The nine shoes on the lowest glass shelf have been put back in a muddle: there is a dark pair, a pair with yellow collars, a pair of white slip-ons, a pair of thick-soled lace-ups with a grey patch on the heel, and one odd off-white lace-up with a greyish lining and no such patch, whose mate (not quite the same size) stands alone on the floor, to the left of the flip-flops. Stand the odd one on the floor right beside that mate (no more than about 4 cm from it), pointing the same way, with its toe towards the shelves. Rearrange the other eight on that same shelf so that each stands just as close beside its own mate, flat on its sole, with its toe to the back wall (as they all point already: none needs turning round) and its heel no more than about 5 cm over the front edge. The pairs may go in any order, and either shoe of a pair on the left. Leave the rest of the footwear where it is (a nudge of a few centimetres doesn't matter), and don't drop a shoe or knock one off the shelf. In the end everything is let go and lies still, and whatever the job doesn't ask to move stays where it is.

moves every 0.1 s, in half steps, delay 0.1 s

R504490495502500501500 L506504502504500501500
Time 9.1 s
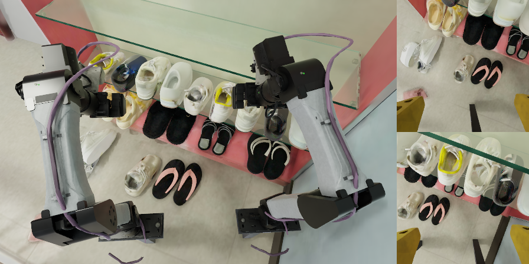C559 R539632355496586550600502504095 L428633346494586550600502507095

R509480491504502499500 L511510504508500503500
R522450478515506501500 L528526511514504503500
R537420466523508501500 L544534521522508503500
R562382453536514499500 L563548538531510502500
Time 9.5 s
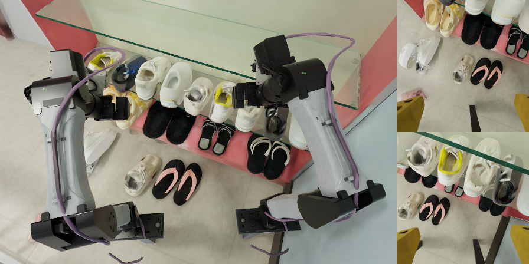C559 R540630354496585552600503504095 L431637346495586551600503505095

R582362443543516497500 L575556554540512501500
R595358443546518494500 L582560565546512496500
R600366447546518490500 L579554575550510496500
R587390459537514489500 L577544578553508492500
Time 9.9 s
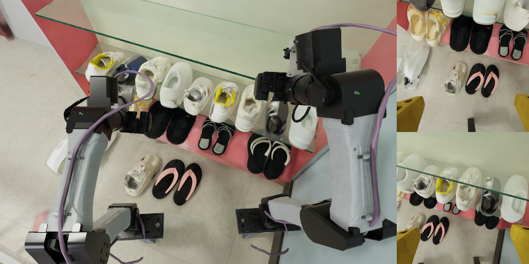C559 R552608348501570572600505494095 L445653350502580560600503493095

R569410470529508489500 L577536580553508492500
R537442483518500491500 L575536580552508490500
R514462490513494494500 L575536578547508490500
R497484495506490496500 L573532573546510488500
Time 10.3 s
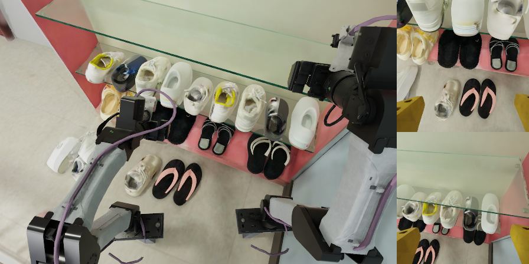C559 R566593343514555582598502482095 L457668357509570571599503485095

R494492498503490499500 L572524568546510488500
R494492498503494499500 L568512563547510486500
R492492497503494499500 L568502561547510484500
R492492497 L566502560546510483500
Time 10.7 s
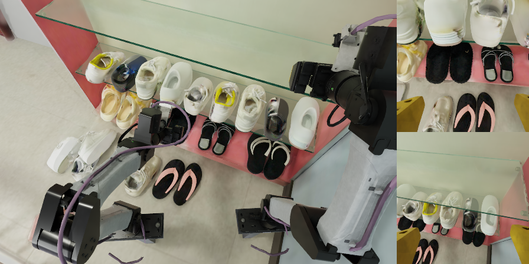C559 R566592342512555583599501485095 L468680364517560578597503477095

R494492498 L565502557544508483500
R494492498 L566504562541508484500
R494492498 L565504564541508484500
R494492498 L559498576537506485500
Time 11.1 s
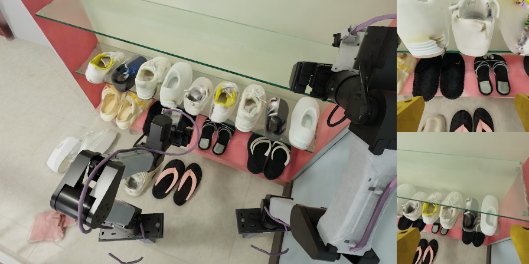C559 R566592342512555583599500485095 L478689370524549583596502471095

R494492498 L552492585532504485500
R494494498 L541474581527502488500
R496498501 L535462573525500487500
L523460546520500490500
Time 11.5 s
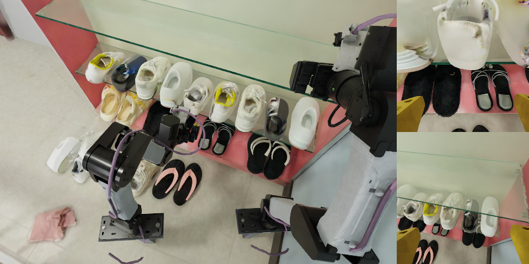C559 R566591342512554584599500486095 L484695380527542587595501469095

L515474526513500494500
L508482513508500496500
L509484511507500498500
L507486511507500498500
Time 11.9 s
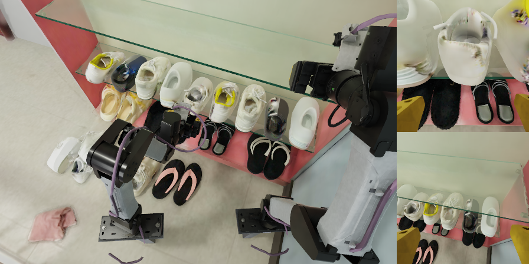C559 R566591342511553584599500486095 L486693383528537588595501469095

L507486511507500498500
L507486511505500497500
L507486511505500497500
L507488511505500497500
L507488511505500497500
L507488511505500497500
L507488511505500497500
L507488511505500497500
L507488511505500497500
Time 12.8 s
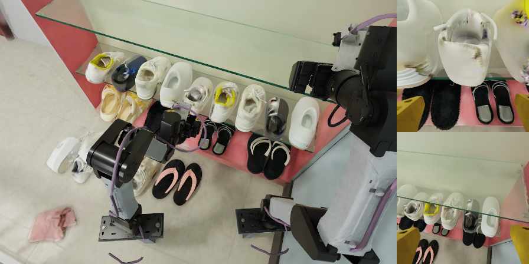C559 R566591342511554584599501486095 L486692384528537589595501469095

L508488509
L504492506
L503496503
hold
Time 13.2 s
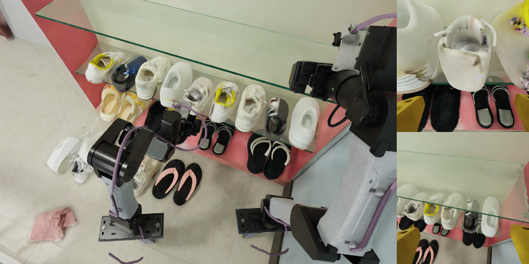C559 R566591342511554584599501486095 L486691385528535589595501469095

hold
L506504508497502501500
L511510518496502501500
L520518547496504501500
L524528567494504500500
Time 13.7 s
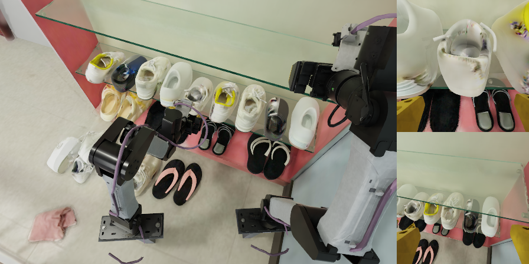C559 R566591342511554584599501486095 L488691388529534590595500469095

L525536571493504502500
L521538564493504502500
L513534544493502502500
L508532532493502502500
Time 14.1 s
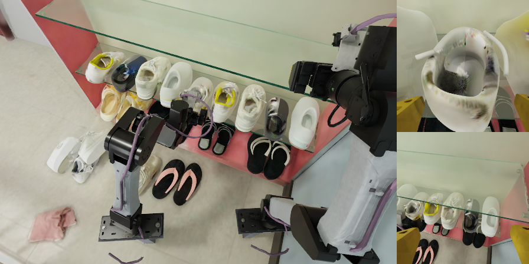C559 R566591342511554584599501486095 L493694400529534589595500469095

L504524514493504502500
L501520504493504502500
L499518497493504502500
L499518497493504502500
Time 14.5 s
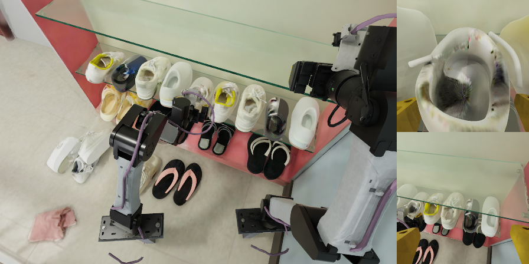C559 R566591342511554584599501486095 L494695403529534590595500470095

L501512498496502501500
L502506501497500501500
L502506501
L499506502
L499508502
L499506502
L499508502
L499508502
L499508502
L499506502
L499506502
L497506501
L498508499
L500506500
L500508500
L498508499497502501460
L498508499497502501460
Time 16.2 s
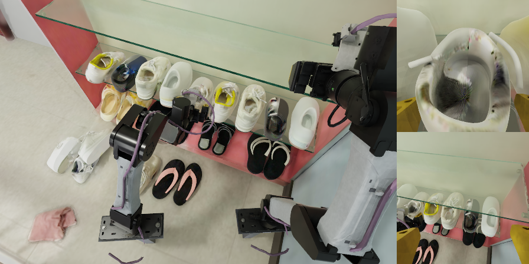C559 R566591342511554584599501486095 L493695403528534590595501470090

L501506498497502501460
L503508499497502501460
L501506498497502501460
L503464492506506496490
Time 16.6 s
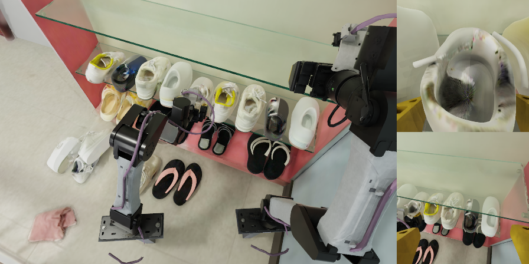C559 R566591342511554584599500486095 L493695403527534590596501471086

L504422487513510492490
L498378468525518487490
L494334448539526484490
L479326417552536482490
L464330393565542482490
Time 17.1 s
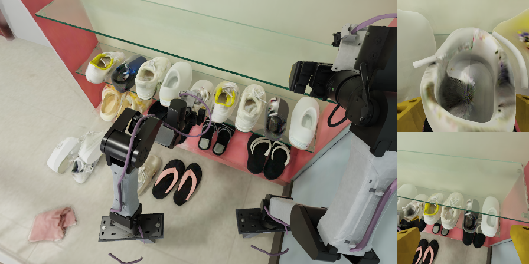C559 R566591342511554584599500486095 L492690396534534588593499464086

L444374370564548485490
L436412357559550492490
L423442363549548497490
L416454371546544502490
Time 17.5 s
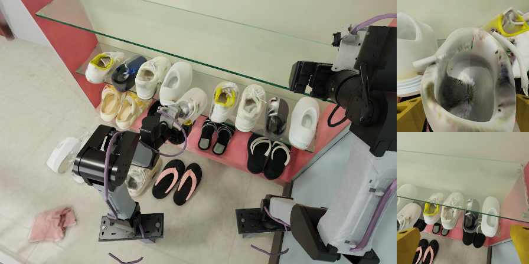C559 R566591342511554584599500486095 L478687375549524584587498451086

L406474395539536504490
L399500410531530508490
L395526442527522513490
L392550462522516518490
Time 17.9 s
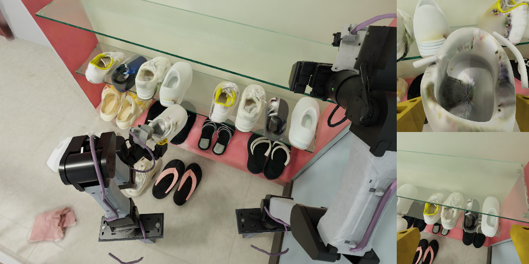C559 R566591342511554584599500486095 L455693360551522583585498448086

L404572472516512514490
L410584479513510511490
L420598480511506506490
L429602480510504501490
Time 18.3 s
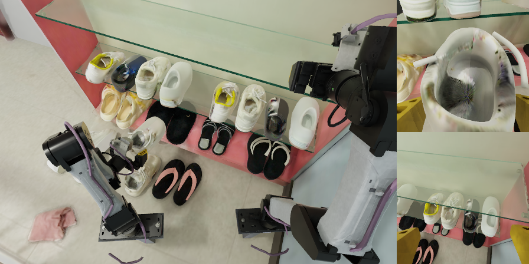C559 R566591342511554584599500486095 L434712357544528585589499455086

L434604482512506496490
L436600483513506492490
L436596483514508490490
L439594480511508485490
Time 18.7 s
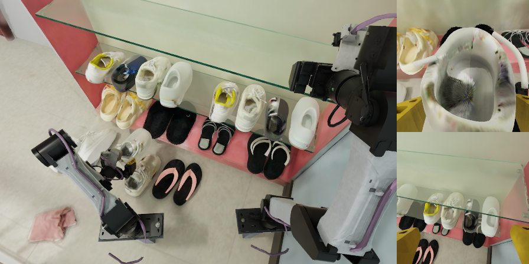C559 R566591342511554584599500486095 L416735356536531588593498462086

L445596482511510485490
L449598483512512483490
L463606484515512482490
L475612485515512482490
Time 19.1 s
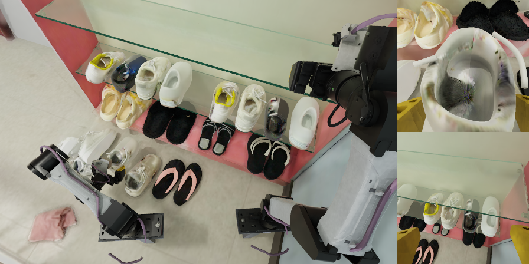C559 R566591342511554584599500486095 L398757356532532589594501466086

L503604486515510480490
L521592488516510478490
L530564491518510478490
L527544494517510480490
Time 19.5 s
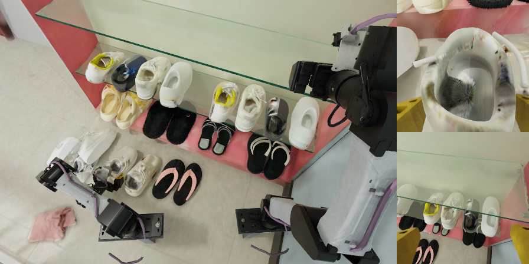C559 R566591342511554584599500486095 L392780356532532589594501466086

L527532494513510485490
L537524491510510482490
L532508492510508482490
L532498494511508485490
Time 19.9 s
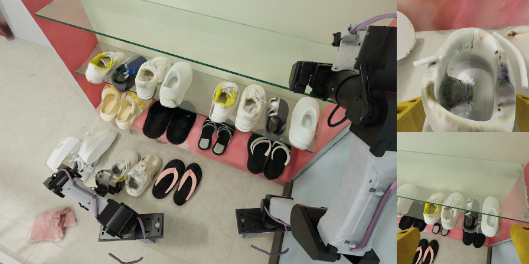C559 R566591342511554584599500486095 L391789356533530590594502465086

L533496490508506484490
L532498487503504484490
L532502485499504485490
L533506484494502485490
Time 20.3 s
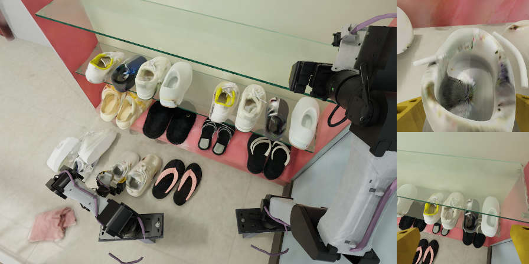C559 R566591342511554584599500486095 L392792355532531589594501465086

L519508494495502490490
L505510504493504496490
L506508502493502496490
L506508500495502496490
L509508499495502496490
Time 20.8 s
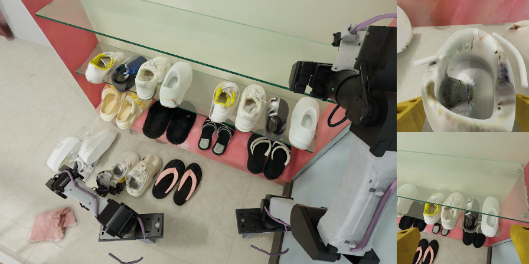C559 R566591342511554584599500486095 L392792356533531589594500465086

L509508499495502496490
L509508497
L509508497
L509508497495500496490
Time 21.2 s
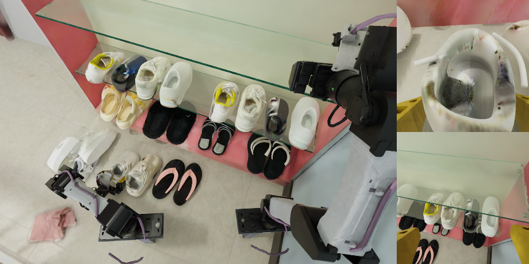C559 R566591342511554584599500486095 L392792356534531589593500464086

L509508497495500496490
L509508497495500496490
L509508497495500496490
L509508497495500496490
L509508497495500496490
L509508497495500496490
L505504497496500499490
L503502499498500499490
L503502499498500499514
L503502499498500499510
L503502499498500499509
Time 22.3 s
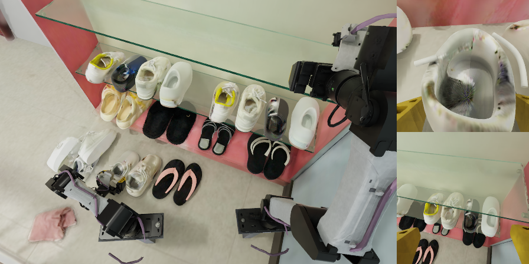C559 R566591342511554584599500486095 L391792356533532589593501464090

L508498496
L508496494
L508494494
L503478491500500494500
L498464487497500495500
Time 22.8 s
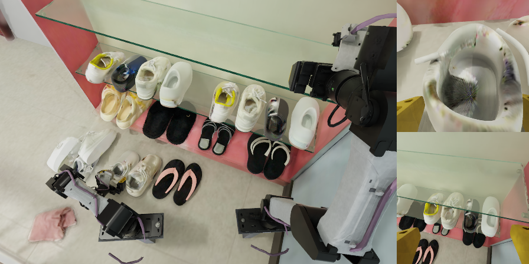C559 R566591342511554584599500486095 L391793356533533588594502465094

L490436484494498498500
L481412487493498502500
L480382508496498507500
L480366527497498509500
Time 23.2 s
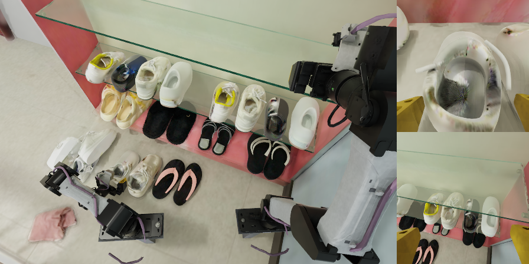C559 R566591342511554584599500486095 L394786353533538586594496466095

L488366555501496511500
L491368577506494508500
L497364592509490505500
L498354594508486503500
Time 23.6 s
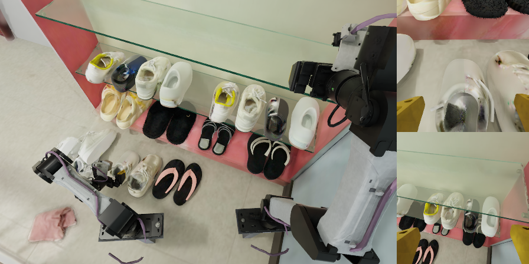C559 R566591342511554584599500486095 L396768359533541585594497466095

L490340594506486502500
L486332592504486501500
L484328592503486503500
L490332587501486503500
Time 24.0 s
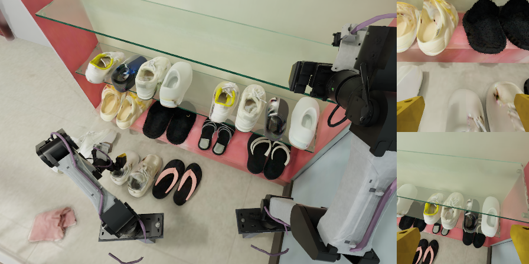C559 R566591342511554584599500486095 L399746372530541586595497469095

L499338586500486500500
L502342583497486497500
L507346574495486496500
L506346570493486496500
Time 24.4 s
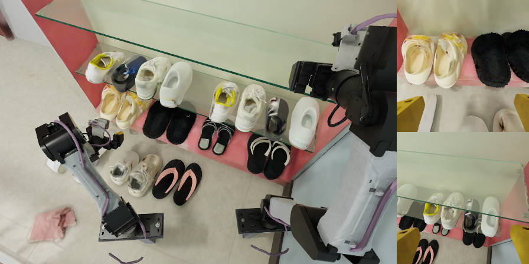C559 R566591342511554584599500486095 L400721386525541588596501472095

L506344570495486496500
L507344568493488496500
L508370564493488496500
L510396560493490496500
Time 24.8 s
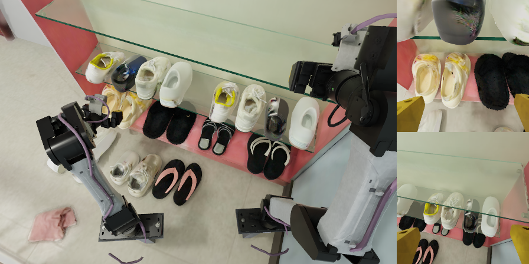C559 R566591342511554584599500486095 L403698399522542588597501476095

L511444561493490496500
L513478563495492496500
L507494555497494497500
L502512545499494497500
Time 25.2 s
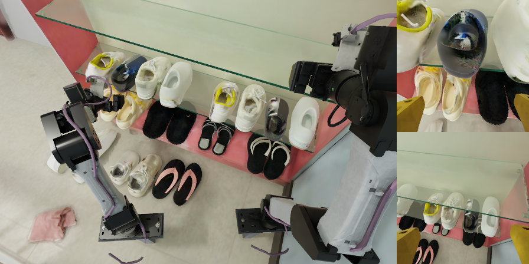C559 R566591342511554584599500486095 L406689410520543588597500478095

L494508523
L491494514
L492478512506498500500
L492474512508500503500
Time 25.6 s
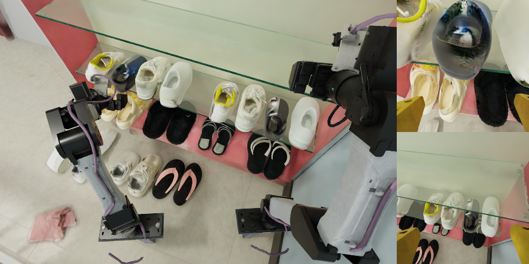C559 R566591342511554584599500486095 L407694412519547586598497480095

L492474512508500503500
L494476511506500502500
L494478511506500502500
L492478510506500502500
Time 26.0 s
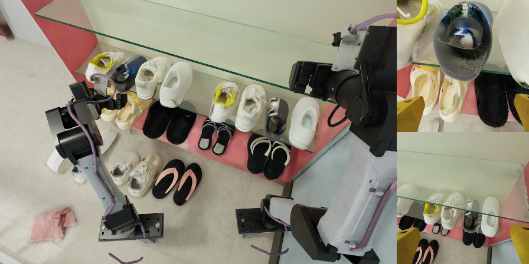C559 R566591342511554584599500486095 L406694412519546586598497480095

L494478511508500503500
L494478511508500503500
L495478509508500503500
L495478509508500503500
L495478509508500503500
L495478509508500503500
L493478508508500503500
L493478508508500503500
L495480509506500502500
L495480509506500502500
L495480509506500502500
L496482507
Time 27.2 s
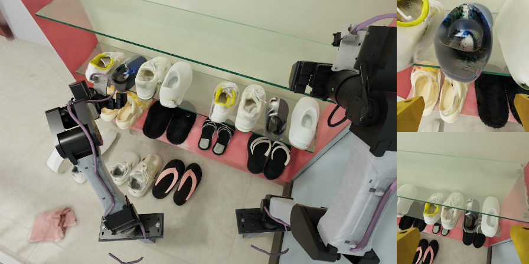C559 R566591342511554584599500486095 L406693413519546587598497480095

L496484507
L496486505
L497488503
L497490501
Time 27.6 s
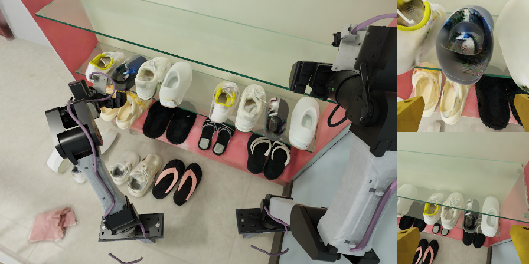C559 R566591342511554584599500486095 L406692414519545587598498480095

L497492501
L497492501
L497490501
L497492501
L497492501
L497492501
L497490501
L497492501
L497492501
L506512508499506497500
L515532513496512494500
L518544540496516494500
L525556557496520494500
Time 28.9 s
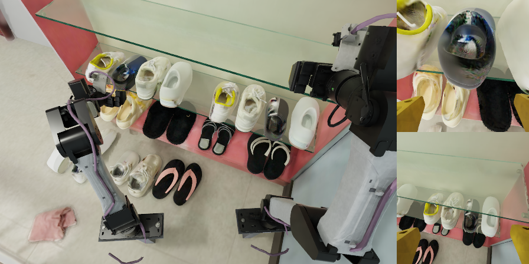C559 R566591342511554584599500487095 L405693416520545587598498479095

L527556566495514496500
L525552563494506498500
L523542546494502498500
L516536533
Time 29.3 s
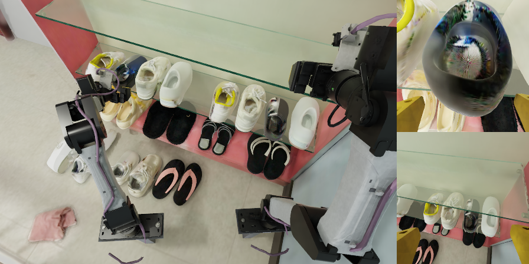C559 R566591342511554584599500487095 L408700427525545586596497474095

L508528513494498500500
L503522503494498500500
L501518498494498498500
L501518498
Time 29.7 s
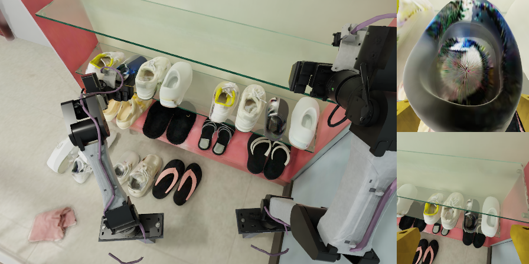C559 R566591342511554584599500487095 L410702431525545586596497474095

L500498500500500500500
L499482504504500501500
L499482504
L499484504
L499484504
L499484504
L499484504
L499484504
L499486502
L499486502
L499488502
L499488502
L499488502
L499488502
L499488502
L499488502
L499488502
L499488502
L499488502
L499488502501500503460
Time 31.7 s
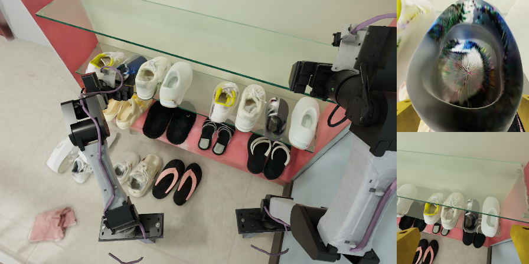C559 R566591342511554584599500487095 L409702431525545586596497474095

L499488502501500503460
L499488502502500501460
L500490500502500501460
L499488502502500501460
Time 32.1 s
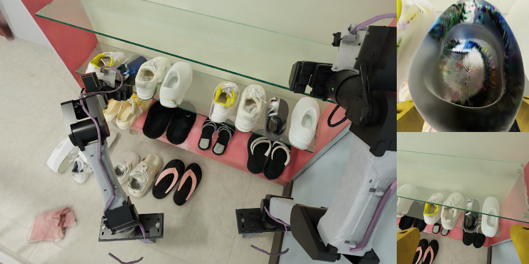C559 R566591342511554584599500487095 L409702431525545586597497474086

L499470496504502499490
L501450490507504498490
L496394488522504497490
L494340487539504496490
L496298475556498495490
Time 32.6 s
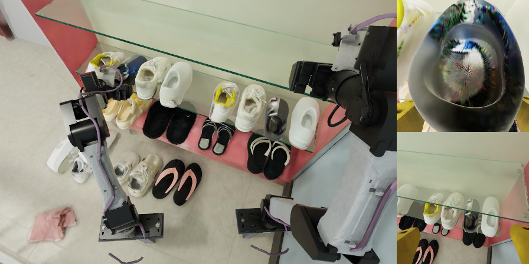C559 R566591342511554584599500487095 L410698429525545586597496474086

L497272465569494495490
L517300455565490496490
L535332453558488498490
L564386441540492501490
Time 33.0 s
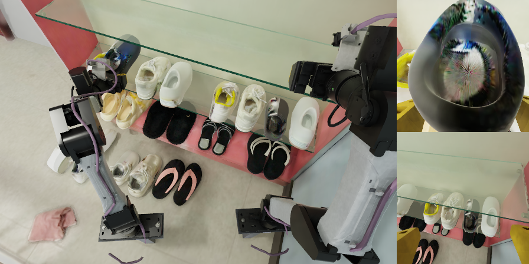C559 R566591342511554584599500487095 L410673423520524595598498480086

L588424432523494501490
L618456430505500504490
L631472430494504504490
L634472439494502504490
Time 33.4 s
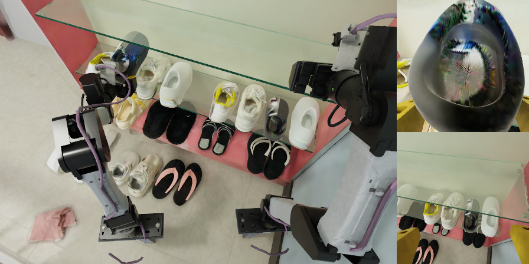C559 R566591342511554584599500487095 L426665411520520596598497480086

L632478445492500504490
L633480456497498503490
L631480461499496502490
L632496476504496499490
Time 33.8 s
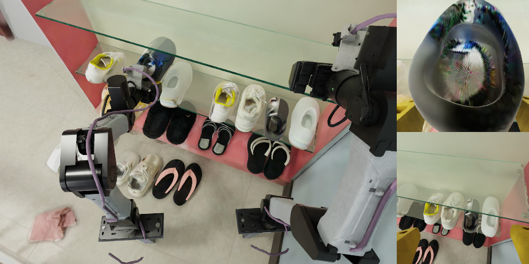C559 R566591342511554584599500487095 L452662402525525593597498474086

L633508487505494497490
L619520497507490498490
L608522506508486496490
L579552516501478496490
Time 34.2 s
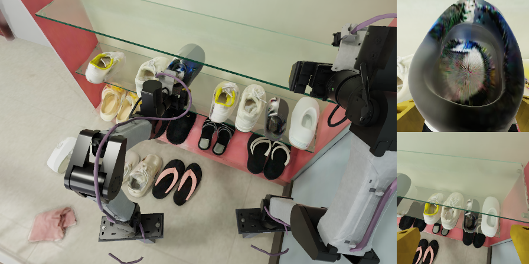C559 R566591342511554584599500487095 L479665397530528591595498469086

L558572523497474497490
L534580537499474497490
L522578543501478498490
L511560548507482498490
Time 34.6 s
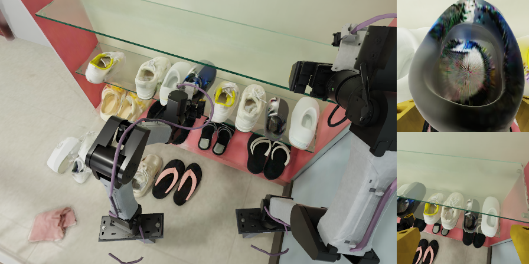C559 R566591342511554584599500487095 L490682396524538589597499474086

L511542548510486495490
L510522547515490494490
L510510546516492495490
L508500539516494495490
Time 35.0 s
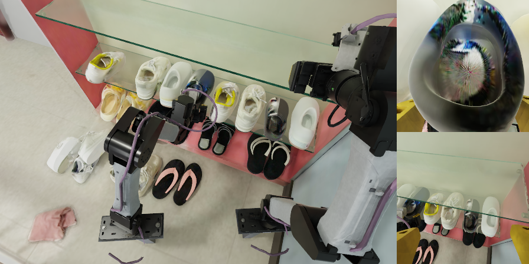C559 R566591342511554584599500487095 L491695400519543588598500479086

L506496532516496497490
L501508517509496499490
L497522508501496503490
L494532500496496505490
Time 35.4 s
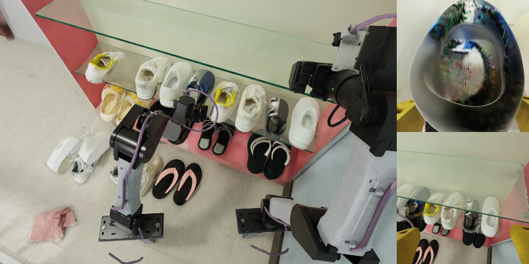C559 R566591342511554584599500487095 L492698402518543588598500480086

L491540495494498506490
L501522496496500501490
L512504496499502496490
L509502497
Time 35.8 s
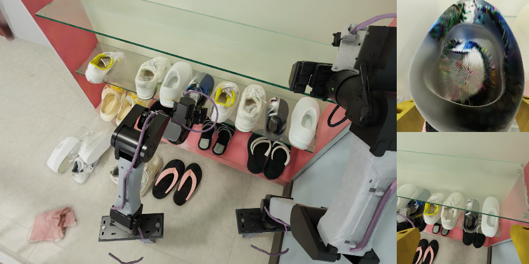C559 R566591342511554584599500487095 L492701401518546587598500480086

L509502497
L507502498
L507502498
L507502498
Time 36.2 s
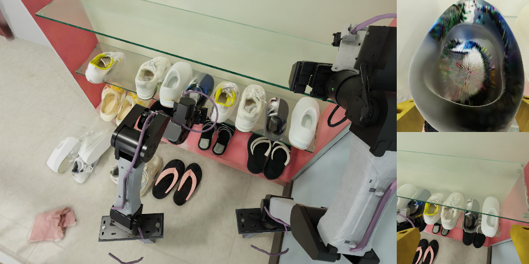C559 R566591342511554584599500487095 L492701401518546587598499480086

L507502498
L507502498
L507502498
L504500499
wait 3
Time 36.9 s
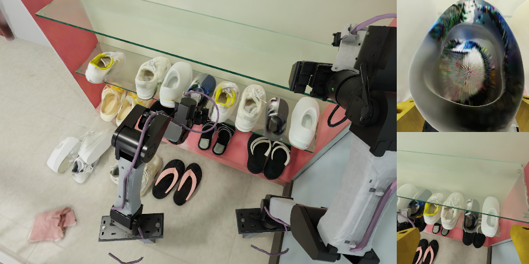C559 R566591342511554584599500487095 L493701401520546587598498479086

L497500503
L497500503
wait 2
L497500503
hold
L497500501
L499500502
L500500500500500500514
L499500502500500500510
L499500502500500500509
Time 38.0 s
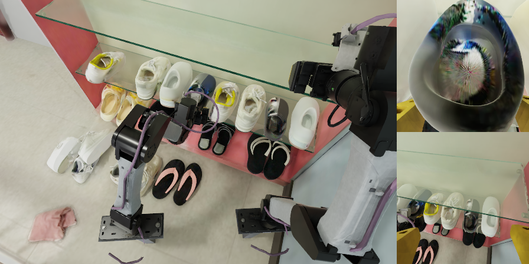C559 R566591342511554584599500487095 L493700401520545587598498479090

L497508497
L496514494495500503500
L496516492492500504500
L491514476491500503500
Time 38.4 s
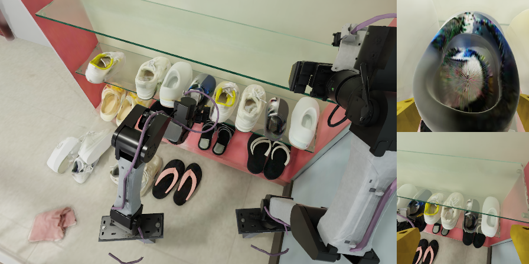C559 R566591342511554584599500487095 L494699402520542588598498479094

L487512458490500505500
L480500428487500506500
L478484406487502506500
L494472418494504504500
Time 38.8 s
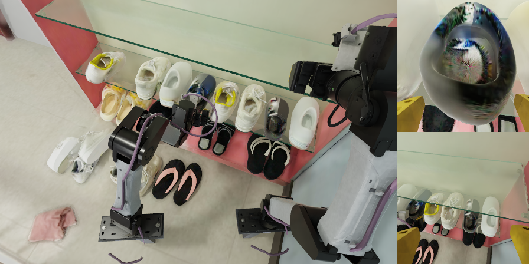C559 R566591342511554584599500487095 L492698396521544588598498478094

L505478434497504503500
L518498445498506506500
L526510447497508508500
L537494428500510506500
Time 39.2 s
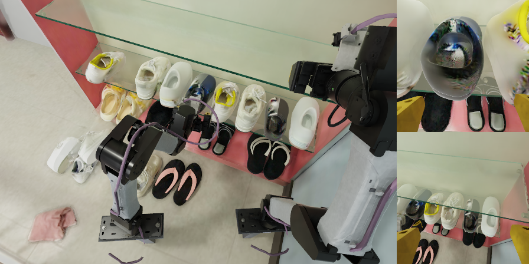C559 R566591342511554584599500487095 L496692387526540588596498473094

L545472410504512506500
L544458399507514504500
L538458403508512503500
L522480434503506503500
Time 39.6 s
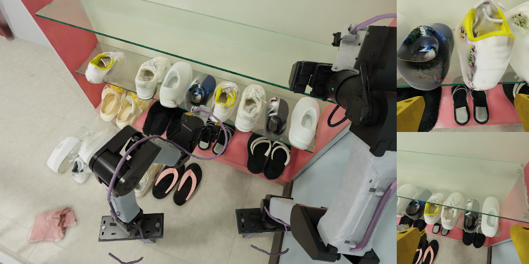C559 R566591342511554584599500487095 L506685374535535587593498463094

L514502458500502506500
L511526499495498509500
L514540528495496509500
L514546540492496510500
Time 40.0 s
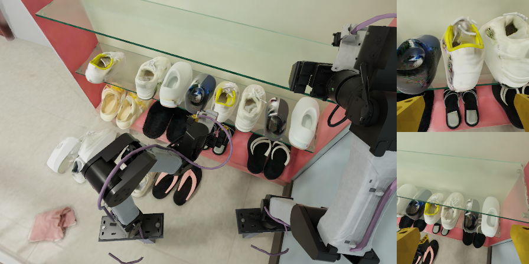C559 R566591342511554584599500487095 L511681369540530587591498459094

L510546539492496510500
L499532523493496508500
L492526510493498508500
L491526501493498508500
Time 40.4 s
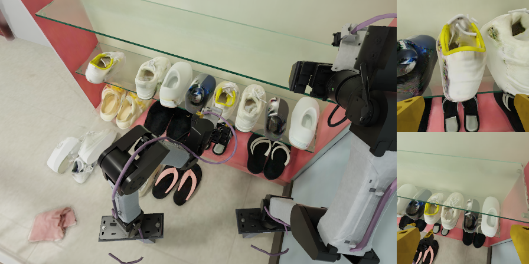C559 R566591342511554584599500487095 L515684374539530587591498459094

L490528499492498510500
L490530499492498510500
L490530499491498509500
L490530499491498509500
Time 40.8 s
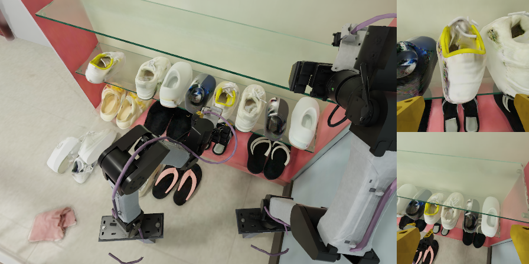C559 R566591342511554584599500487095 L515683375539529587591498460094

L490532499490498511500
L490532499490498511500
L490532499490498511500
L488532498490498511500
L488534498490498511500
L488532498491498509500
L488532498491498509500
L488530498491498509500
L490530499491498509500
L494536506490500511500
L497544514487500513500
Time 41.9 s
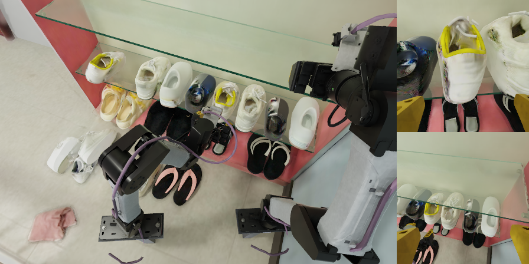C559 R566591342511554584599500487095 L515683375539530587591498460094

L506562538487500515500
L513576557484498516500
L517578564484500516500
L518572561485500514500
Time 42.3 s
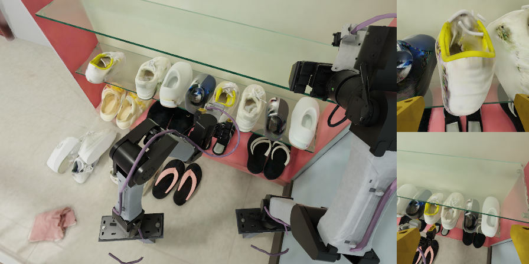C559 R566591342511554584599500487095 L517688383536532587592500462094

L513558542488502511500
L510552528488502511500
L501546509488504511500
L496540501488502511500
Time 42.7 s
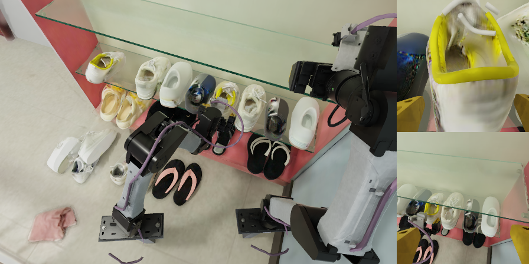C559 R565591342511554584599500487095 L521693391536533587592501462094

L493536496489502509500
L491534495489502509500
L497522497494502504500
L500508500499500502500
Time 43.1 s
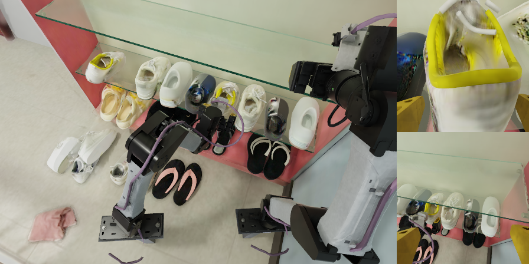C559 R565591342511554584599500487095 L521693392536534587592501462094

L500508500
L498512499
L497518497494502504500
L497520497494502504500
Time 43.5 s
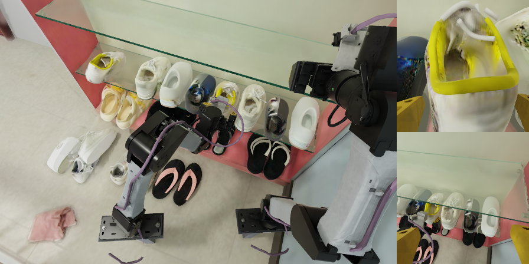C559 R565591342511554584599500487095 L521692392537532588592500461094

L497522497494502504500
L497520497494500506500
L495522496494500506500
L495522496494500506500
L497524497494502506500
L497522497494502506500
L497522497494502506500
L495524496494500506500
L495524496492500506500
L492534493489500509500
L491546491485502512500
L489552490483502513500
L487556489482502515500
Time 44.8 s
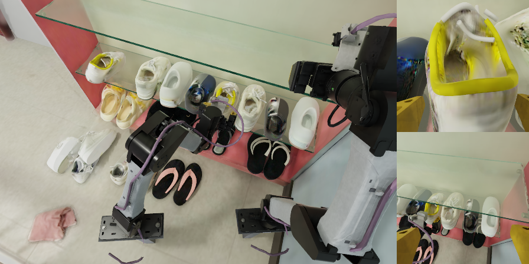C559 R565591342511554584599500487095 L521692392537532587592500461094

L489552490483502513500
L489546490485500512500
L490540492488500511500
L490538492488500511500
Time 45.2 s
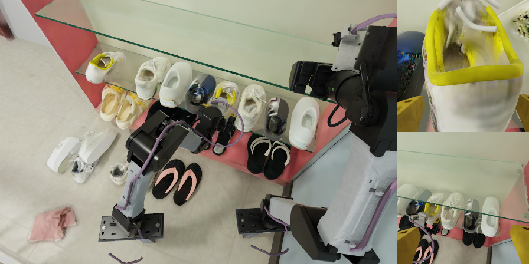C559 R565591342511554584599500487095 L521694391536535587592501461094

L495520496494500504500
L499502502500500500500
hold
L500506500
L499512497
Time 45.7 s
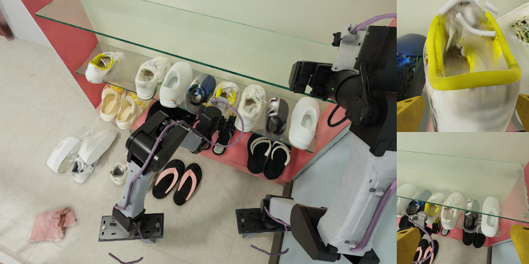C559 R565591342511554584599500487095 L521693392537533587592500461094

L497514497495500503500
L497516497494500504500
L497516497494500504500
L497518497494500504500
L497518497494502504500
L497518497494502504500
L497518497494500504500
L497518497494500504500
L497518497494500504500
L497518497494500504500
L497518497494500504460
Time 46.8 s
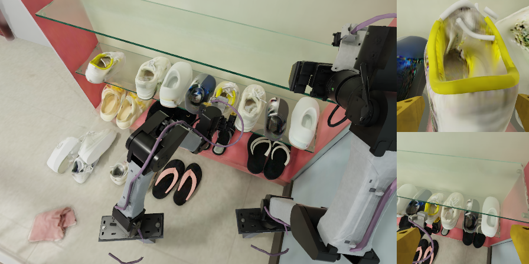C559 R565591342511554584599500487095 L522692392537532587592500461094

L497518497494500504460
L497518497494500504460
L497518495494502504460
L497518495494502504460
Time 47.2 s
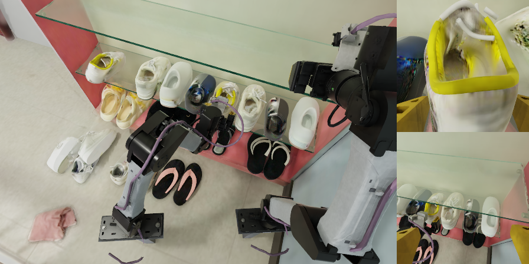C559 R565591342511554584599500487095 L522692392537532587592500461083

L497472495503502499490
L496428492510502495490
L489360484528506484490
L480294477547510471490
L452260461566516461490
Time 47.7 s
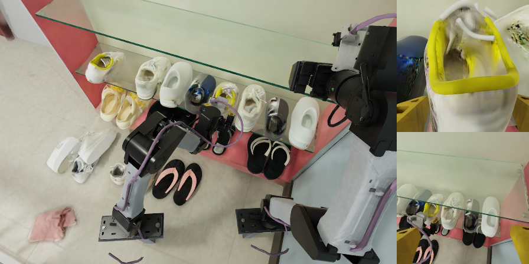C559 R565591342511554584599500487095 L520690389538533586591501459083

L424236450583520454490
L387268441583518458490
L367306437578516463490
L359348449564512473490
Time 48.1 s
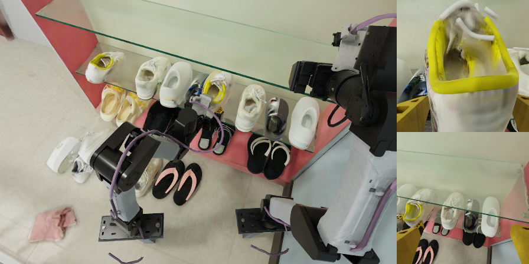C559 R565591342511554584599500487095 L505670382546510588589498454083

L356376457552510482490
L358388472544506487490
L361396479539506492490
L363416501531506496490
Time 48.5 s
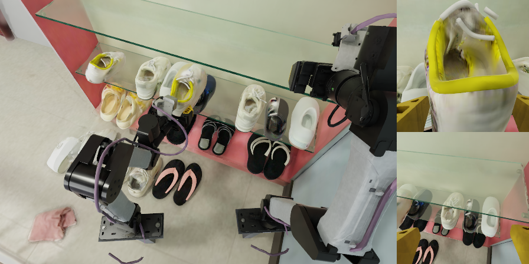C559 R565591342511554584599500487095 L477664380542499591591497458083

L364436516521508501490
L364448529518506502490
L363450539516506503490
L365454552516502503490
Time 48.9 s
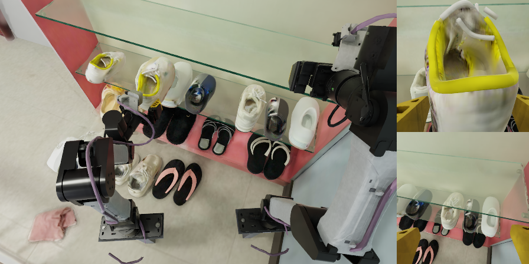C559 R565591342511554584599500487095 L449662385535497593593497464083

L362456560514500503490
L370462579514498503490
L377470590509498503490
L403490601502506507490
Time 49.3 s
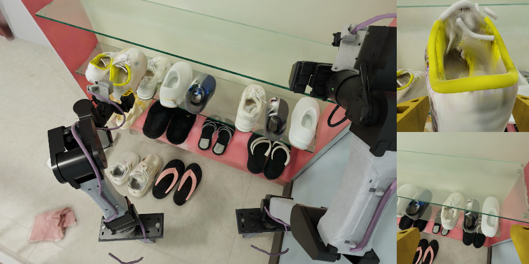C559 R565591342511554584599500487095 L423662397529497596596496471083

L426506604492514512490
L461520592484524516490
L486532580478532516490
L515538568478538516490
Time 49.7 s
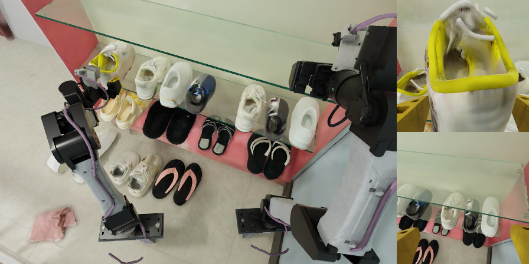C559 R565591342511554584599500487095 L409667415532505595595496468083

L532542563480540516490
L535540558484538516490
L541536556489536513490
L540528551496528511490
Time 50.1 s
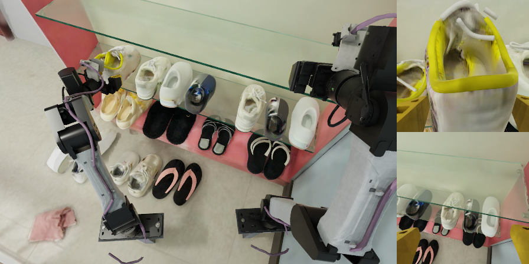C559 R565591342511554584599500487095 L408677427543520588590497456083

L533522547501522511490
L525510540506514508490
L517500537510510508490
L513484530515506507490
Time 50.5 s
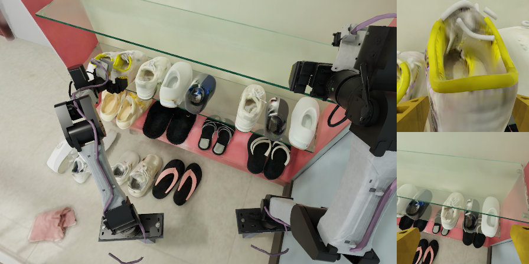C559 R565591342511554584599500487095 L412687434549527583587496450083

L510470527518506508490
L508484515509504505490
L508502509502502501490
L508516501494502498490
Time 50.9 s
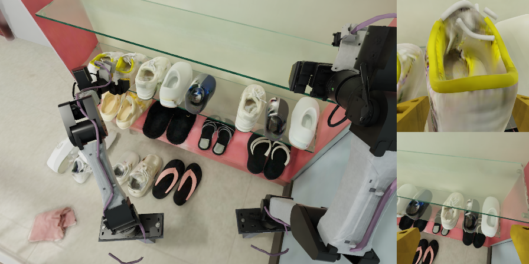C559 R565591342511554584599500487095 L412692436548528583587496451083

L508532494489500496490
L499516497496500499490
L491500501504500501490
L491500501
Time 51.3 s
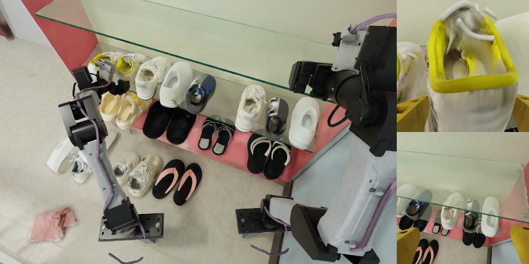C559 R565591342511554584599500487095 L412692436548529583587496451083

L495500503
hold
hold
hold
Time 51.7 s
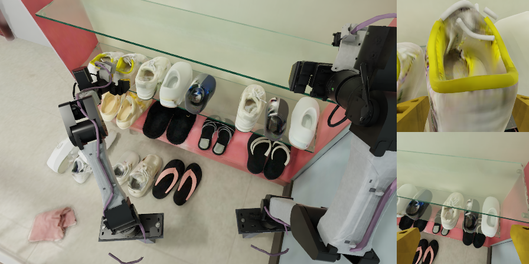C559 R565591342511554584599500487095 L412693436548528583587497451083

hold
L499500502
L500498500
L500498500500500500514
L500498500500500500513
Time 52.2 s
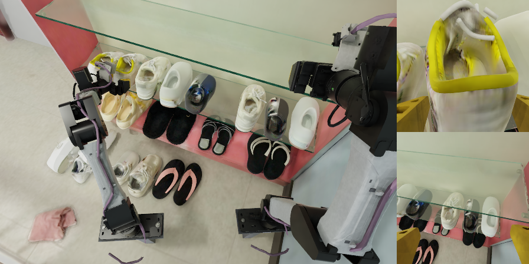C559 R565591342511554584599500487095 L412693436548528583587497450083

L500498500500500500512
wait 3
L496496482
L492488466
L490480440
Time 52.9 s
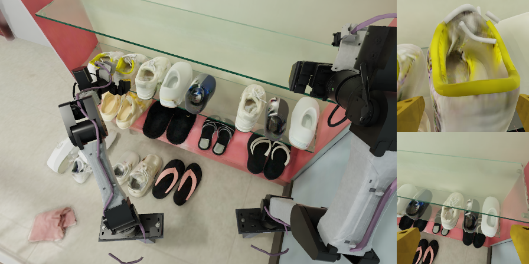C559 R565591342511554584599500487095 L412693436548528583587498450094

L489462420
L516442413501498503500
L545432414504498506500
L588442411504496508500
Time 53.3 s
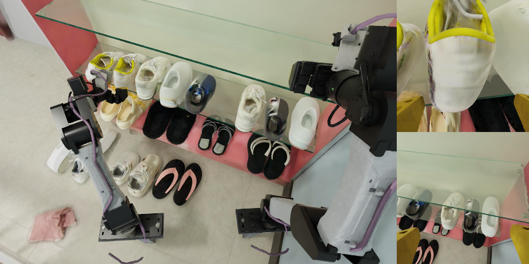C559 R565591342511554584599500487095 L410694423546532583588493454094

L612456415504496508500
L638468419502494507500
L645472426500492506500
L640470428502488507500
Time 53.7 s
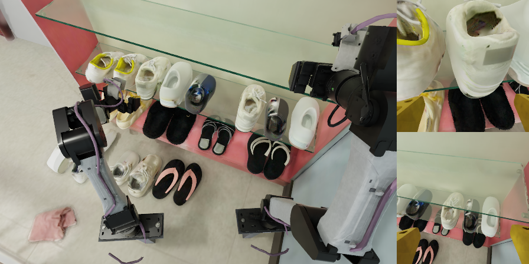C559 R565591342511554584599500487095 L429690408546534582588495453094

L635470429503486505500
L631472430503486505500
L628476431501486504500
L628480433499486504500
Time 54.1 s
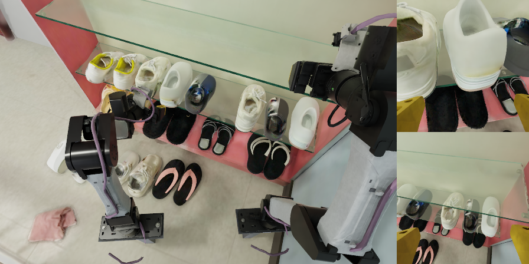C559 R565591342511554584599500487095 L455687395545537581588498452094

L626484432497486503500
L625490434494484504500
L623496433492484504500
L624498438492482504500
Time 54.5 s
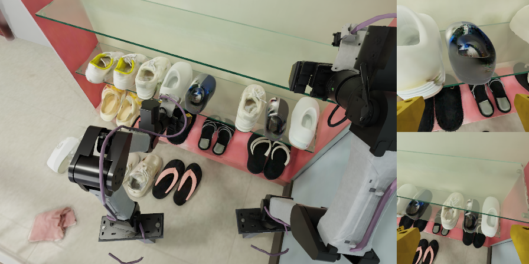C559 R565591342511554584599500487095 L482684384546539580587500450094

L621504441490482505500
L619504440490480505500
L619496445492480504500
L619500445492480506500
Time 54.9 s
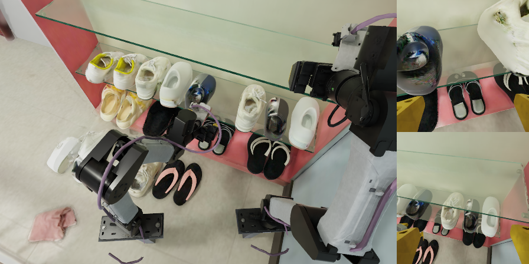C559 R565591342511554584599500487095 L508683373547541578586501448094

L617512440489480507500
L614518437486480510500
L612518436486480510500
L611520438487480513500
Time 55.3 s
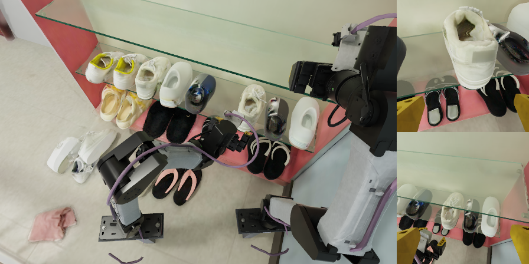C559 R565591342511554584599500487095 L534680362547542578586500448094

L611522438489480513500
L599532451489482515500
L585538465491482516500
L553552499492484516500
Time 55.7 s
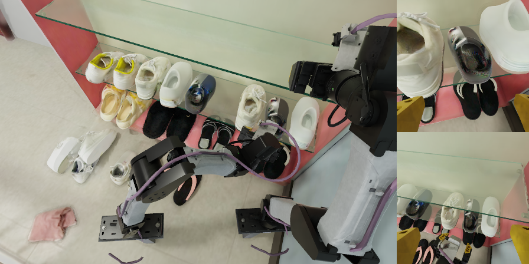C559 R565591342511554584599500487095 L560680352546545577586498450094

L534560526493486515500
L508558534496488513500
L496550537496488511500
L485532525499490510500
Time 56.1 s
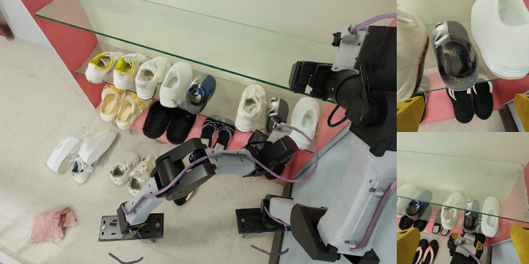C559 R565591342511554584599500487095 L569686354542549577588500452094

L487516513500492506500
L486512504500494506500
L487510502500494506500
L485512501500494506500
L485512501500494506500
L485512501500494506500
L485512501500494506500
L485512501500494506500
L487512502500494506500
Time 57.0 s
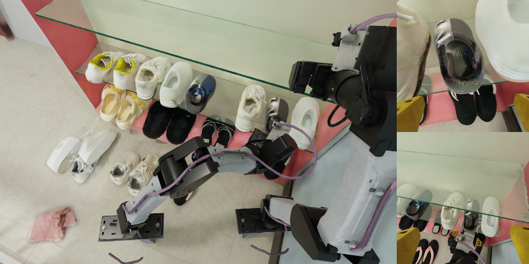C559 R565591342511554584599500487095 L569688356540549577589501454094

L489510501498496506500
L492510499
L494508500
L496506501
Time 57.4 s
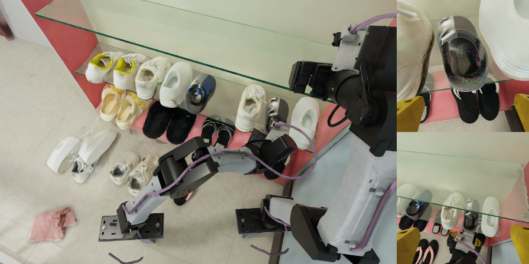C559 R565591342511554584599500487095 L568688356538550578589502455094

L497504501
L497504501
L498504499
L497504501
L497504501
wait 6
L508506509501500498500
L520508517499502496500
L532522538
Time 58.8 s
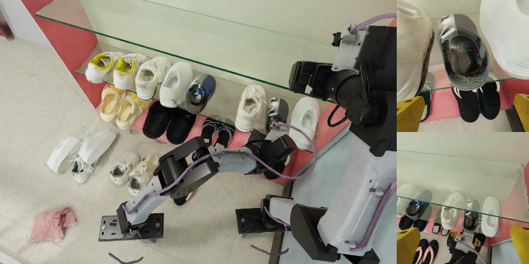C559 R565591342511554584599500487095 L568690357537551578589503455094

L542532556
L543538561
L539542555500506500500
L530532537499508502500
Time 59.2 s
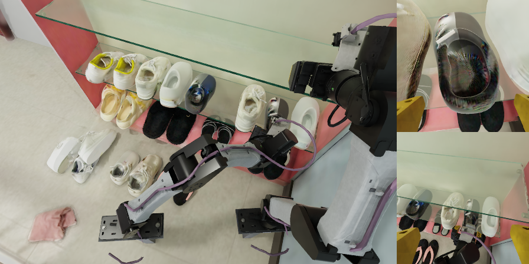C559 R565591342511554584599500487095 L572696366535551579591502458094

L528520524499510502500
L520508509499510502500
L516500501499510502500
L512500496499510502500
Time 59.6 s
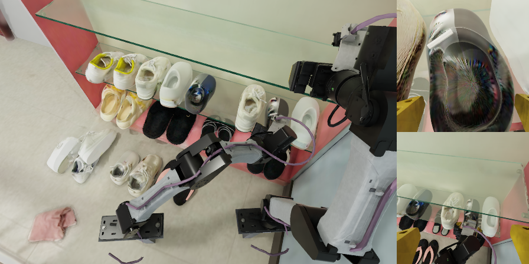C559 R565591342511554584599500487095 L574700371535551579591502458094

L510500495499510502500
L508500496500508500500
L507498498
L506498500
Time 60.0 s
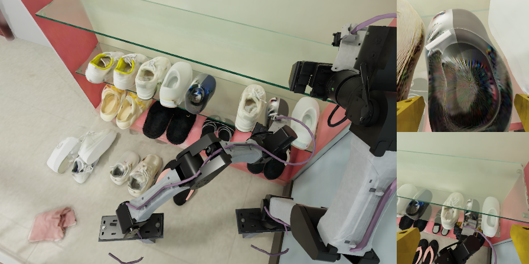C559 R565591342511554584599500487095 L575700371535551579591502458094

L507498498
L507498498
L508498496
L508498496500506500500
L508498496500506500500
L508498496500506500500
L508498496500506500500
L508498496500506500500
L508498496
L508498496
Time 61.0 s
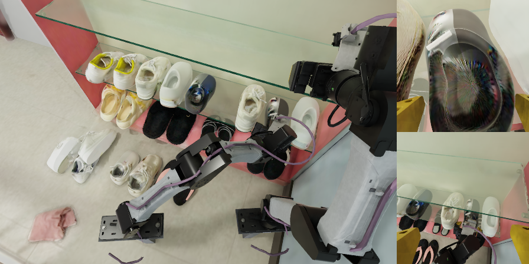C559 R565591342511554584599500487095 L575700371536551578590503457094

L505498497
L504496499
L504496499
L504496499
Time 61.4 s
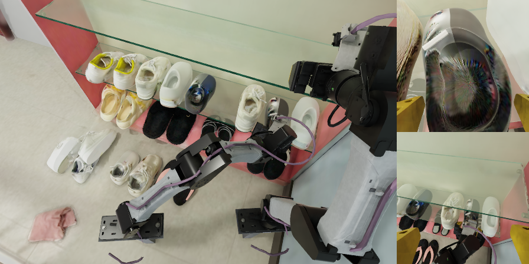C559 R565591342511554584599500487095 L575701371537551578590503456094

L502496501
L502496501
L502496501
L503496499
L502496501
L502496501
L502496501501500498460
L502496501501500498460
L502496501503500499460
L502496501503500499460
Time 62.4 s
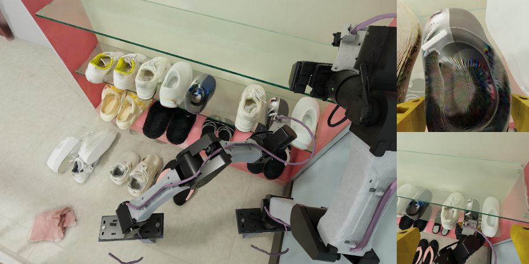C559 R565591342511554584599500487095 L575701371537551577589503455081

L502496501501500498460
L501454498506498494490
L499412496511496491490
L502366488518498483490
L502320482527500477490
L502270475539506465490
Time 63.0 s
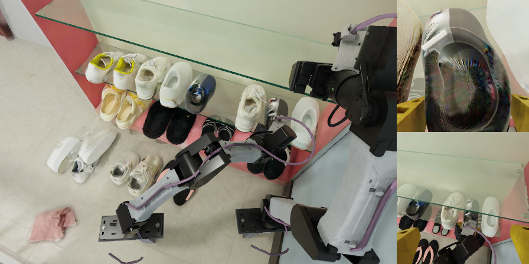C559 R565591342511554584599500487095 L574699370537552577589504455081

L505232472552510450490
L480242483554510446490
L456264494551508449490
L413302507541500459490
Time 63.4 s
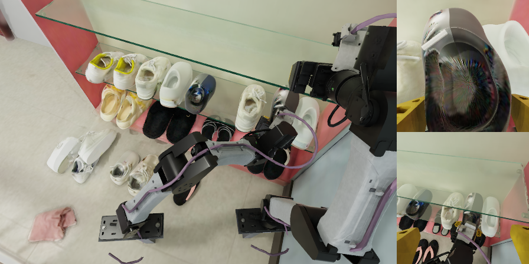C559 R565591342511554584599500487095 L572676365548535581586501449081

L385326517535496465490
L360354534527488471490
L353370544522486472490
L357398550519486475490
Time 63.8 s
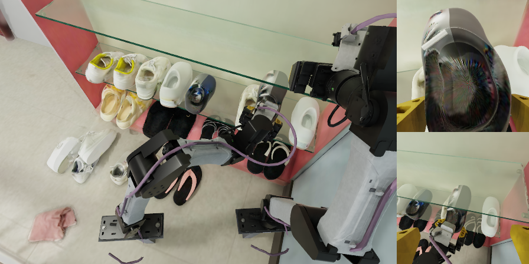C559 R565591342511554584599500487095 L553663368547525585587501451081

L362426549516490478490
L384478550509498486490
L403518550500504494490
L436562540486516504490
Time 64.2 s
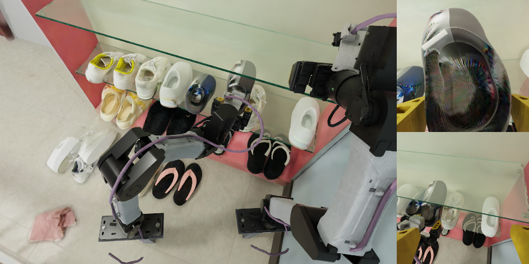C559 R565591342511554584599500487095 L528665378539526588591500460081

L463592530475528511490
L498584531480530508490
L520574536485528508490
L535534541499520497490
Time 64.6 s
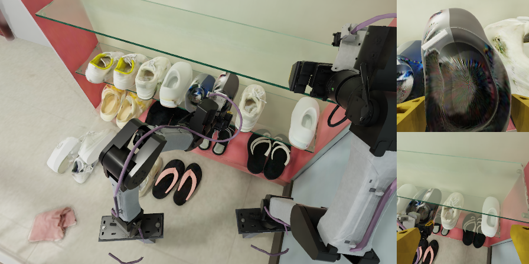C559 R565591342511554584599500487095 L517684384541543580589501454081

L542492550513514487490
L541468549520508484490
L532466549522504484490
L526460542520502485490
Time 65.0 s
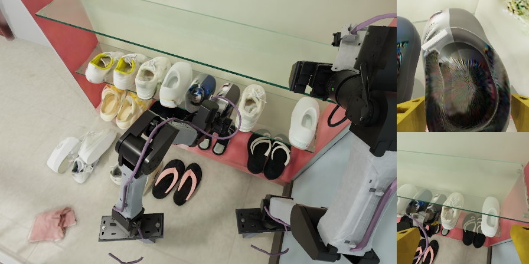C559 R565591342511554584599500487095 L520696388544550574586500449080

L524456535520502485490
L517464525514502490490
L512476515509502492490
L508486509506502496490
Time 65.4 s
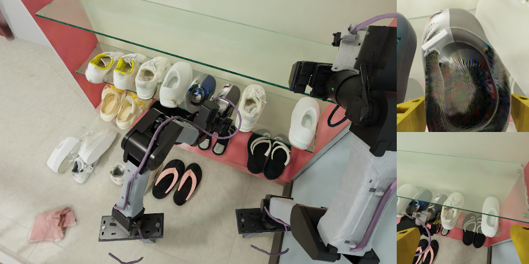C559 R565591342511554584599500487095 L521700390544551574586500449080

L503496503501502498490
L496500505500498500490
L487504506501496504490
L487502506
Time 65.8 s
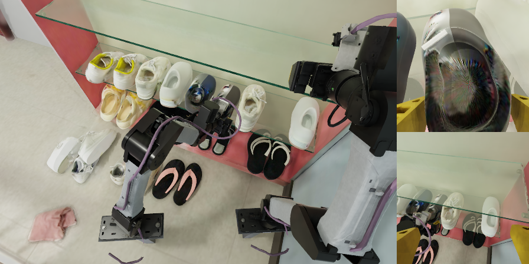C559 R565591342511554584599500487095 L521700390544551574586501448080

L490502505
L490502505
L490502505
L490502505
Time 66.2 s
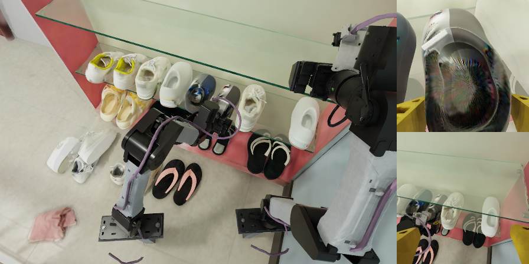C559 R565591342511554584599500487095 L521700390544551574585502448080

L492502504
L492502504
L491502503
L492502504
L492502504
L492502504
L492502504
L492502504
L495502503
L497500501500500500490
L497500501500500500515
L497500501500500500515
L497500501500500500514
hold
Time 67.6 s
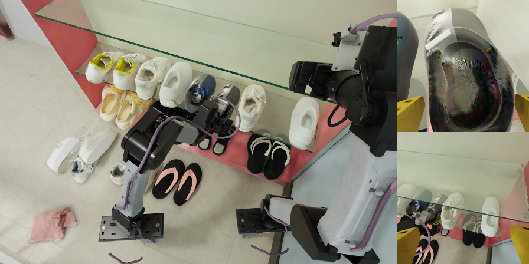C559 R565591342511554584599500487095 L520700390543551574586502448094

L506500496
L506500496
L497488482
L490476467
L469460448500500500500
L455436439503498497500
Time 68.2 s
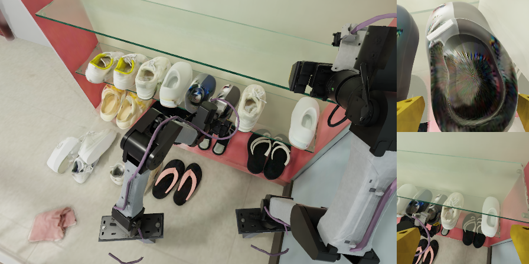C559 R565591342511554584599500487095 L518701388543553573586502448094

L445424450506496494500
L443430462507498492500
L422444489507492492500
L405452506509490492500
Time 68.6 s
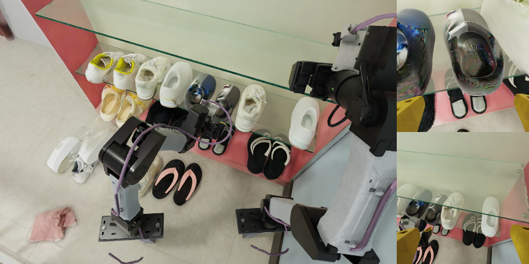C559 R565591342511554584599500487095 L509692381541551575587502451094

L382452507507490492500
L370446499506492494500
L364436497508492494500
L368434496508494494500
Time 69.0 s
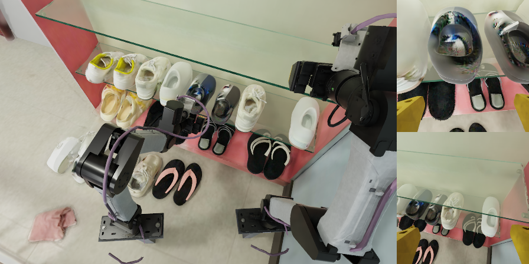C559 R565591342511554584599500487095 L486687384532549581593501463094

L384444493508498496500
L396456489503502497500
L431474492501506498500
L459484497501508498500
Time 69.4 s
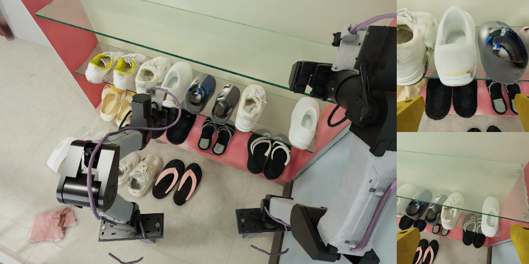C559 R565591342511554584599500487095 L462678386524545586596500473094

L496500520501512498500
L520508542503512499500
L528510549504512499500
L527506540507510498500
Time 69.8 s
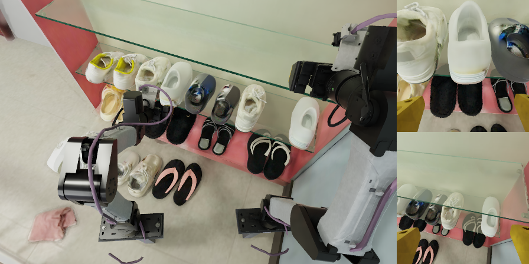C559 R565591342511554584599500487095 L458681389524547585596499473094

L522488524509508499500
L522476518511508497500
L522472511511508497500
L521476507509508499500
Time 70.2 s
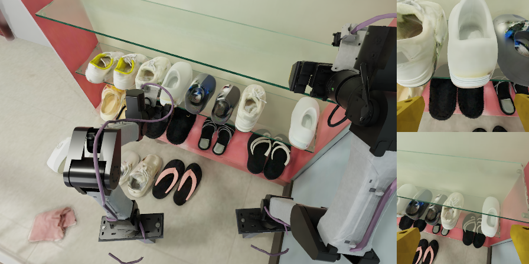C559 R565591342511554584599500487095 L458683393524547585596499473094

L520480504507508498500
L520480504507508498500
L520480504507508498500
L520480504507508498500
L520480504507508498500
L520480504507508498500
L518482504507508498500
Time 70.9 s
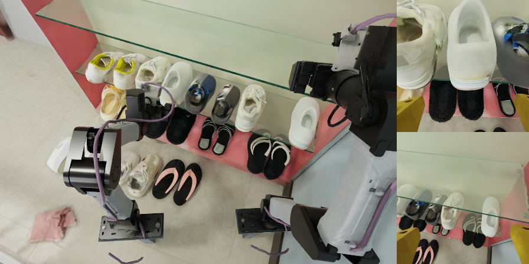C559 R565591342511554584599500487095 L459683393525547585596499472094

L511486504504506499500
L506490502
L504494501
hold
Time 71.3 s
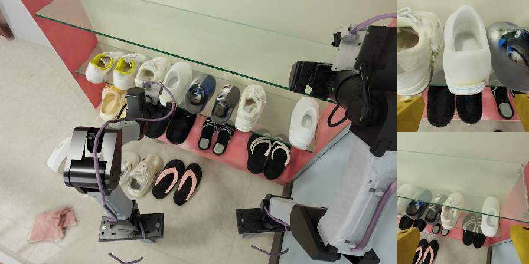C559 R565591342511554584599500487095 L460681394527545585595499470094

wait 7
L505502510502504501500
L510508520502508501500
L520522549502510501500
L526538568500510500500
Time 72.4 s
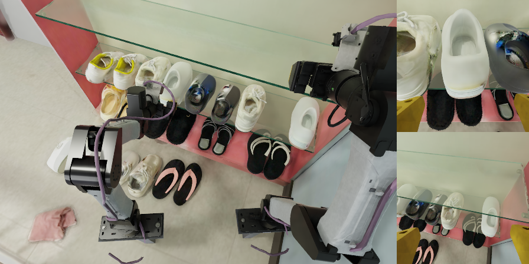C559 R565591342511554584599500487095 L462681396530544585594500467094

L523544575500502500500
L517542569500496500500
L510530554502494501500
L503522543502492501500
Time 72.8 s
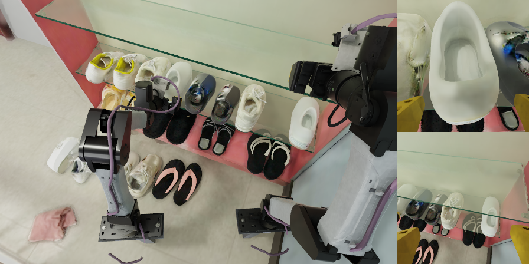C559 R565591342511554584599500487095 L466688407533545583593500463094

L496514526501492498500
L493510515501492498500
L491510508498492499500
L492510506498492499500
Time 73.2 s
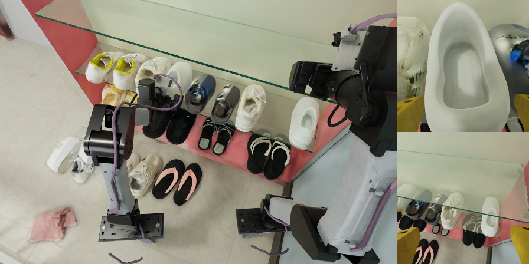C559 R565591342511554584599500487095 L467689411533544584593501464094

L494512504498494499500
L497514501497496497500
L495512503
L495512503
L495512503
L495514503
L495514503
L495512503
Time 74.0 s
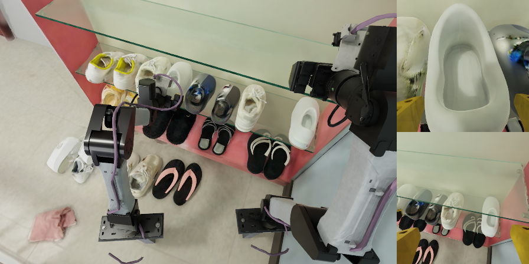C559 R565591342511554584599500487095 L467689411532544584593500464094

L495508503
L495506503
L496506501
L496504501
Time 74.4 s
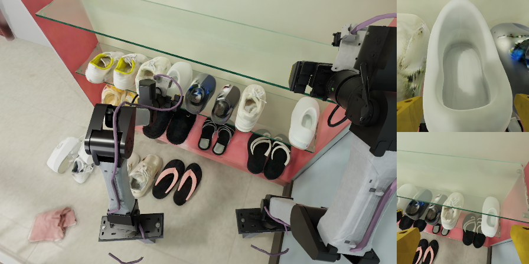C559 R565591342511554584599500487095 L467690411532544584593499464094

L496502501
L496502501
L496502501
L496502501
L496502501
L496502501
L497502501
L498502499499498502460
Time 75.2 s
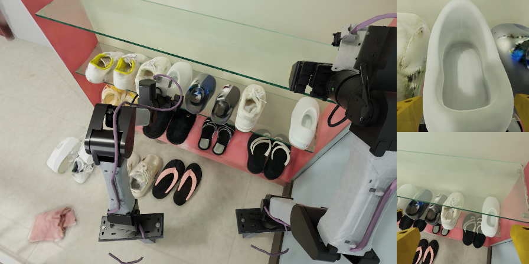C559 R565591342511554584599500487095 L467690411532544584594499465094

L498502499499498502460
L500502500499500502460
L500502500500500500460
L501502498500500500460
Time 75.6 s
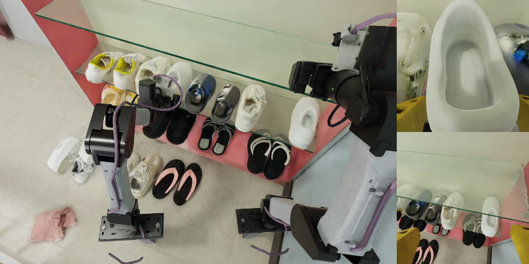C559 R565591342511554584599500487095 L467690411531544584594499465085

L499440504513500498490
L497378509528498497490
L489328494540492492490
L484278480552486488490
L484244446571476483490
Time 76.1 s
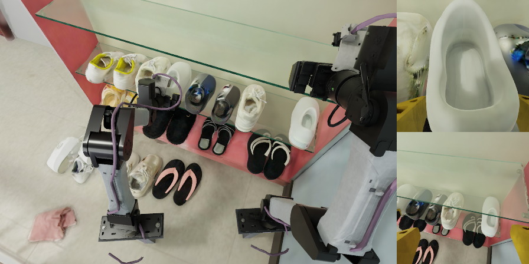C559 R565591342511554584599500487095 L466686409530544585595499468085

L486228422585466478490
L516268396580468476490
L540306385571472475490
L574356385552482477490
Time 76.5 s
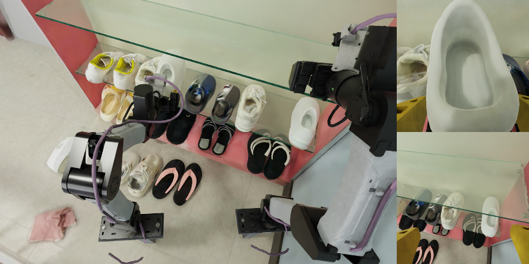C559 R565591342511554584599500487095 L466665394520526594598499480085

L594392388536490480490
L609390401528494480490
L610382410522494478490
L614400418515492482490
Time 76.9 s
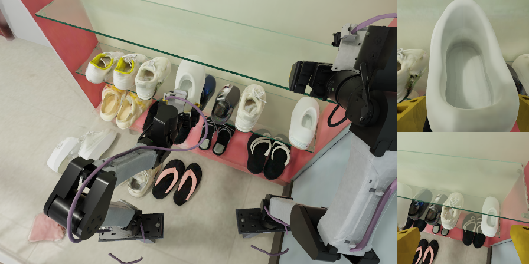C559 R565591342511554584599500487095 L488660375524521595597498476085

L617416427508490484490
L624410432510494482490
L629408435511496480490
L633412441513500479490
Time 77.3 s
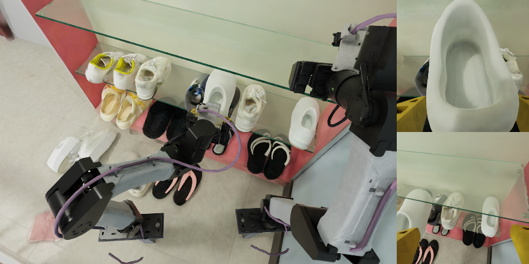C559 R565591342511554584599500487095 L513657359531525592595498468085

L641410444515504475490
L647416458515506473490
L654422469516508472490
L645454493507508479490
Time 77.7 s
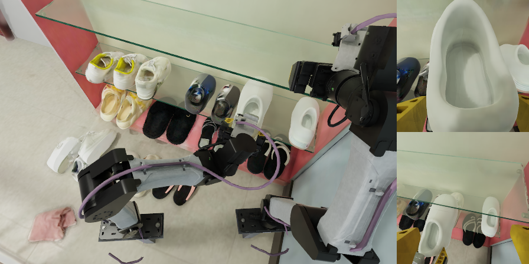C559 R565591342511554584599500487095 L540655348541525588591498458085

L637484512498506487490
L611506560491494491490
L591524595485484495490
L564524612485480493490
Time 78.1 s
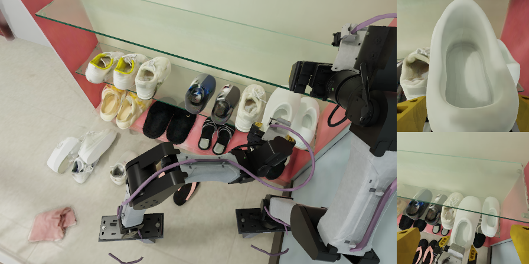C559 R565591342511554584599500487095 L563664350544531584589499454085

L544518616491478491490
L526502593498482487490
L527486572504486482490
L524466554511490480490
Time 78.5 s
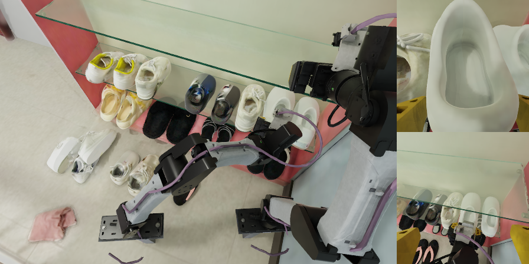C559 R565591342511554584599500487095 L570678366535542584593499462085

L525452552514492477490
L519440544516492478490
L516432539518494477490
L508456526511496487490
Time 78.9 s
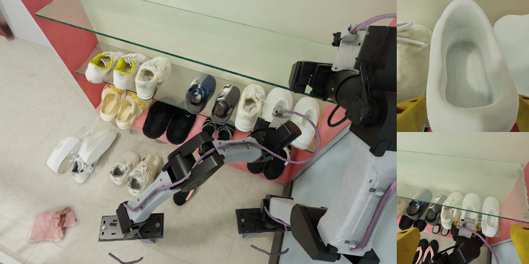C559 R565591342511554584599500487095 L572685370533544584593500463085

L501486515505498497490
L496510507501500504490
L489526503496502511490
L499508496498502506490
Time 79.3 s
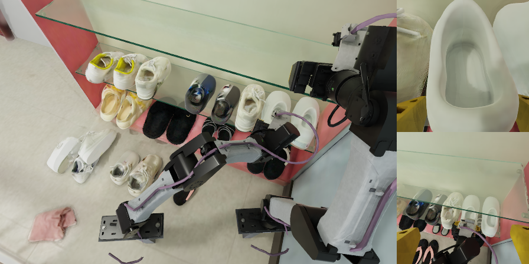C559 R565591342511554584599500487095 L572689370533546583593501463085

L511506487499504502490
L511506487
L507506492
L507506492
L507506492
L506506494
L506506494
L504506493
L504506493
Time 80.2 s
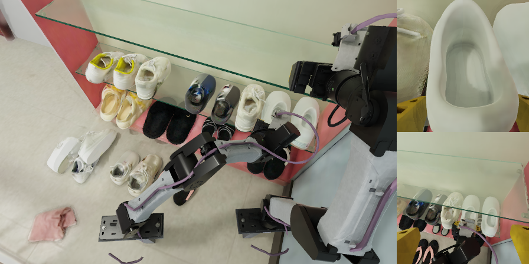C559 R565591342511554584599500487095 L572689370533546583593501463085

L504506493
L504506493
L504506493
L504506493
L504506493
L503504497
L503502499
L503502499500502500514
L503502499500502500511
L501502498500502500510
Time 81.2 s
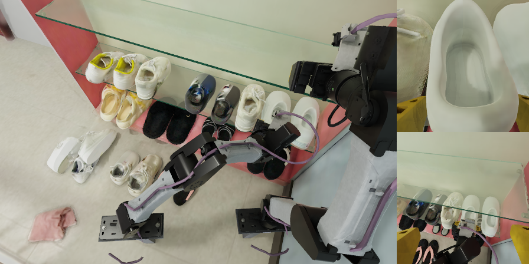C559 R565591342511554584599500487095 L573690370533546583593501463090

L495498503
L494498504
L494498504
L483482494498496499500
L471464486501494498500
L454454460500496500500
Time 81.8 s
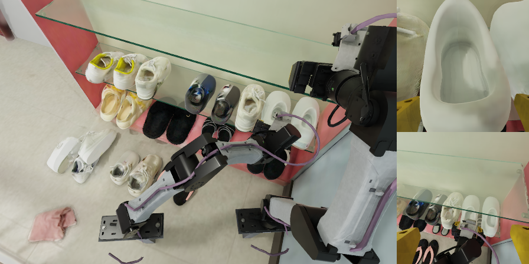C559 R565591342511554584599500487095 L573691369533546583593502462095

L440436440499494502500
L438412458502492494500
L436404483506488489500
L425426515503486491500
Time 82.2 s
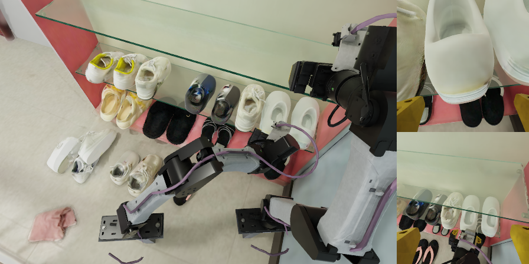C559 R565591342511554584599500487095 L568689358535549580591504458095

L418450532500486494500
L395452524499484497500
L375442509496484499500
L374426492497486497500
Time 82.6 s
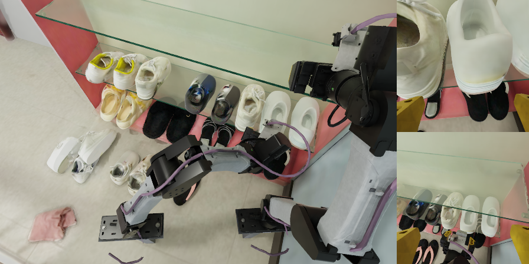C559 R565591342511554584599500487095 L558686358532550581592505461095

L384414487500486494500
L406434498500488494500
L420462511499488497500
L445496539497488501500
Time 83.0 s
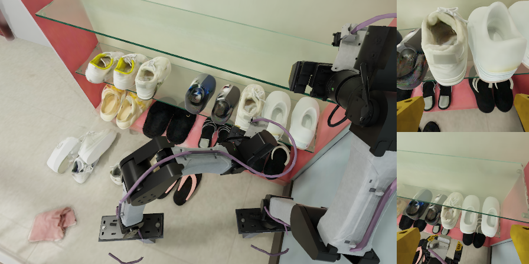C559 R565591342511554584599500487095 L545676354531549581593503463095

L464518558497490501500
L479520558497492501500
L488520555497494501500
L492502537
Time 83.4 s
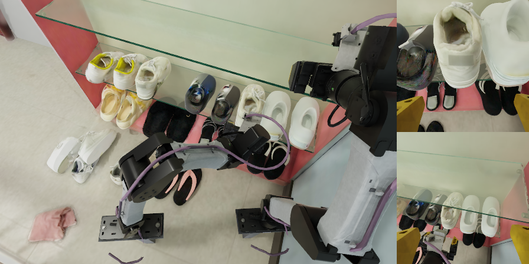C559 R565591342511554584599500487095 L542680360528551581594504466095

L491482527
L489476520504496495500
L485478518503494497500
L484482518503494499500
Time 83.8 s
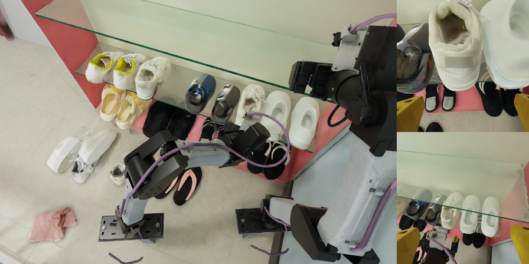C559 R565591342511554584599500487095 L543682362528551581594504465095

L482484517503494499500
L482482517503494499500
L482484517503494499500
L482484517501494498500
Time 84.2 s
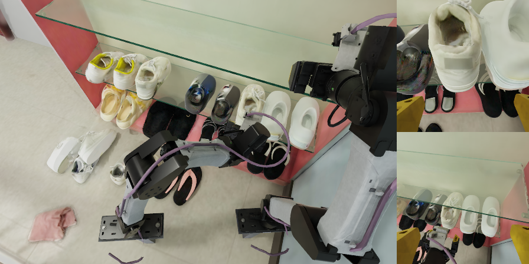C559 R565591342511554584599500487095 L543681362529551581594503465095

L480484516501494498500
L480486516500494500500
L480486516500494500500
L480484516500494500500
L480492529500492500500
L482500541501490503500
L487510571502486501500
L491518596502486501500
L493520603503486499500
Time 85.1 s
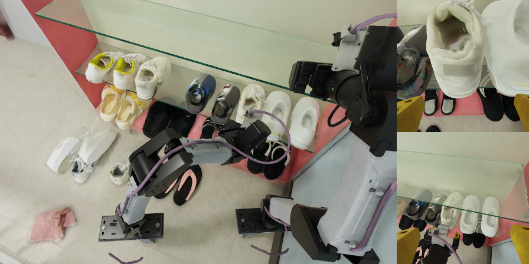C559 R565591342511554584599500487095 L544684367527551582594504467095

L493518597503490499500
L493510571501494498500
L494504555
L490494537
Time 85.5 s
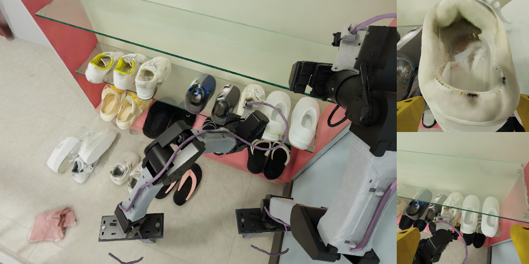C559 R565591342511554584599500487095 L546690379524551583595504470095

L487488527
L484488522
L483488520
L491492514501498498500
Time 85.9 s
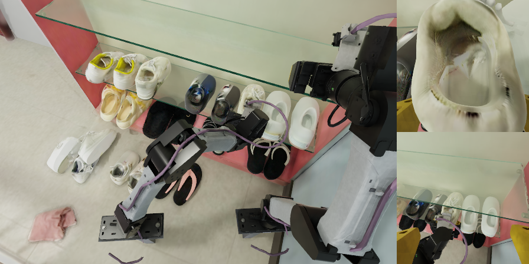C559 R565591342511554584599500487095 L547690380524551582595504470095

L500496506
L500496506
L496496511
L492496510
L492496510
L493496508
L491496509
L491496509
L493496508
L493496508
L492496510
L491496509
L493496508
L493496508
L493496508501498498460
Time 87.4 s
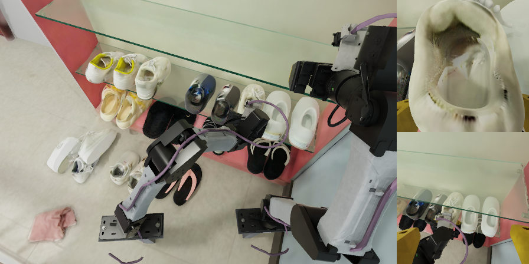C559 R565591342511554584599500487095 L547690381525551583595503470095

L491496509501498498460
L491496508501498498460
L491496508501498498460
L491496508501498498460
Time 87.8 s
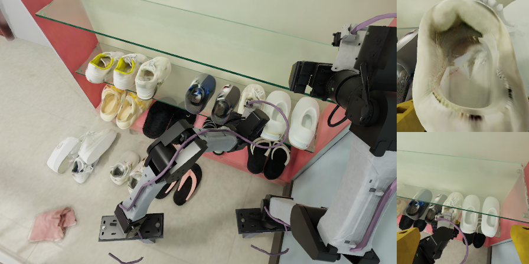C559 R565591342511554584599500487095 L547690381524550583595504470082

L484440510509494491490
L475386511519488481490
L464336507527488475490
L454288504538486468490
L437262523549492459490
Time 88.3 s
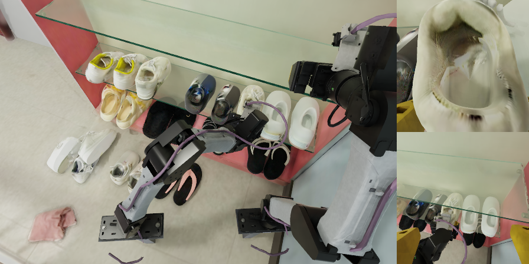C559 R565591342511554584599500487095 L545689379524551583595504469082

L423250548559496450490
L389278567562496453490
L357306581560496459490
L337334572552494469490
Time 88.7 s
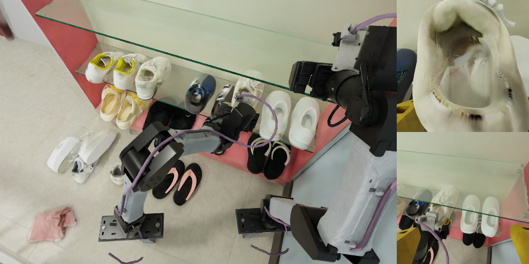C559 R565591342511554584599500487095 L535673381531537588594500467082

L334340557549496474490
L344332545546500475490
L353322542548504476490
L354322546549504478490
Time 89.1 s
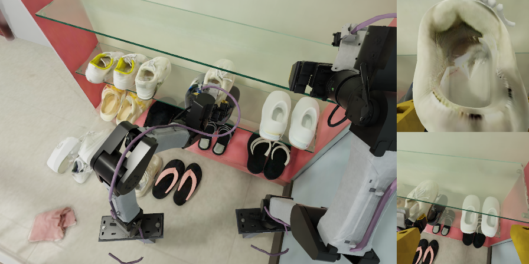C559 R565591342511554584599500487095 L507670389528533590596501470082

L351330548550504483490
L355366557539504490490
L358398565530504497490
L384430563521504501490
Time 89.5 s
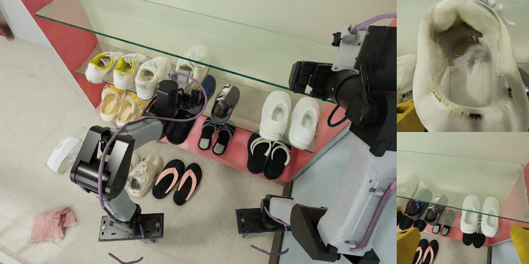C559 R565591342511554584599500487095 L482663399525529592596500473082

L407450564514506503490
L443474565512506502490
L466488565512506502490
L487474563522506499490
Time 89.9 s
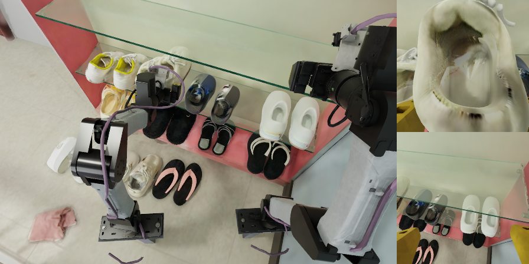C559 R565591342511554584599500487095 L466672407523537590597501475082

L496452564530504497490
L501428559535502495490
L501410561542500495490
L498394556544498494490
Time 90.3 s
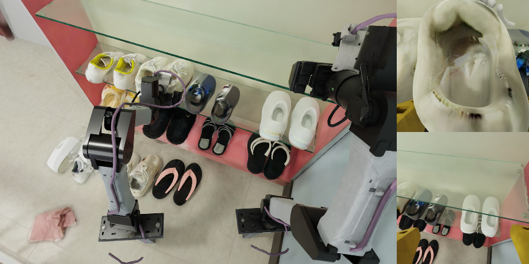C559 R565591342511554584599500487095 L467686411524546586596501472082

L498390552544498494490
L495422534529498495490
L491460522516496497490
L488488511504496499490
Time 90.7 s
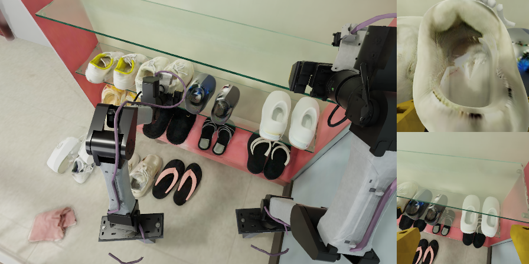C559 R565591342511554584599500487095 L467688413524545586596501472082

L487516500494496500490
L494518500493498502490
L502522501493502502490
L500520500495502503490
L501516503
L499504502
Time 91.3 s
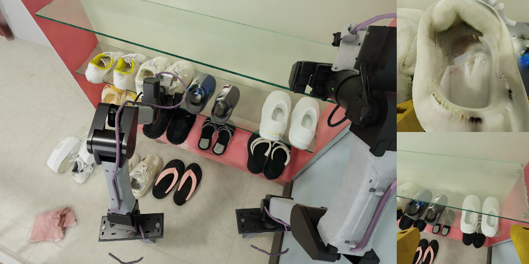C559 R565591342511554584599500487095 L467690412524547585596501472082

L496496501
L494496500
L494496500
L494496500
L494496500
L494496500
L496496501
L496496501
L496496501
L496496501
L498498499
L500500500500500500490
L502500501500500500514
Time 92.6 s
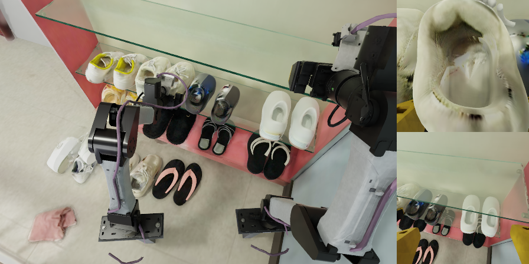C559 R565591342511554584599500487095 L468691413524548585596503471082

L500500500500500500514
L500500500500500500512
hold
L496498501
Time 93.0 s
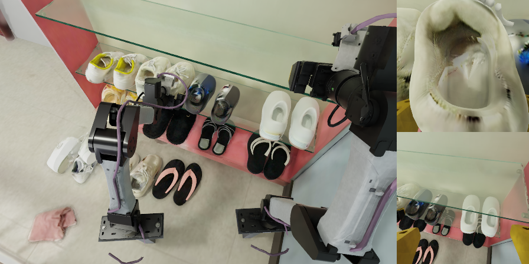C559 R565591342511554584599500487095 L468691413525548584595502470094

L496498501
L486488485
L478478470499496502500
L468468445
L463452429499494502500
L459424419504496501500
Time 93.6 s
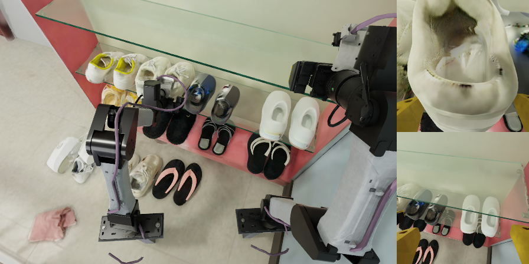C559 R565591342511554584599500487095 L467691407525550583595501470094

L464412417506498502500
L471412421
L475420429
L480438451501500503500
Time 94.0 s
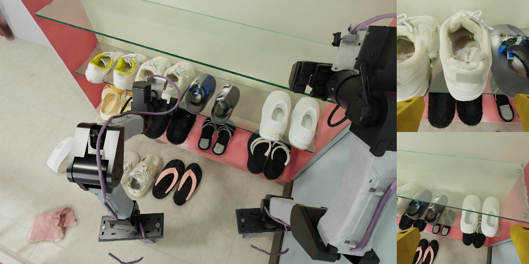C559 R565591342511554584599500487095 L463677397525547585596501471094

L482456465
L485482476
L489492484
L489486490
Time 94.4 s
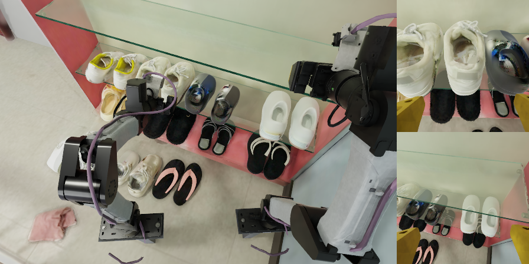C559 R565591342511554584599500487095 L462672392526548584596500471094

L489480494507498504500
L491476497507498504500
L491476497509498505500
L490476499509498505500
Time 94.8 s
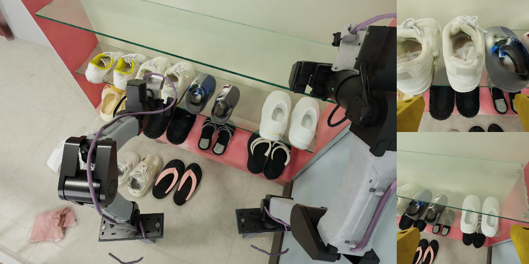C559 R565591342511554584599500487095 L462672392526549583596500471094

L491476497509498505500
L488476498509498505500
L489476496509498505500
L491476497509498505500
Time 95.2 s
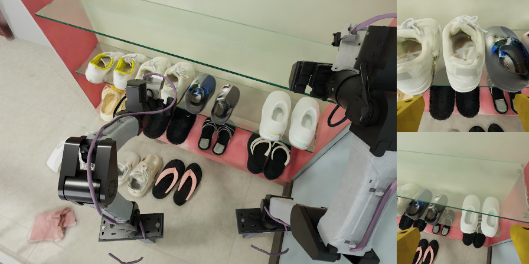C559 R565591342511554584599500487095 L462672392526549583596500471094

L489476496508498503500
L488476498508498503500
L491476497508498503500
L491476497507498504500
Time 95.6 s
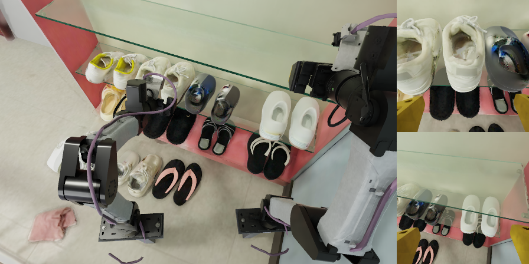C559 R565591342511554584599500487095 L462672392526549583596500471094

L491476497507498504500
L490476499509498503500
L490476499509498503500
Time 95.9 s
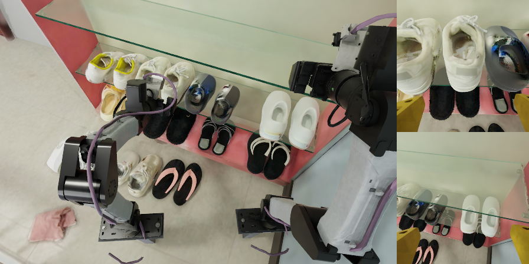C559 R565591342511554584599500487095 L462673392526549583596500471094

L490476499509498503500
L490474499509498503500
L490476499509498503500
L490476499509498503500
L490476499509498503500
done
